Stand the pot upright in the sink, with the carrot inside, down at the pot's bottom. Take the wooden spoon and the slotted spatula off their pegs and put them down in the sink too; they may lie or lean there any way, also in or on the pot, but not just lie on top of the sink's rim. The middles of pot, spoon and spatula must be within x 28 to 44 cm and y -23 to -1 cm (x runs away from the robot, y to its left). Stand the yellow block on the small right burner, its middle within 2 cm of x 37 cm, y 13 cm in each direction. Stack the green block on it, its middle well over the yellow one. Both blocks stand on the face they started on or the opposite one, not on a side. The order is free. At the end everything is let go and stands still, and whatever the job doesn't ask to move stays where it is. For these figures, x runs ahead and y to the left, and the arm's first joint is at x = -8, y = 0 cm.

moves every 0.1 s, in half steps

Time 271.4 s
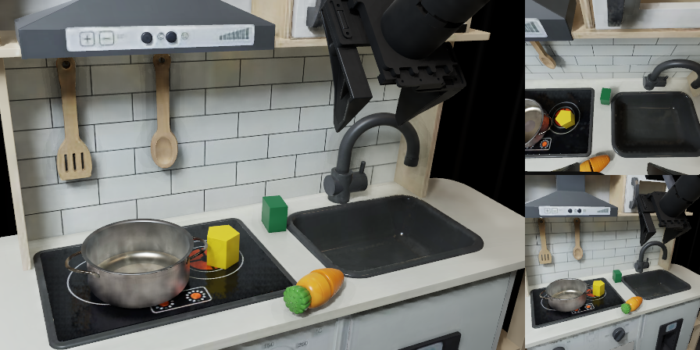C523 R531546394471568567592500540074

R482510493501492499466
R462518488503484497466
R426542473504470493481
R403570456501458487500
R390598444500448480500
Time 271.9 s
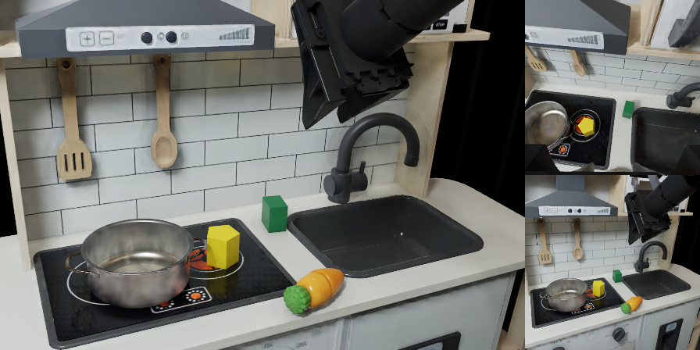C523 R517546392457562566583498556041

R389610442500446477500
R386618445501444473500
R387624444501444470500
R389622442501444470500
R390622441502442472500
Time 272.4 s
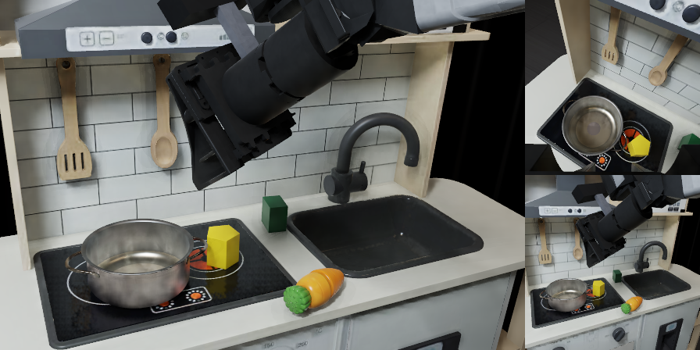C523 R489560383440562551556487582040

R403612445504446473500
R416602449504450476500
R439578460503462480500
R451556470503470486500
R469530484503480491500
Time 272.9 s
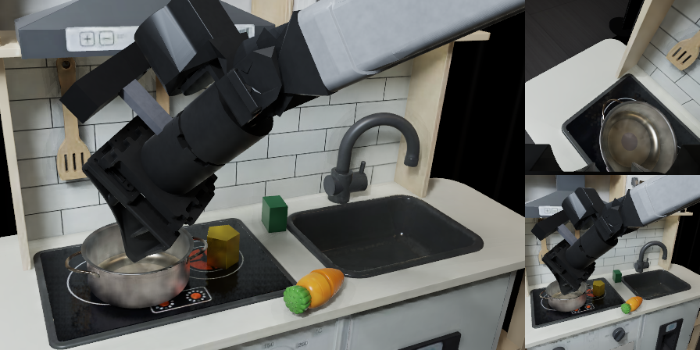C523 R474574375436568537532480593040

R480518489501486496500
R490516493499492496500
R494520492499494496500
R494520492499494496500
R496522490497494494500
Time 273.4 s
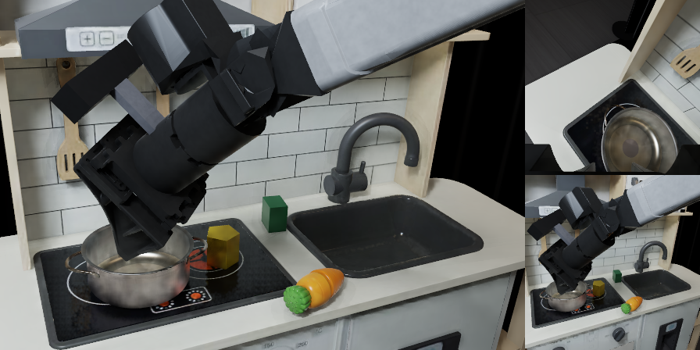C523 R473574375435567536529479593040

R497520492497494494500
R498514493
R499506496
hold
hold
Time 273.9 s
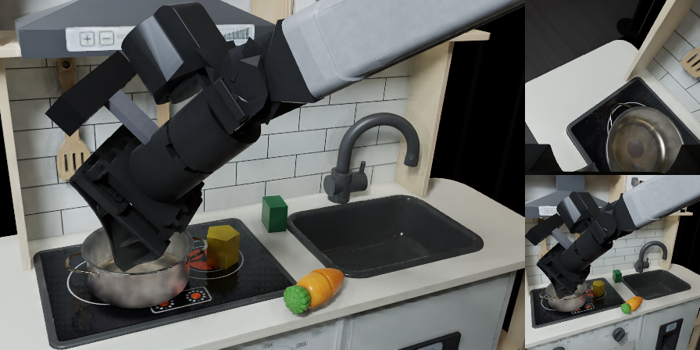C523 R472576374435568533527479594040

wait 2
R490518504
R478536509
R468552513
R463556515
R469546515
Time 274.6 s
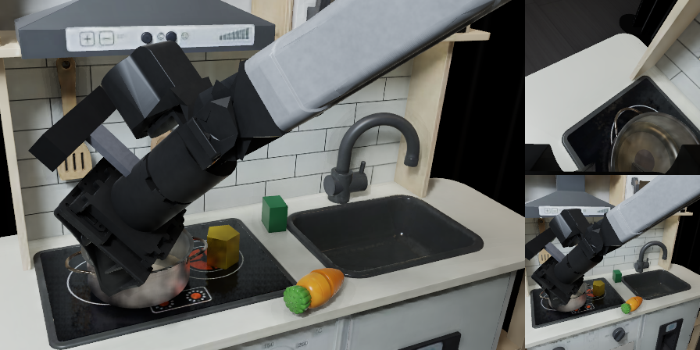C523 R467585376436570532525480595040

R473534513
R485514510
R490500507
R493492507
R494492509
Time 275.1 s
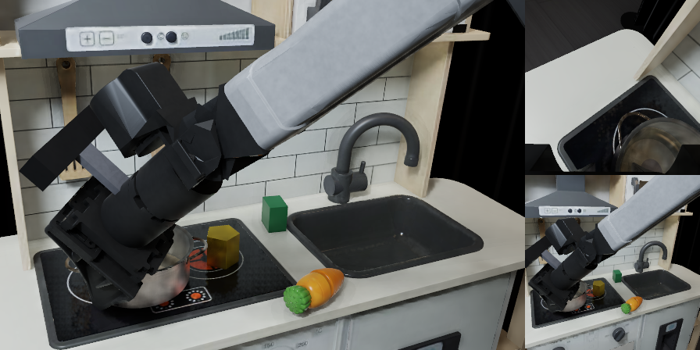C523 R465589377436570532525480595040

R496494507
R499498504
hold
hold
R501500501500502500461
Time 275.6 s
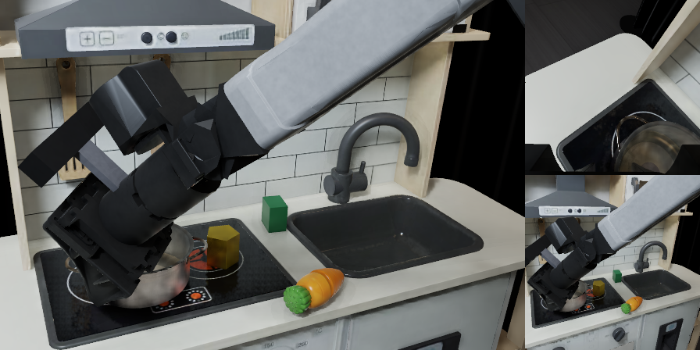C523 R464588377435569532525480595032

R501500501500502500461
R501500501500502500476
R501502501500502500494
R501500501500500500494
R503502500500500500494
R508478497
R517456491
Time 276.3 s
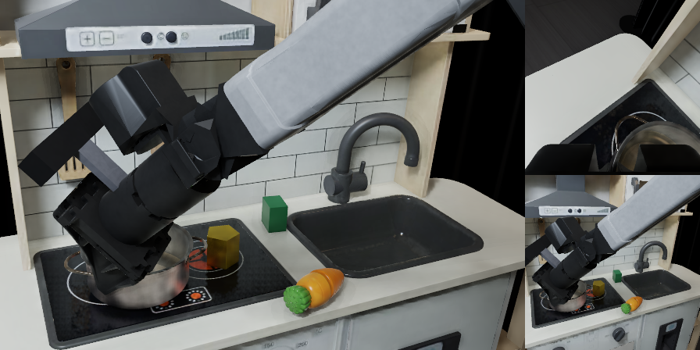C523 R465588377435569532526480595006

R524440487
R527426484
R513432493506500508494
R506446497506500508494
R506468497504500504494
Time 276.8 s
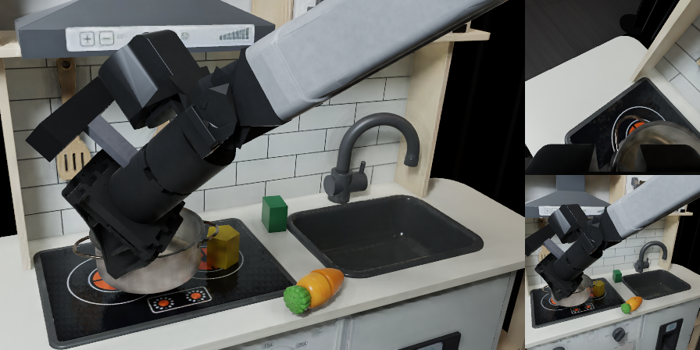C523 R468582375436570532526480595006

R506476497
R506476497
R506474497
R503476497
R501482499
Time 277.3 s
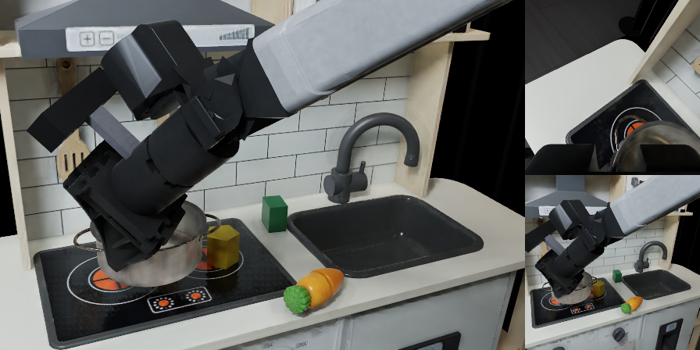C523 R468579375435569533526480594006

R501494499
R503502500
R503504500
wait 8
R524494504500508500494
R544484509499516501494
R589468523497530500494
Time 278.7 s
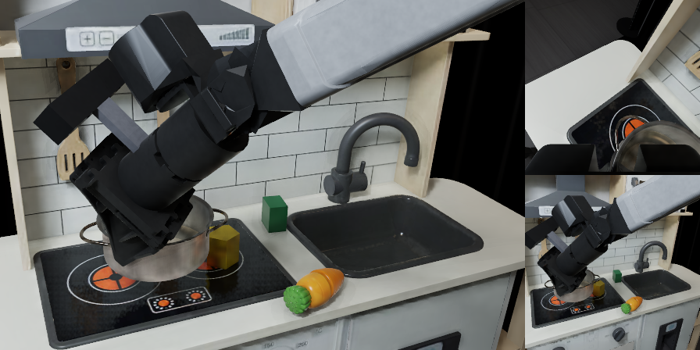C523 R471576374436569534528479594006

R621458536496544501494
R648460560497554503494
R654468571497556503494
R654490580496550501494
R650506584494546500494
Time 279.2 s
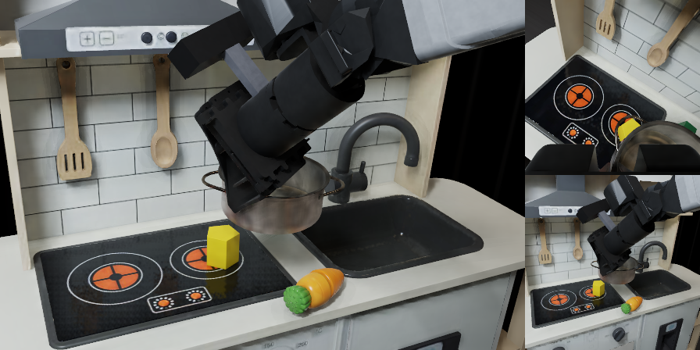C523 R501567388449567554558480579006

R640526588493538499494
R630538587493530499494
R616550593493518499494
R603564600494510500494
R595580603491506497494
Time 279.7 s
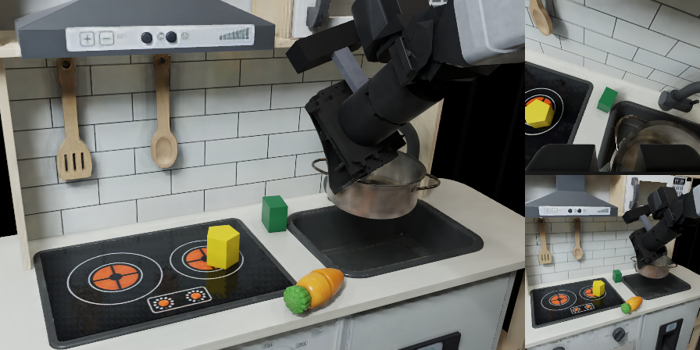C523 R529572409466568565577481561006

R589578606493502499494
R568570594496500501494
R549556590503498503494
R524562562504494504494
R509574542501492504494
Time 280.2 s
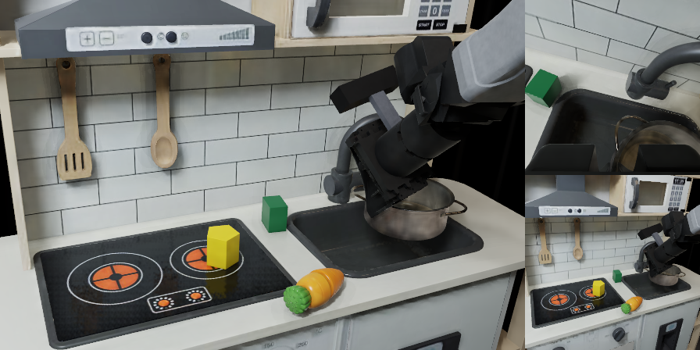C523 R543587425470569566580481557006

R500586520497492503494
R500602503493494502494
R503598489492496500494
R504590482489496500494
R504562484490496502494
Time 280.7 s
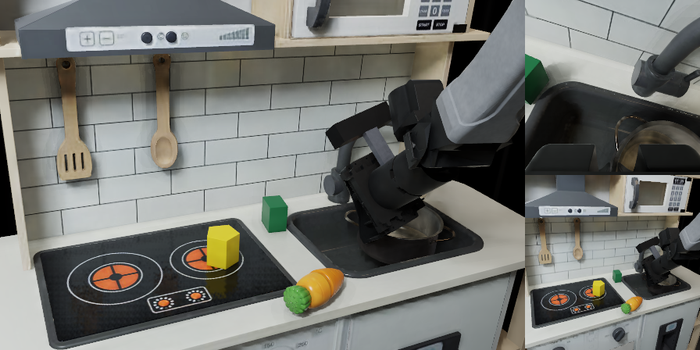C523 R543599427468568566579481558006

R504542490493496502494
R504532490493496502494
R504532490493496502494
R504532490493498502494
R505532489493498502494
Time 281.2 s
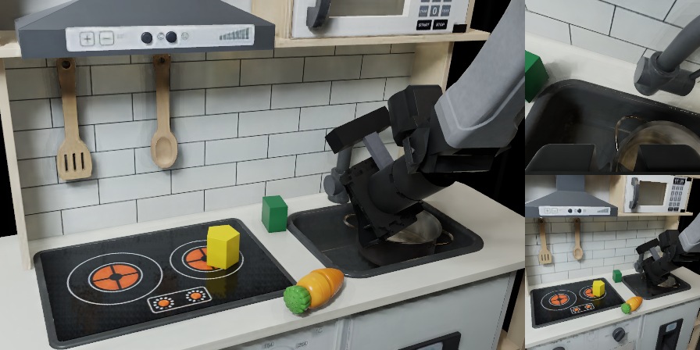C523 R542601427468568566579481558006

R504528490494498500494
R503518491
R501506499
hold
hold
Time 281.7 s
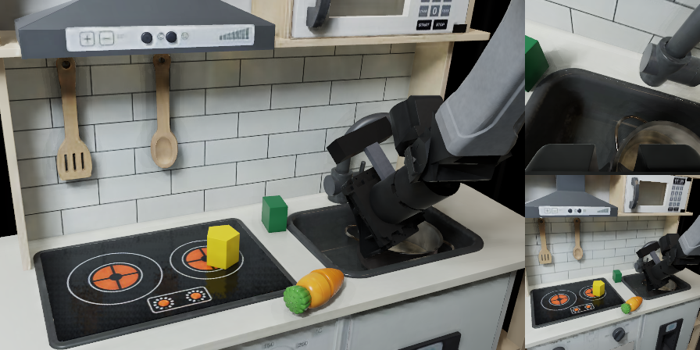C523 R543603426467569564578483560006

hold
hold
R500500500500500500527
R500500500500500500527
R500500500500500500523
hold
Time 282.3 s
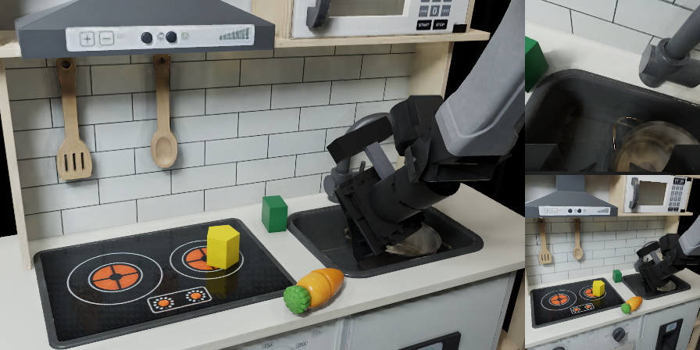C523 R543603426467569564578482560034

hold
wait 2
R505480489
R510458479
R509428459499510501500
R504392453504518504500
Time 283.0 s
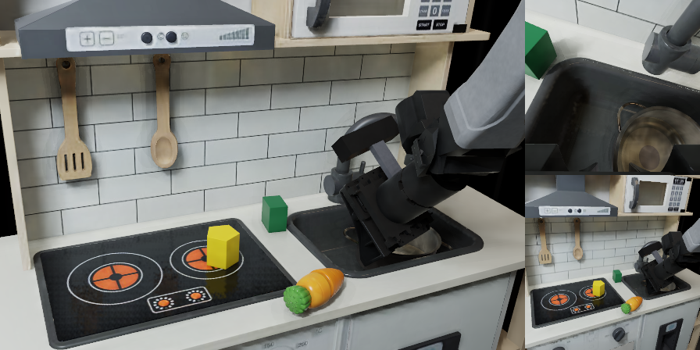C523 R545600420468572561579485559034

R477400444503548508537
R452428431499574513537
R434460413489594517523
R443474406485610519500
R455464417493620518500
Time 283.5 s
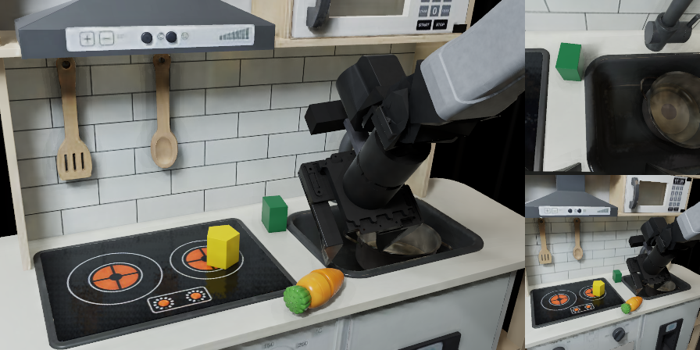C523 R533592401492580560596491526070

R452448431502626518500
R438430449513626521500
R424424463522626524500
R423440470523618525500
R425456474523610525500
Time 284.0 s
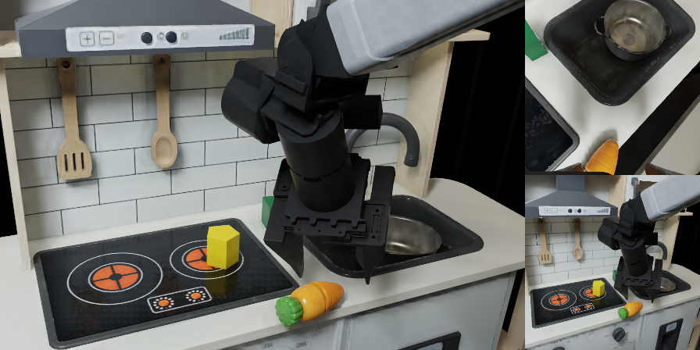C523 R524585381531584544591486462070

R433464488526588525500
R441470498526568525500
R458474509523544519500
R471478513517526514500
R478482514514514508500
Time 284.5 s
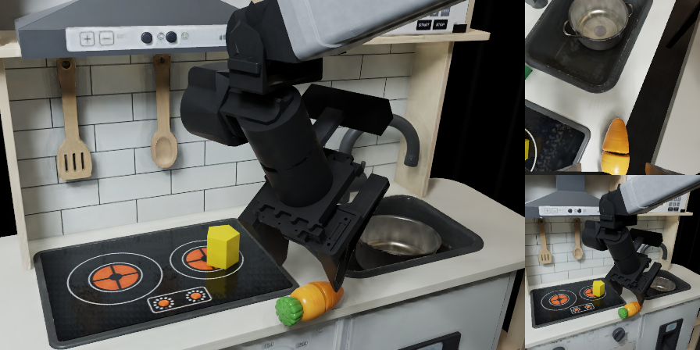C523 R518583379538584538574497433070

R482482510511508505500
R483482509510504504500
R483482509509502503500
R486484509507500501500
R494490506
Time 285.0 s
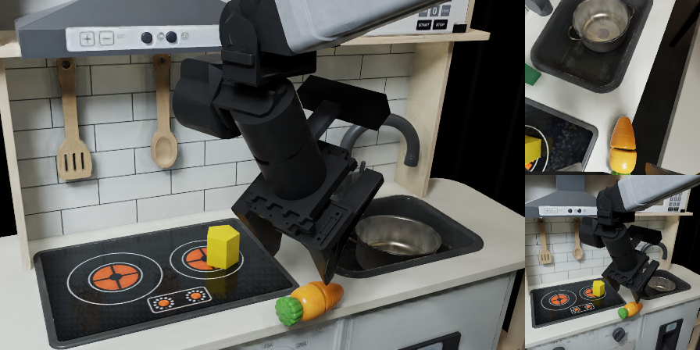C523 R516581380538583541572501431070

R500496503
hold
hold
hold
hold
R493504482499506501500
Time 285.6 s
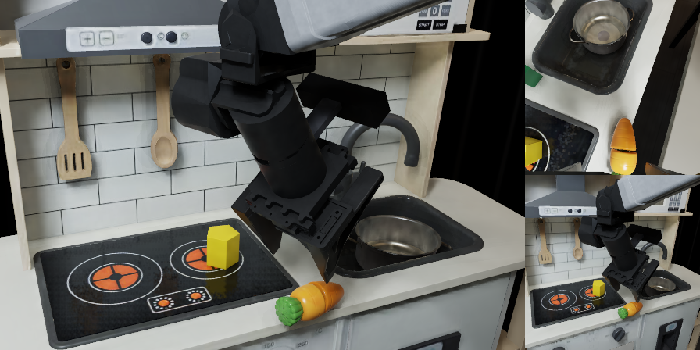C523 R516581380538583541572501431070

R488506463499512501500
R492528470497514503500
R501546487500516506500
R518558501497514503500
R533568501494510500500
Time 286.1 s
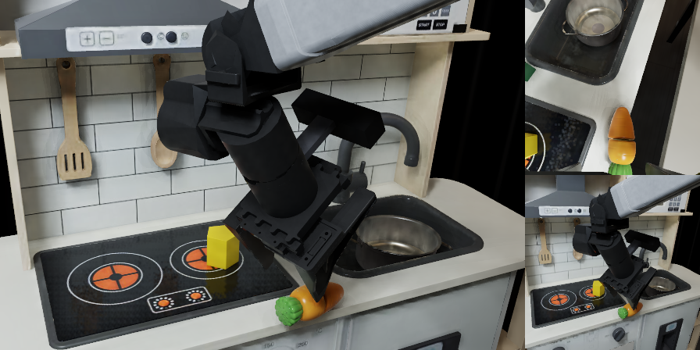C523 R514585377539583541569503427070

R537562502491506497500
R538552501491504497500
R530538495491502497500
R525528488490500496500
R522522488491500494500
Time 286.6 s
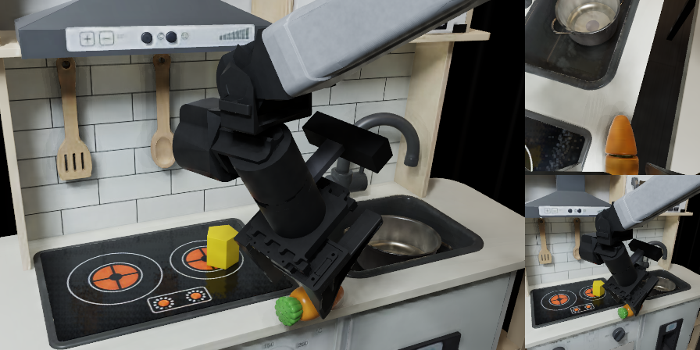C523 R516591379540583540567504425070

R520520488491500497500
R520520488491500497500
R520518488491500497500
R515514490493500499500
R507508493
R501504496
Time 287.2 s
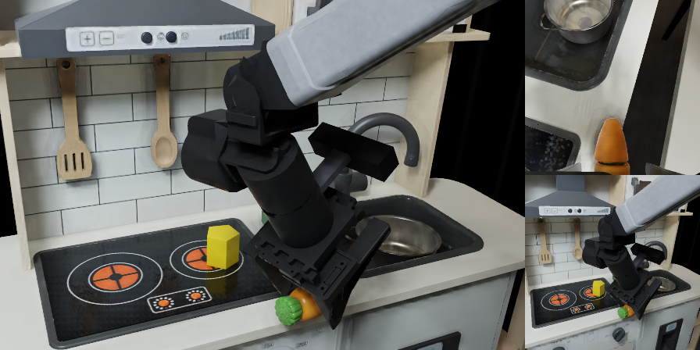C523 R519593378541583537567500425070

hold
hold
hold
hold
R501498501501500499460
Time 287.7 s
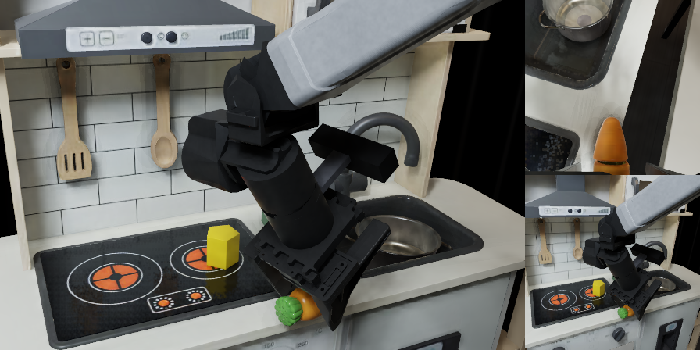C523 R519593378541584536567500425063

R501498501501500499460
R501498501501500499460
R501498501501500499466
R501498501501500499468
R501498501500500500468
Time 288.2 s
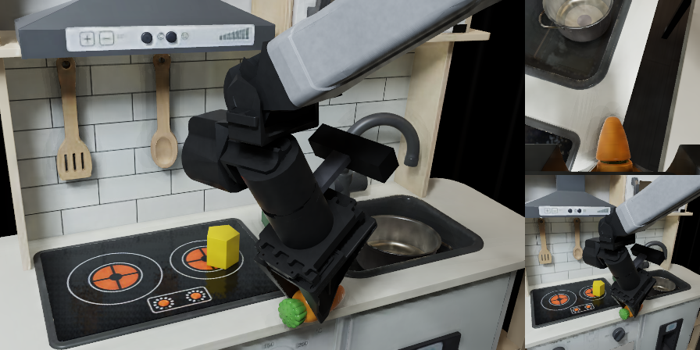C523 R519593378541584536567500425034

R501498501501500499468
R506474500
R511450500
R510434504
R503422517509500508490
R493438521511500511490
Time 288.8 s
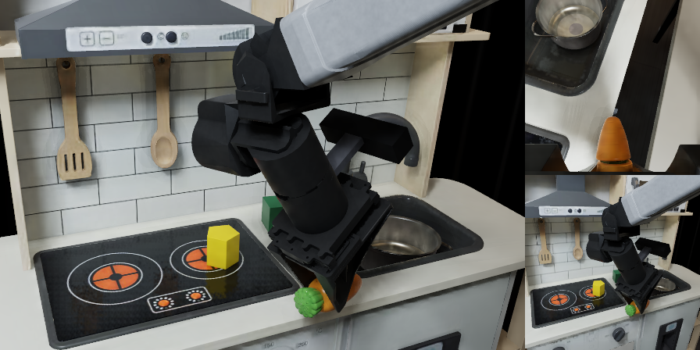C523 R523587376543583534566496425034

R490458519509498508490
R489472514506498506490
R490476513504498504490
R489476514506500506490
R487476513506500506490
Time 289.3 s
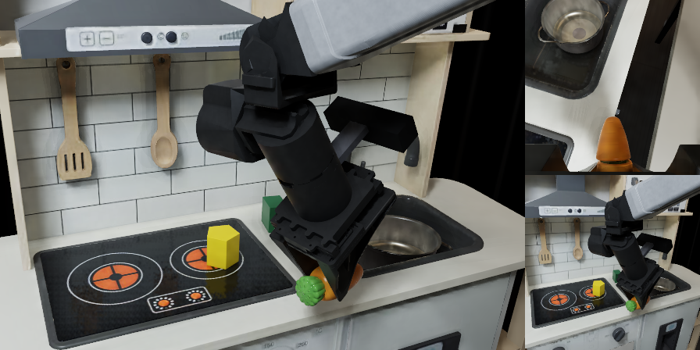C523 R522585377542584535566498425034

R489480511506500506490
R494486506
R497492503
R499496501
hold
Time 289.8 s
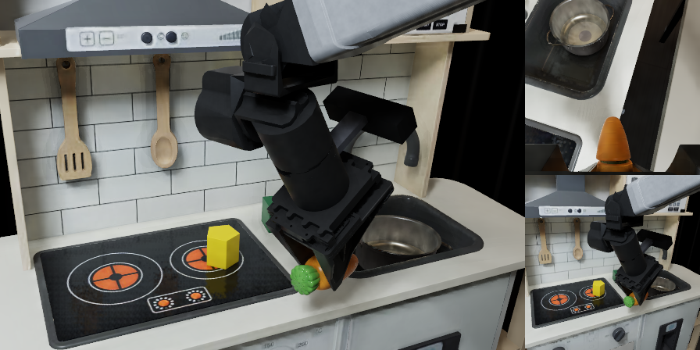C523 R521583378540584537566501425034

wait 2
R514482514501490499490
R527466526504480499490
R555440556506460497490
R573426579507442496490
R598440595504424487490
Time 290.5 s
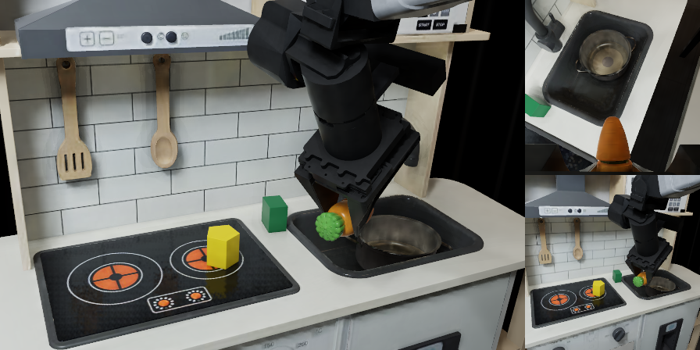C523 R529570391530581551576512436034

R605464599498410479490
R599518596490400473490
R586564592485394472490
R564608587481396476490
R545646583478400479490
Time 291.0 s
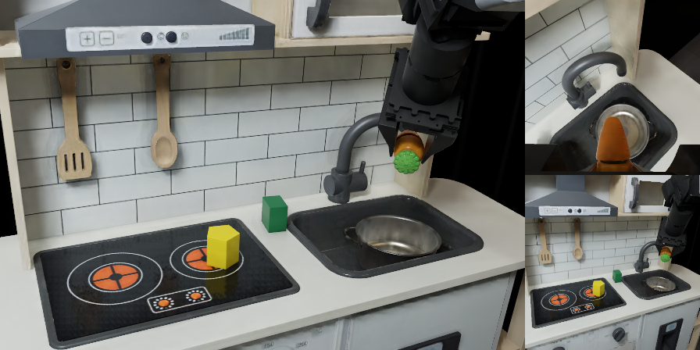C523 R552566421510572569597508478034

R525666566476412485490
R512664554479424490490
R498646531480444495490
R489628517480458497490
R485614507482474499490
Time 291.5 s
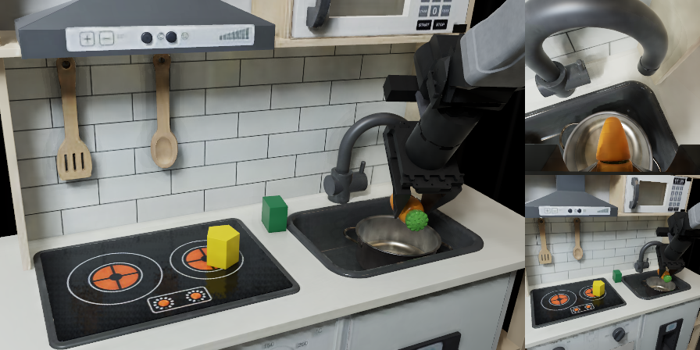C523 R557592430493580560599500511034

R486608506483482497490
R489590503487490499490
R489574500492492500490
R487550499494494503490
R489538495494496503490
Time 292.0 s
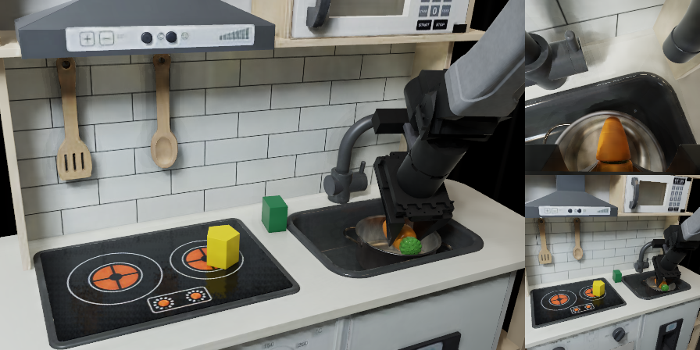C523 R557602432493582557599498515034

R489536492492496503490
R487536490492496503490
R489536492492496503490
R489534492494496503490
R490528493494496503490
R491516494
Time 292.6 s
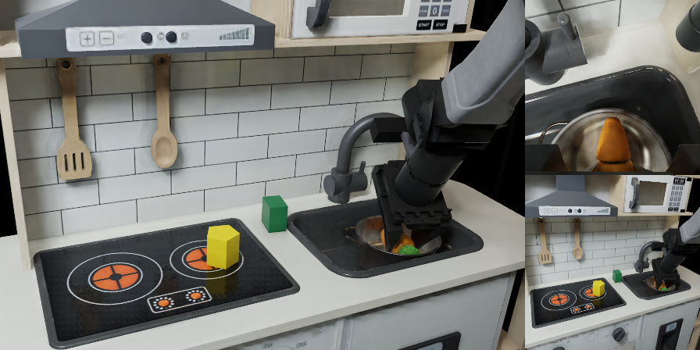C523 R557606431492583555599499516034

R494510494
R499506496
R499504496
R500504497
R500504497
R500504497
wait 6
R500502497500500500514
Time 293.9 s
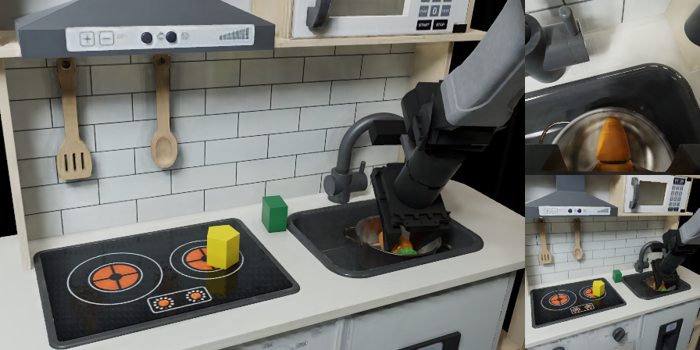C523 R556606431491583554599500517034

R500502497500500500512
R501502496500500500511
R500504494
R500502494
hold
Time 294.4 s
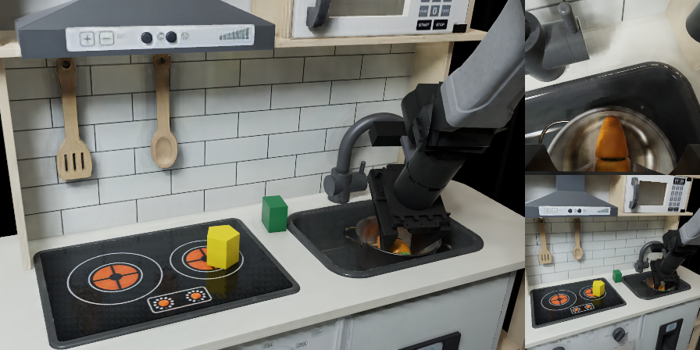C523 R556607431491583554599500517043

hold
R501476493
R503454489
R490420479504500501500
R477384481514498503500
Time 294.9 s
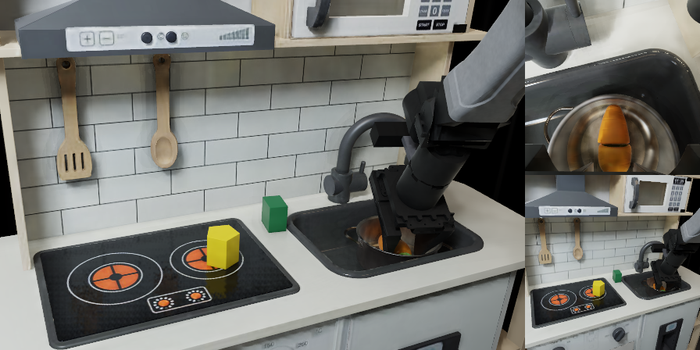C523 R556604427491585551599500517043

R426378484531496508500
R382396481544494512500
R354422470546494516500
R354438458540498516500
R365438461538502518500
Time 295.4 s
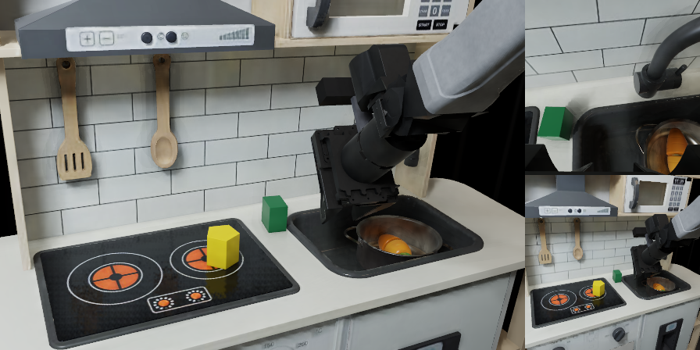C523 R528588422476566572595502530043

R371430467543506519500
R372426471544508521500
R374428469543508519500
R378432468543508519500
R381436471541508518500
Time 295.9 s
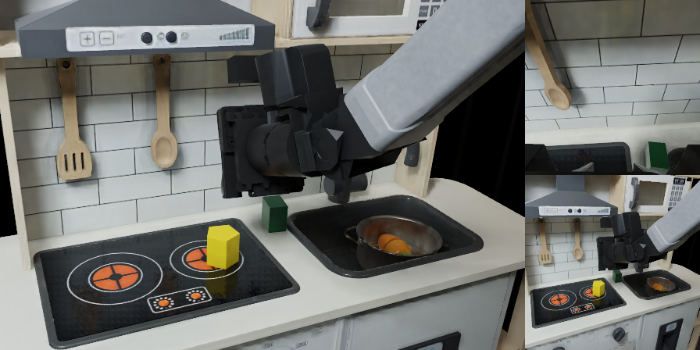C523 R495573415462533586592504539043

R384452471538510515500
R384466474537510511500
R379456478540508511500
R374436486545506513500
R384428490543506513500
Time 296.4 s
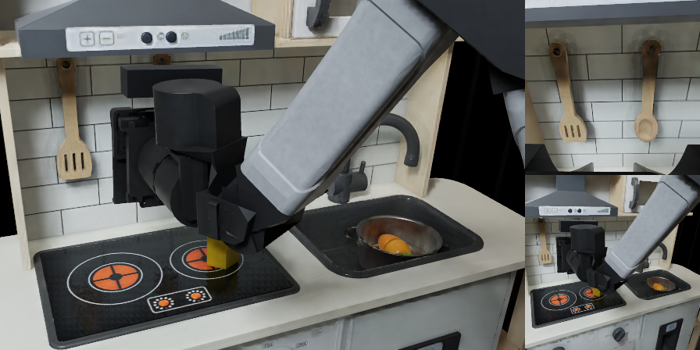C523 R466566407456502590590504544043

R397438492537508508500
R428456497527508504500
R448462499523508502500
R475470506514508503500
R487474510509508503500
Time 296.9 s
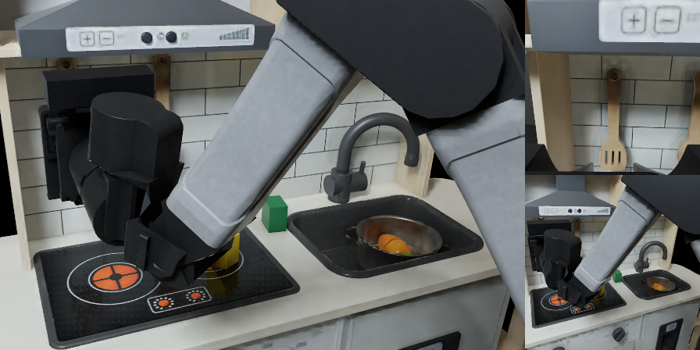C523 R452561405455488589589499545043

R494476509504508504500
R494476509503506506500
R493476507503506506500
R490476507503504506500
R493480504501504504500
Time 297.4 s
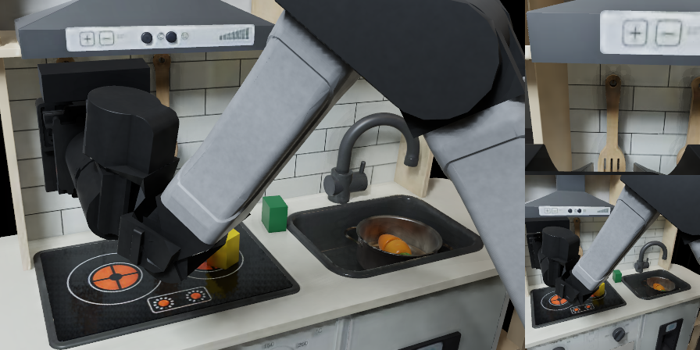C523 R452559406457485589590499543043

R496492501
hold
hold
hold
hold
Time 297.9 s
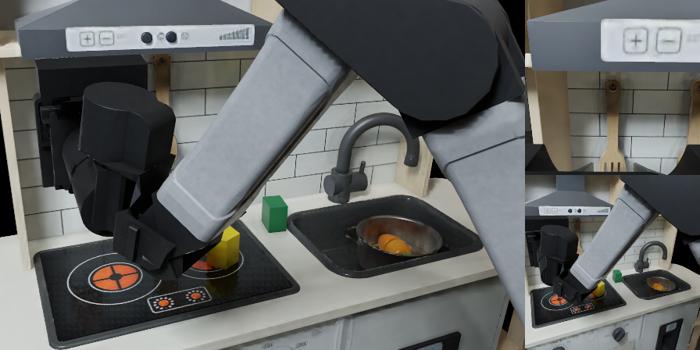C523 R452558406459485590591500542043

hold
hold
R492500517
R484498531
R480498547
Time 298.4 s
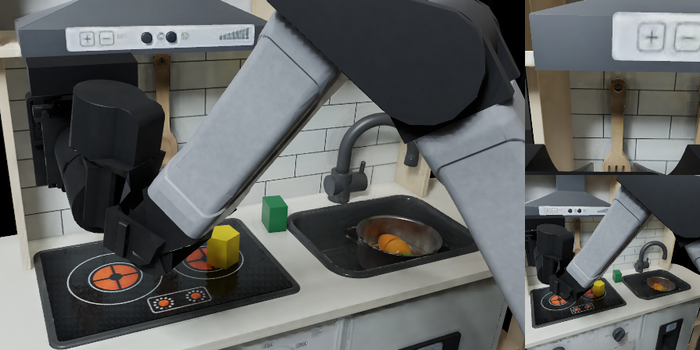C523 R449558407458486590591499542043

R480498555
R487498557
R489498548
R495498528
R496498516501494504500
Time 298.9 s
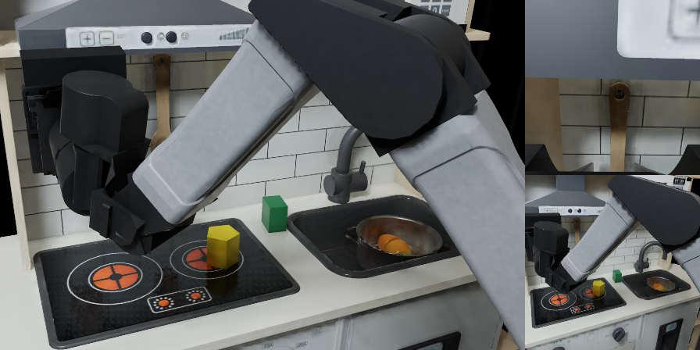C523 R446559415460486590591499540043

R499498510500494503500
R500500511
R503498511
R503498511
R503498508
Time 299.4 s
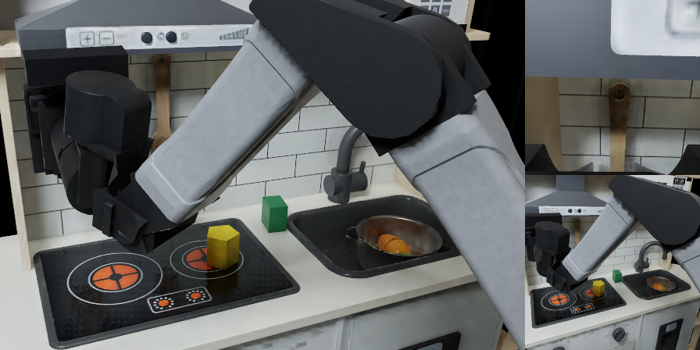C523 R446559416458486590591499542043

R501498504
hold
R499498499501500501460
R500500500500500500460
R500500500500500500472
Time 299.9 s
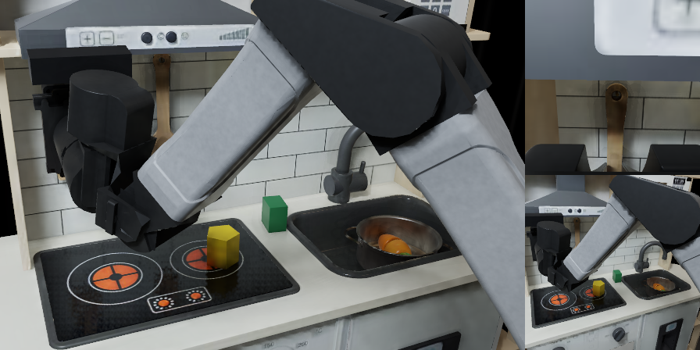C523 R446559416458486590590500543014

R500500500500500500487
R500500500500500500488
R500500500500500500488
R507496484
R514494472
R525496454
R536496440
R537498436
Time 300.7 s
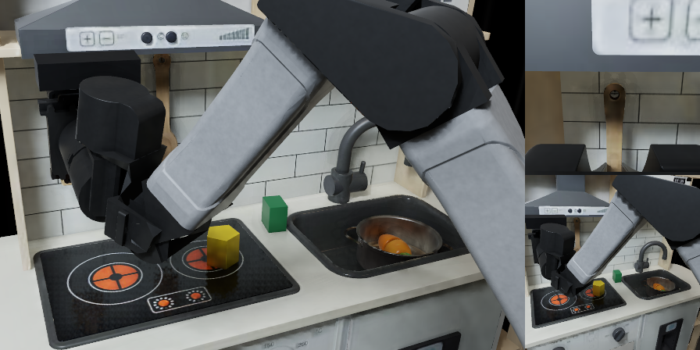C523 R448559412456485589590500544013

R537498441
R530486460
R524472476503506503490
R518468484503506503490
R517470486501506501490
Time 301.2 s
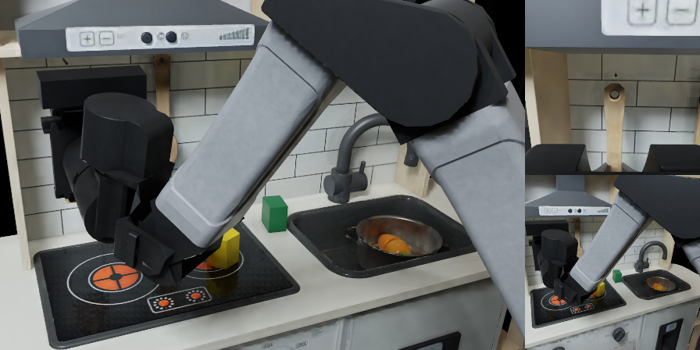C523 R450562407456486589590500544013

R517472486
R515472484
R513478487
R508492494
R504506499
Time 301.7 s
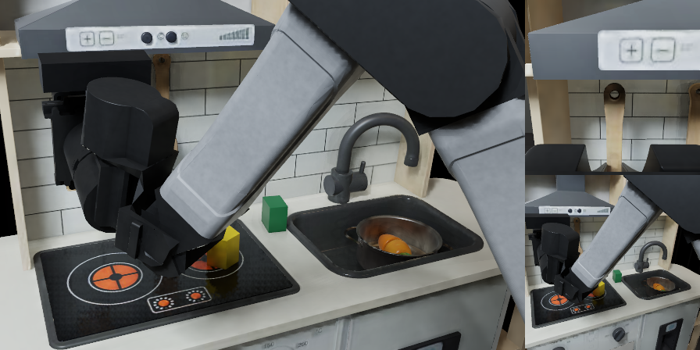C523 R452557405458485590591501542013

R503510500
R500506500
R500504500
hold
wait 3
R520506494499498499490
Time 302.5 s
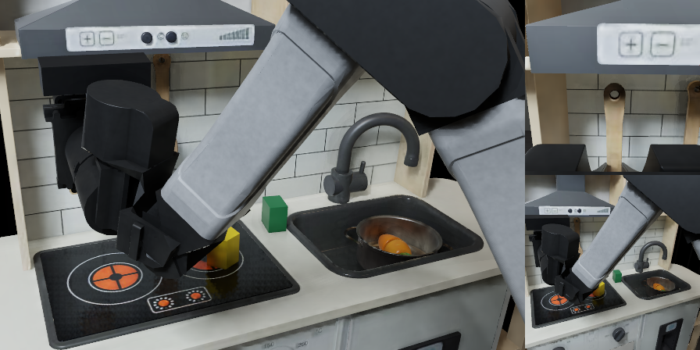C523 R453558405459486590591500542013

R542512491496498499490
R583518483491498497490
R611512480489500500490
R633510481486500503490
R640510485483498506490
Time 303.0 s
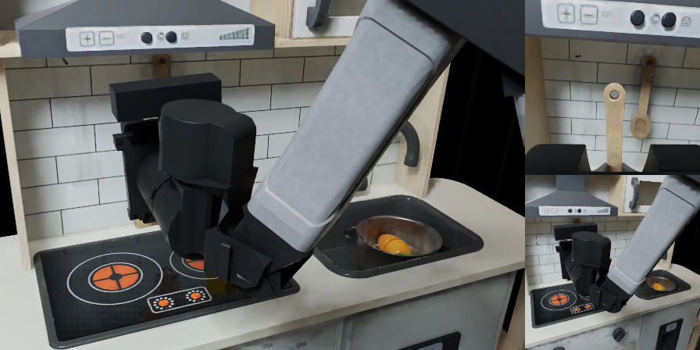C523 R475565399459497591591495541013

R641522489479498502490
R639530495473496499490
R634534508467494496490
R630532521462492496490
R618530542455490495490
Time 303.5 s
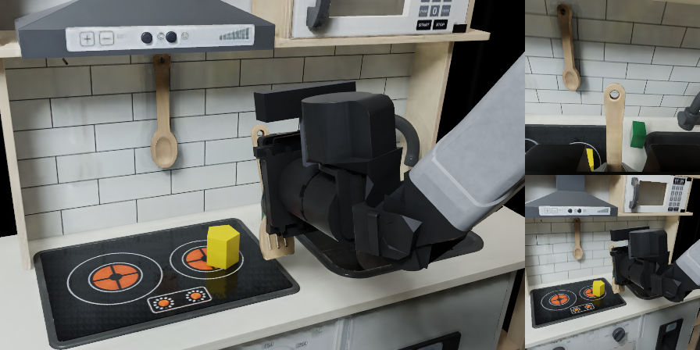C523 R511574400466524591593493537013

R606530555449488492490
R583526578445486491490
R561500607450484494490
R531504608457482495490
R518530590460482492490
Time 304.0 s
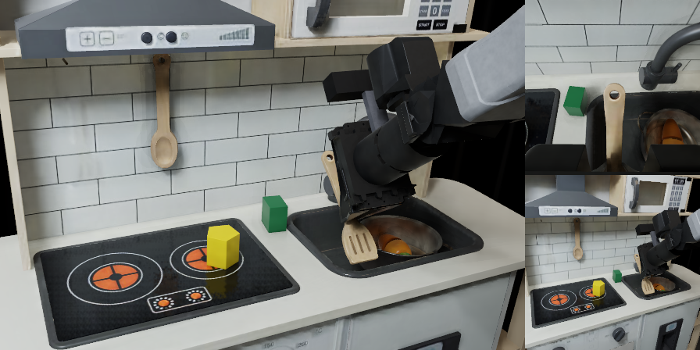C523 R533584414474566571593497537013

R501558559466484492490
R494572544473488493490
R493574533479492493490
R495576528480496495490
R495560528487498496490
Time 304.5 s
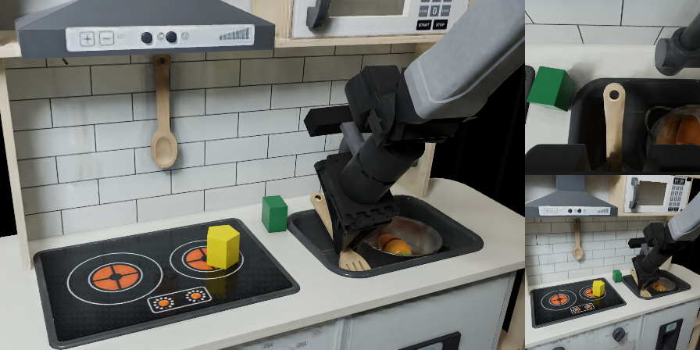C523 R533599418476580555591499542013

R495548523493500499490
R497530517
R499520516
R500516514
R500516514
R500516514
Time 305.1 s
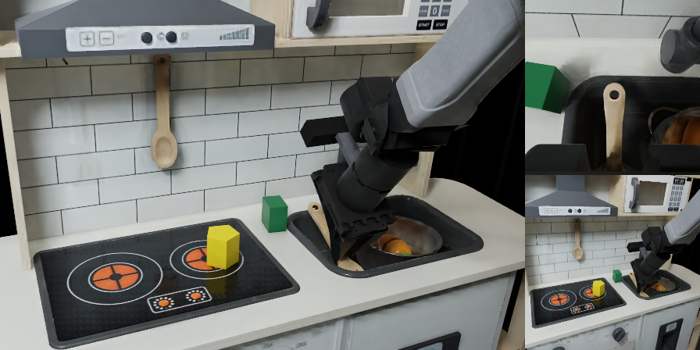C523 R533602419476581553590499543013

R500516514
R499512513
R499506507
R499504504
hold
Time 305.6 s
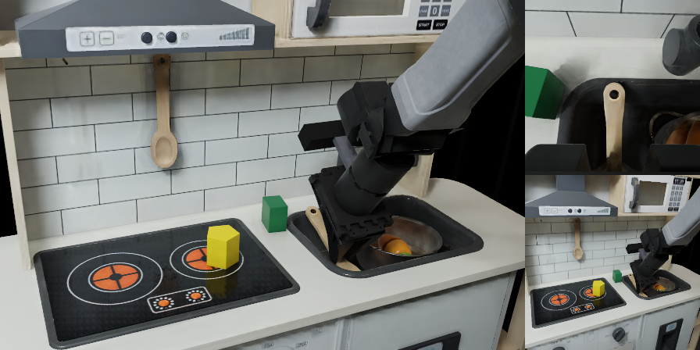C523 R532604421476581553590499543013

hold
hold
hold
hold
hold
R500500500499500501514
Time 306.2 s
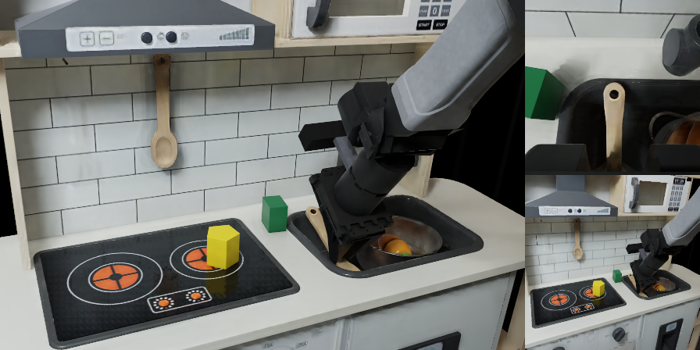C523 R532604421476581553590499543014

R500500500499500501514
R500500500500500500513
R501494501
R501492501
R501494501
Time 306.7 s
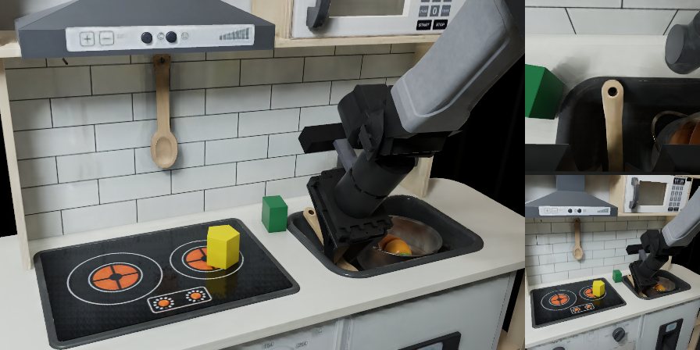C523 R532605420475582552590500543025

R501494501
R504468496
R507444490
R490406487513500504500
R470376491526500511500
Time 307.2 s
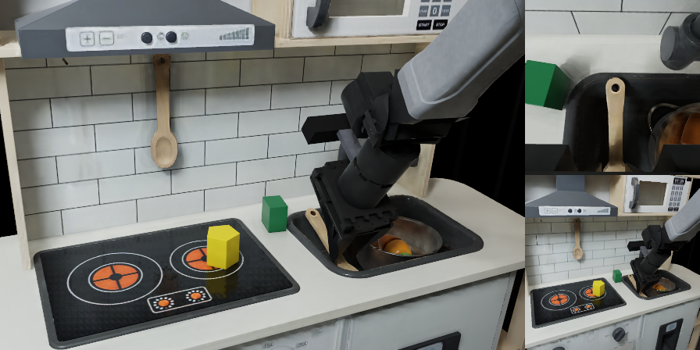C523 R533598419475582552590500543026

R421372496550502523517
R377390486563500530517
R352420468563500533506
R361444460557506533500
R376448467557512533500
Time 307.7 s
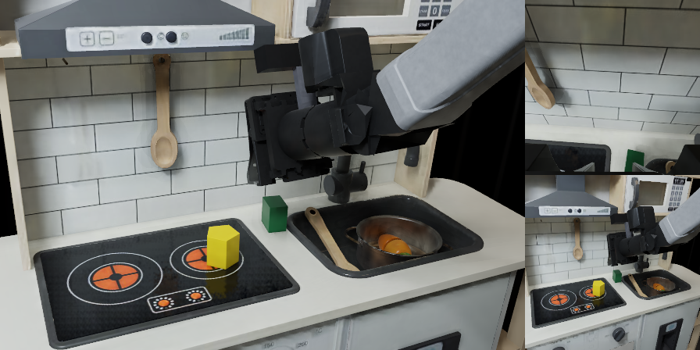C523 R502571421454534582588500548041

R384444474558514532500
R399464480550516526500
R415496482541516518500
R443512490528516508500
R462506496523516502500
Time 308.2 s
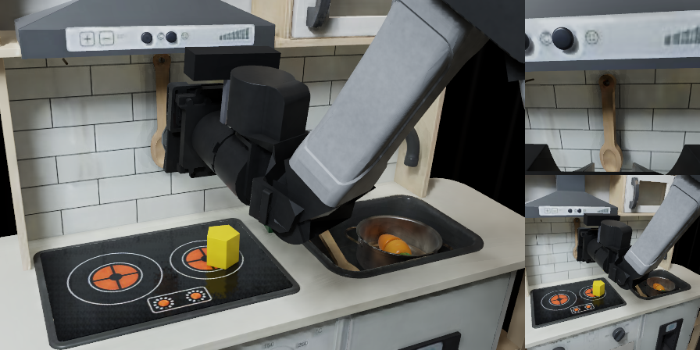C523 R478560417453490588588504547041

R482492505516514498500
R494488503510510498500
R501496501506508497500
R500500500503506497500
hold
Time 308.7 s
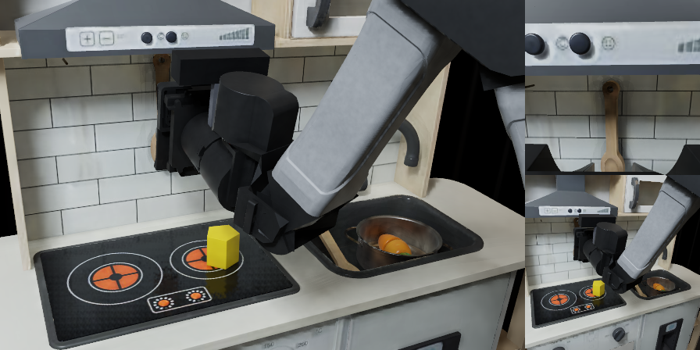C523 R478558418457485589590502544041

R497504497
R496502496
R497502497
hold
hold
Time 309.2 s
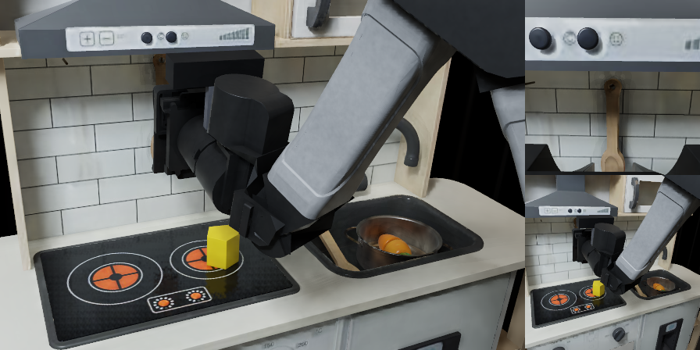C523 R477558418458486590591500542041

hold
R490498516
R482498533
R477500547
R480506553
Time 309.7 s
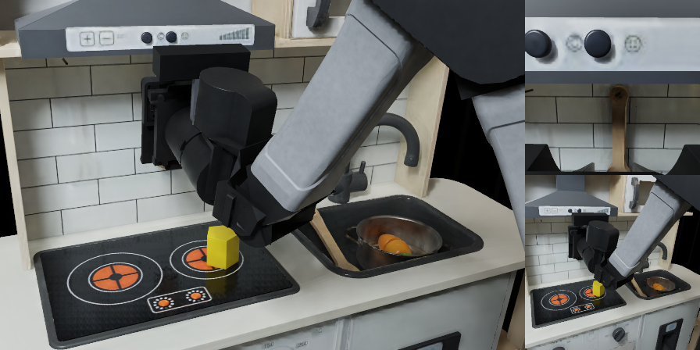C523 R473557422459484590591501542041

R487508548
R492508543
R496506527
R499508516
R503510508
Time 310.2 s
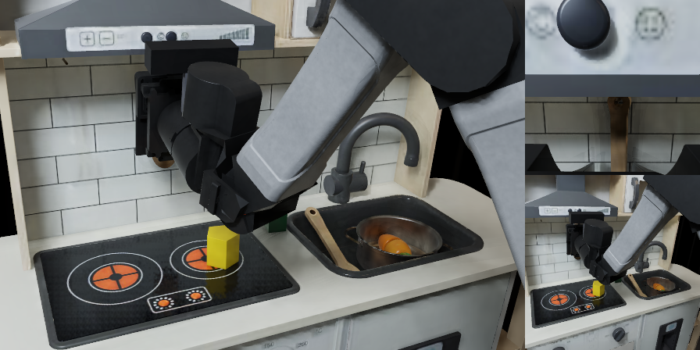C523 R471557428460484590591501541041

R503510508
R503510508
R503510508
R504506507
R501502504
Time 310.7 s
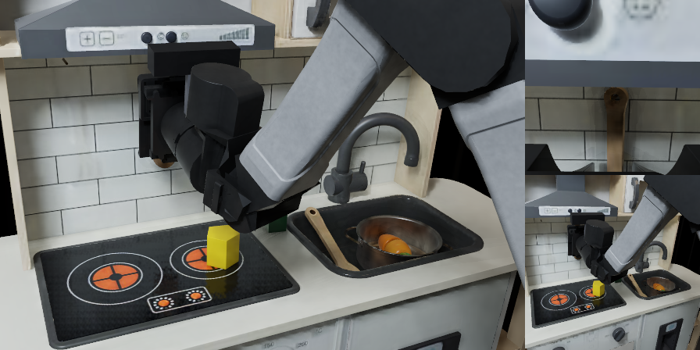C523 R471558429459485590591500542041

R499500499
hold
hold
R500500500499500501460
R500500500500500500460
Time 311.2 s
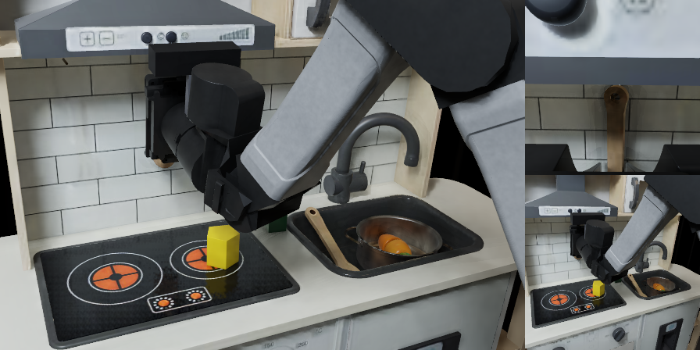C523 R471558429458486590591500542021

R500498500500500500474
R501498499500500500486
R501498499500500500486
R501498499500500500486
R508494486
R515492470
R525494452
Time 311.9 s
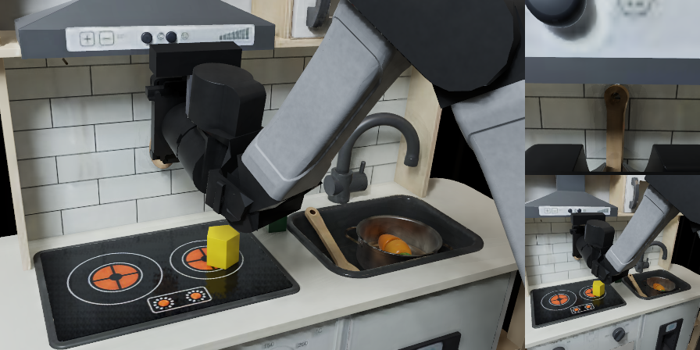C523 R472558428458486589590500543015

R536496440
R534498439
R536498446
R528496463
R518486473
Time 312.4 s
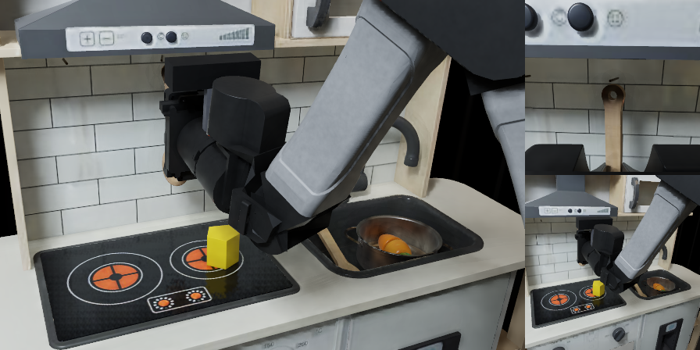C523 R476560420456488589590500544015

R512480481503504503490
R511482483
R511482483
R510482481
R507484487
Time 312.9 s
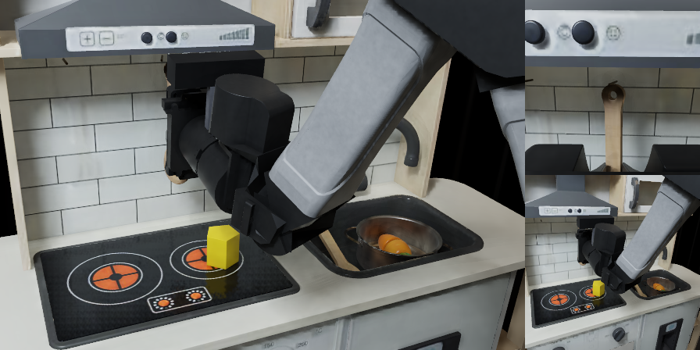C523 R477559418457486589590500543015

R504490493
R504500499
R503504500
hold
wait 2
R520510503494498494490
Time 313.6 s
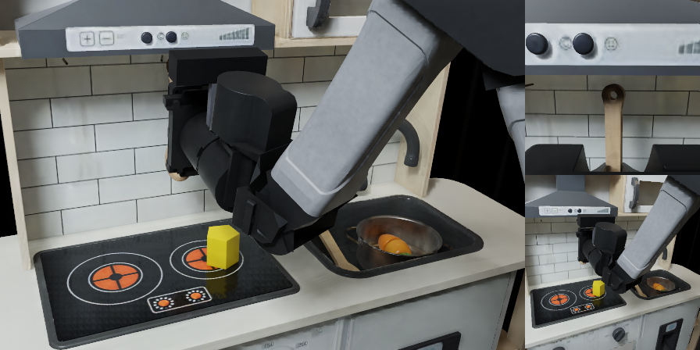C523 R478558418458486590591500542015

R540520502486496489490
R579538507471490481490
R609544517461488477490
R629548519454484475490
R625548512452480478490
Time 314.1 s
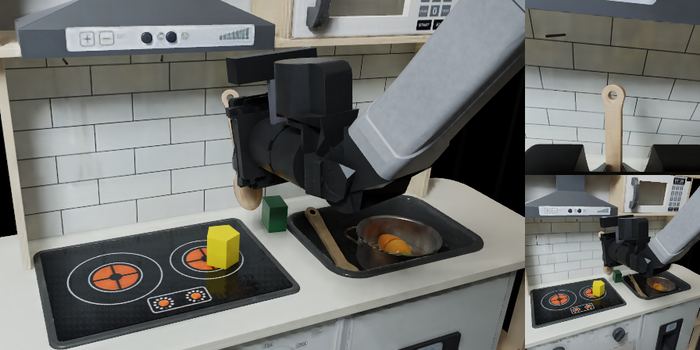C523 R501569420459520589590492543015

R619552507449474478490
R613558504449472475490
R603550511453470477490
R594528524461470479490
R563526533469474484490
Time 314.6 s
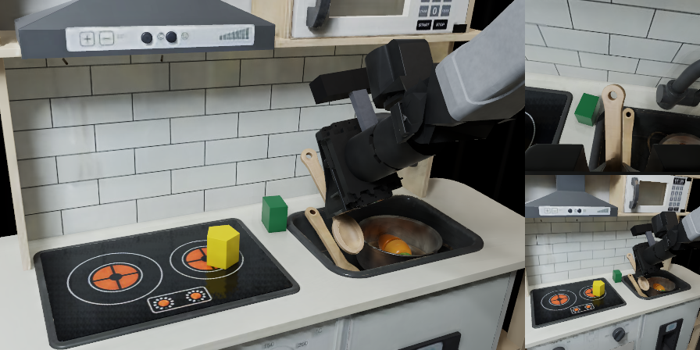C523 R530584418462563568585494552015

R540550533467476485490
R515574525466482486490
R500582523467486488490
R498562523479492493490
R496546524489496497490
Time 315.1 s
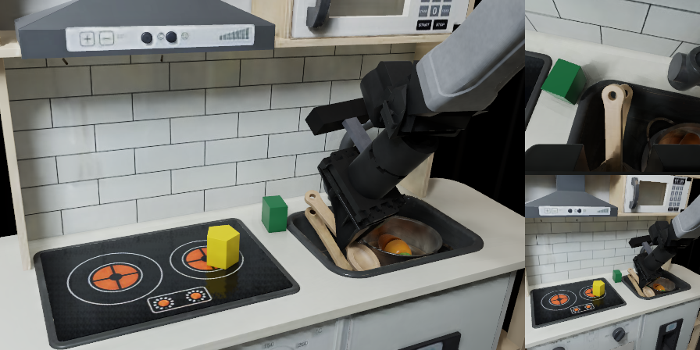C523 R534597419465580549580498560015

R496524521
R497512520
R497506520
R497504520
R499506518
R499506518
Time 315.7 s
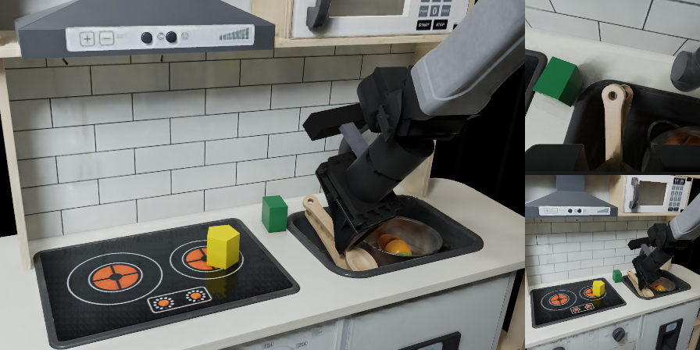C523 R534599421465580549580498560015

R497506511
R500504506
hold
hold
hold
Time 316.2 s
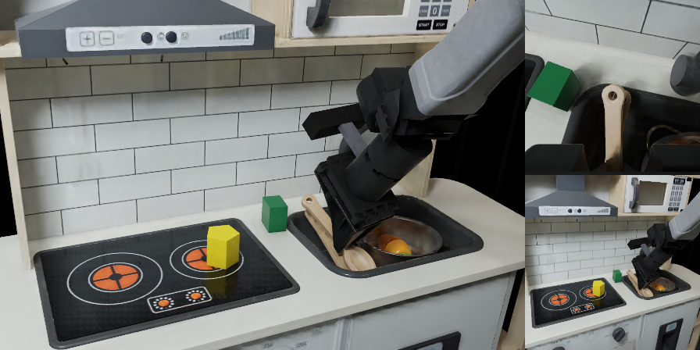C523 R533599422464580548580499560015

hold
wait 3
R500500500500500500514
R500500500500500500512
R500500500500500500511
hold
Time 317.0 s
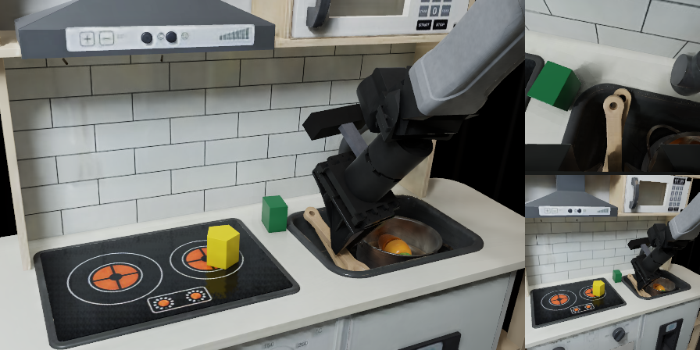C523 R533599422464580548580500560024

hold
hold
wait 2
R504480496
R507460490
R500426489509506503500
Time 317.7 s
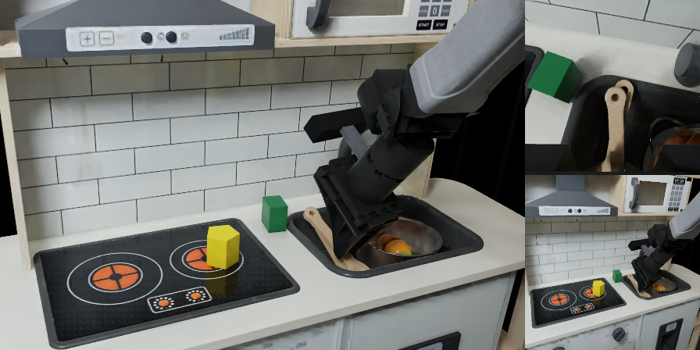C523 R534600419465583544580502560025

R489390492520510508500
R448390497543528519524
R415420490553544529524
R400472465541550529512
R419512449523552528500
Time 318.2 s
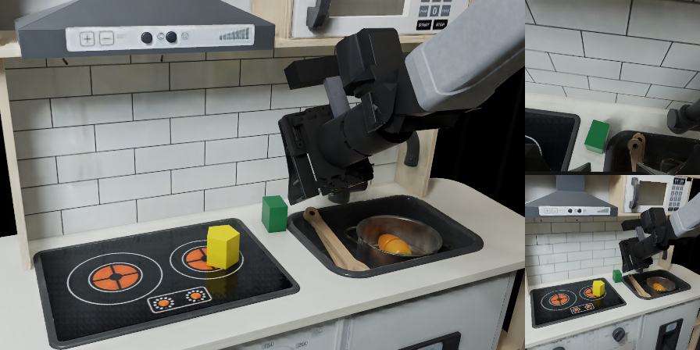C523 R518581422461556573587496550049

R458518462514550522500
R483506478514546517500
R505506486507536510500
R514514483500524506500
R518518484497516503500
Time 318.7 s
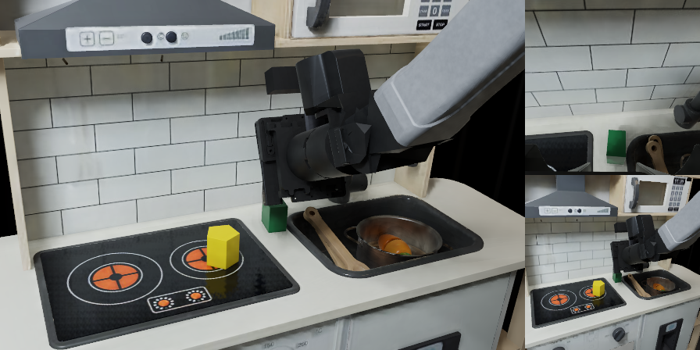C523 R512581420471545584594500533049

R514518483497510500500
R510516481497508500500
R508516483497506500500
R504510484
R500500492
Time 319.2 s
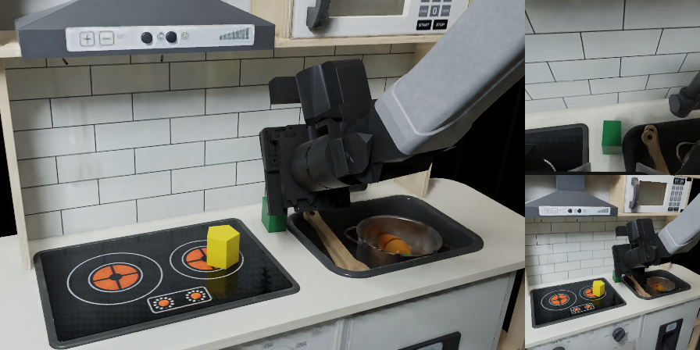C523 R514583419474547584596500529049

R499494496
R499492499
R499492499
R497492500
R497492500
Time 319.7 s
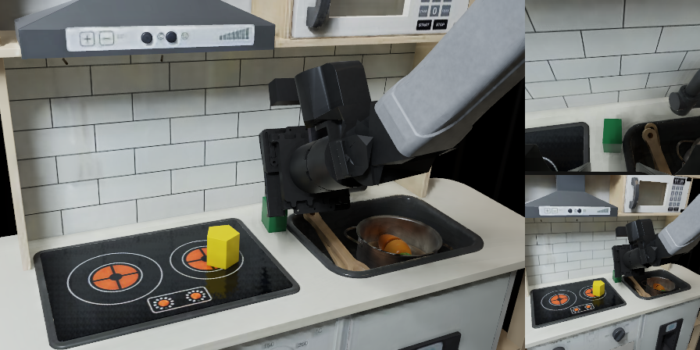C523 R514583418474547584596500529049

R499494501
R499494501
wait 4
R493508521
R485518541500502500500
R478532563
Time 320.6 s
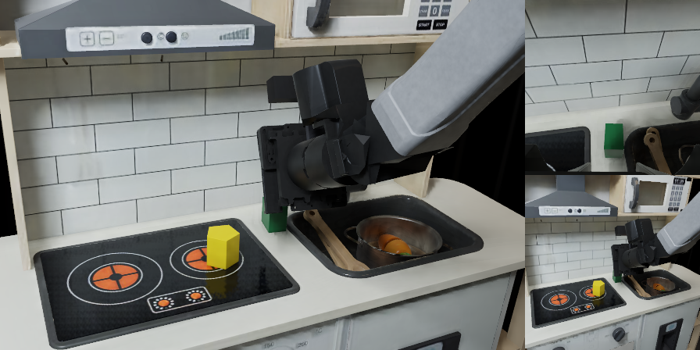C523 R512584420474546585596500529049

R477542575
R484544562
R489540551
R498528537
R500518528
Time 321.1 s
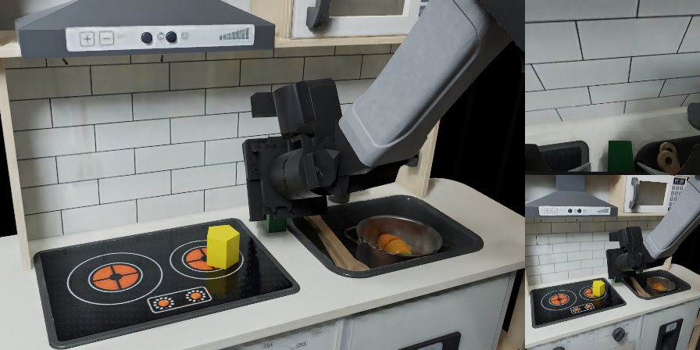C523 R509590427475547585596500528049

R500510523
R500506523
R502508521
R502510521
R502508516
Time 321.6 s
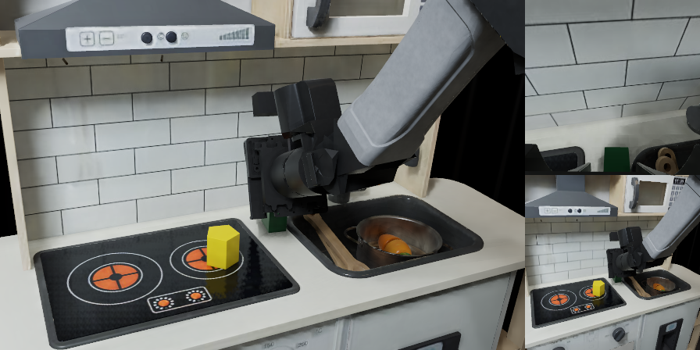C523 R509591430476546585596500527049

R500508506
R497502503
hold
hold
hold
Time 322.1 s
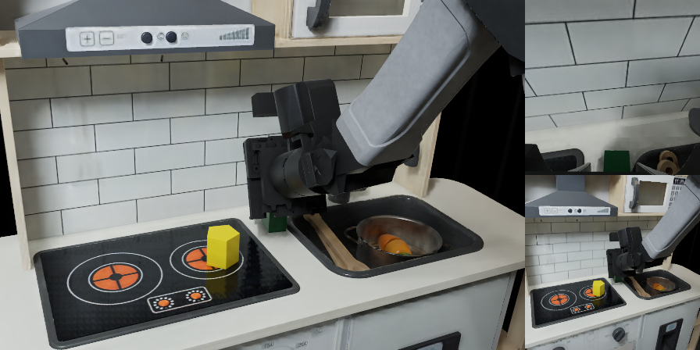C523 R509591430475546585596500528049

hold
hold
R501502499500502500460
R501502499500502500460
R501502499500502500466
R501502499500502500479
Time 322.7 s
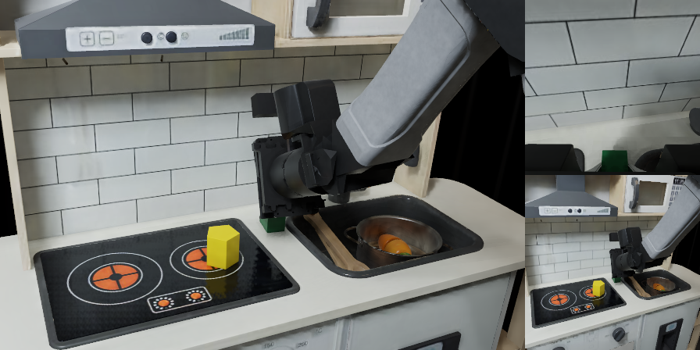C523 R509591430474546585596500529023

R501502499500502500479
R501502499500502500479
R503488491
R503474486
R508464463
R515454442
R515454439
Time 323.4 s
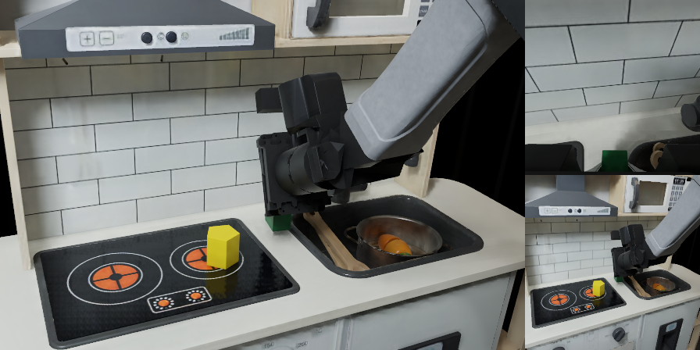C523 R511588427475547585596500528023

R509464442
R506482459
R507494467
R505496477
R504494479
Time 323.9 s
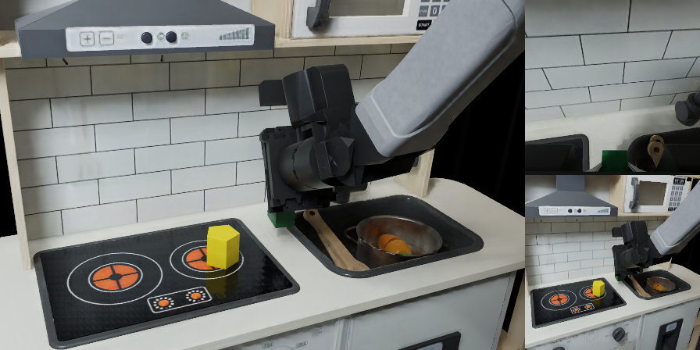C523 R511585423475546585596499528023

R502494477
R502494477
R501492484
R501494493
R501498496
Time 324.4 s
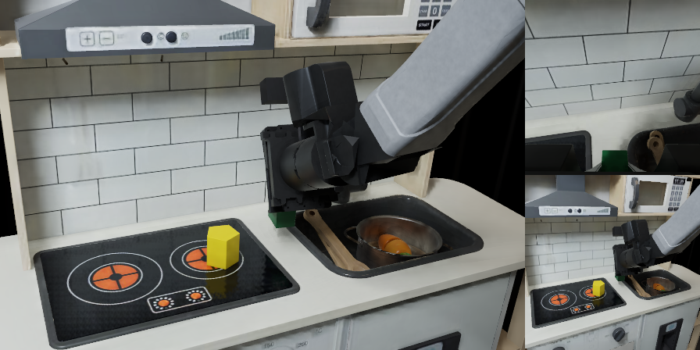C523 R511584421476546585596500527023

R501502496
hold
hold
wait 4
R491486492
R483472483
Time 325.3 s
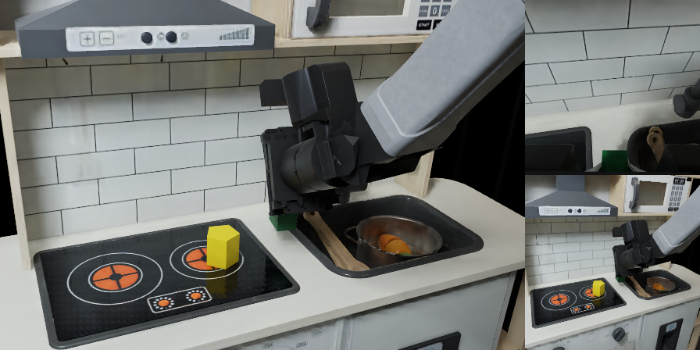C523 R511584419476548585596499528023

R457446467
R439424457503504506490
R419426449506506508490
R407426452511510511490
R427462471511510511490
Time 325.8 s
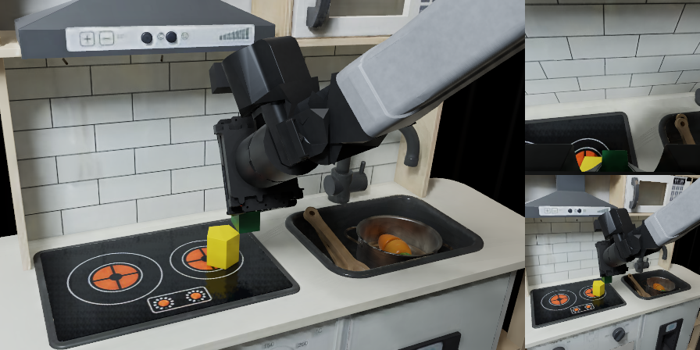C523 R498578404474550583595498531023

R450498491507512510490
R478514512506512508490
R492530520503510503490
R495530514500506500490
R497528509
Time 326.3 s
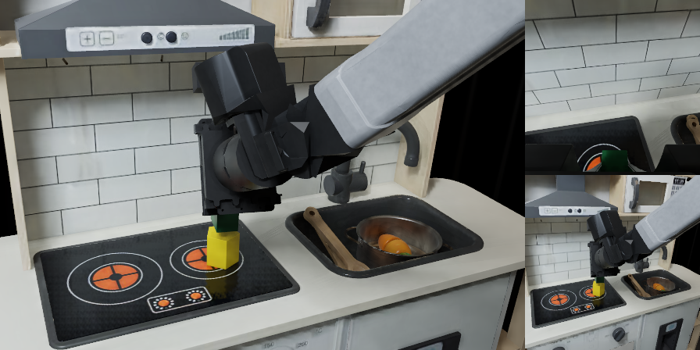C523 R493577404476545586596502527023

R497524506
R497524506
R497524506
R497520503
R497508503
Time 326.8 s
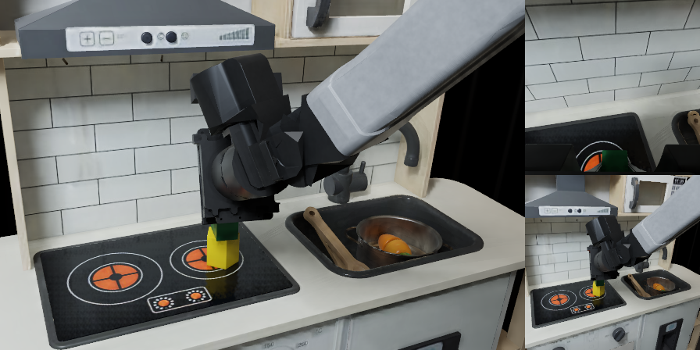C523 R493580404477547585597501526023

hold
hold
hold
R499500501500500500524
R499500501500500500524
R499500501500500500522
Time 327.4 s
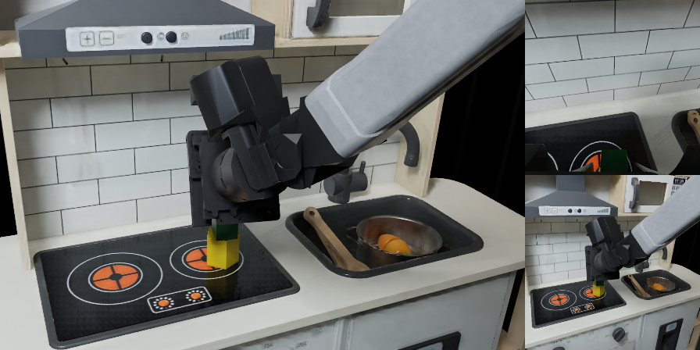C523 R494581405477547585597500525045

R497496500
R496492501
R497492503
R497492503
R496492501
R500472489
R504452479
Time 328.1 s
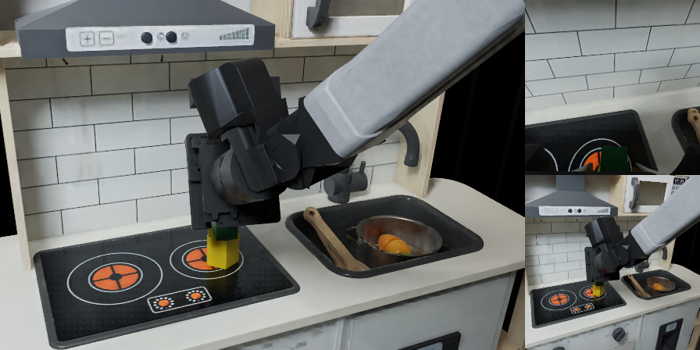C523 R494582403478549584597499526045

R509418456
R512384445507502507500
R517392425509502511500
R521416412510504513500
R526452422506504508500
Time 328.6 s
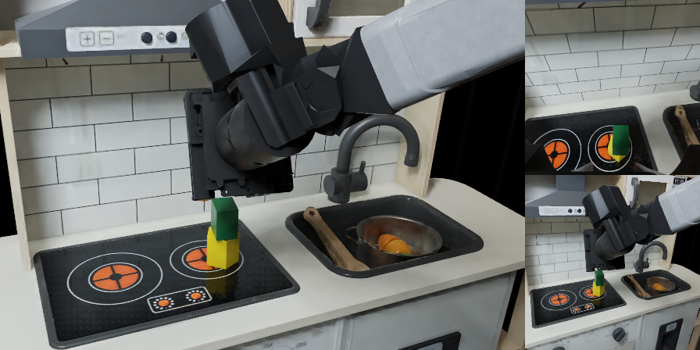C523 R495564388474546585596501529045

R536490434501506501500
R535514464500508497500
R529518481499508496500
R524514493499506496500
R523512494
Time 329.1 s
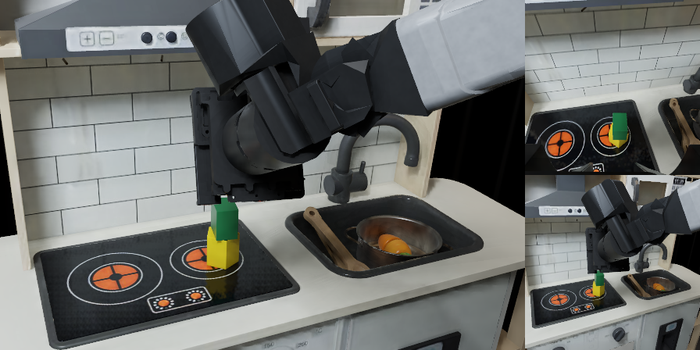C523 R497563383476546586596502526045

R520510494
R518510493
R517510494
R510506496
R504504499
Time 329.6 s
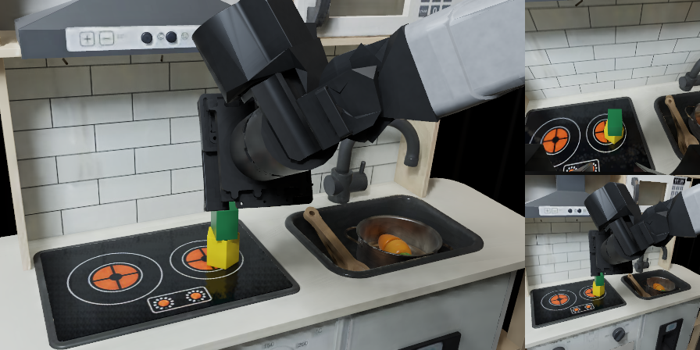C523 R499564382477546586597501525045

hold
hold
hold
hold
hold
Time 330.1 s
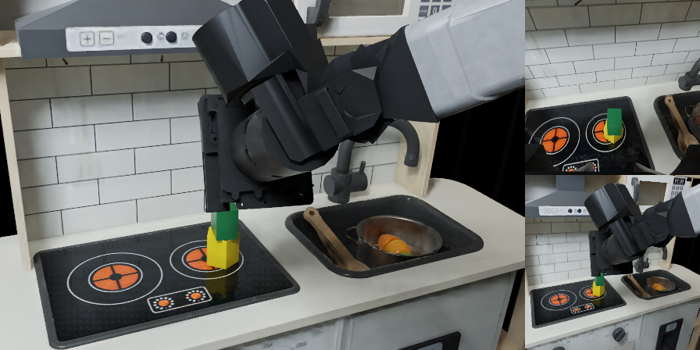C523 R499564382477547586597500525045

hold
hold
hold
hold
hold
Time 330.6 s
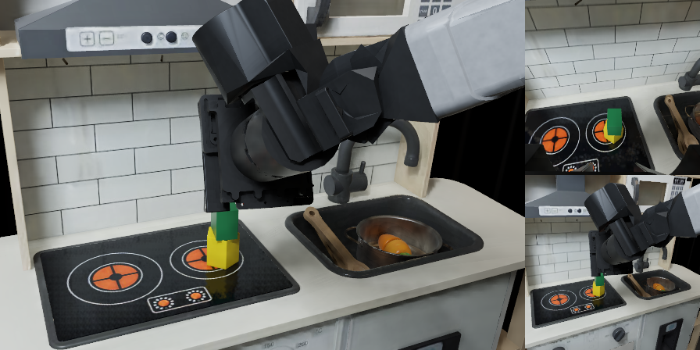C523 R499564382477547586597500525045

hold
hold
hold
hold
hold
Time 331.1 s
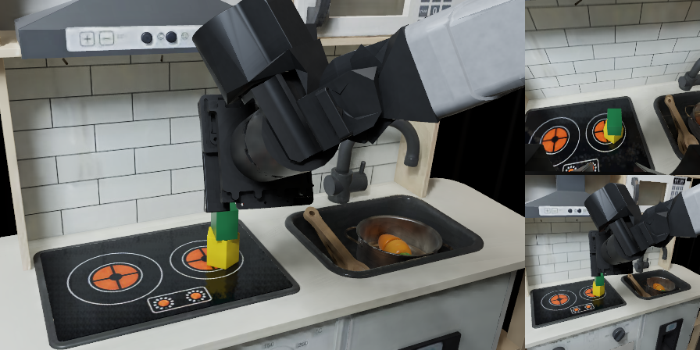C523 R499564382477547586597500525045

done
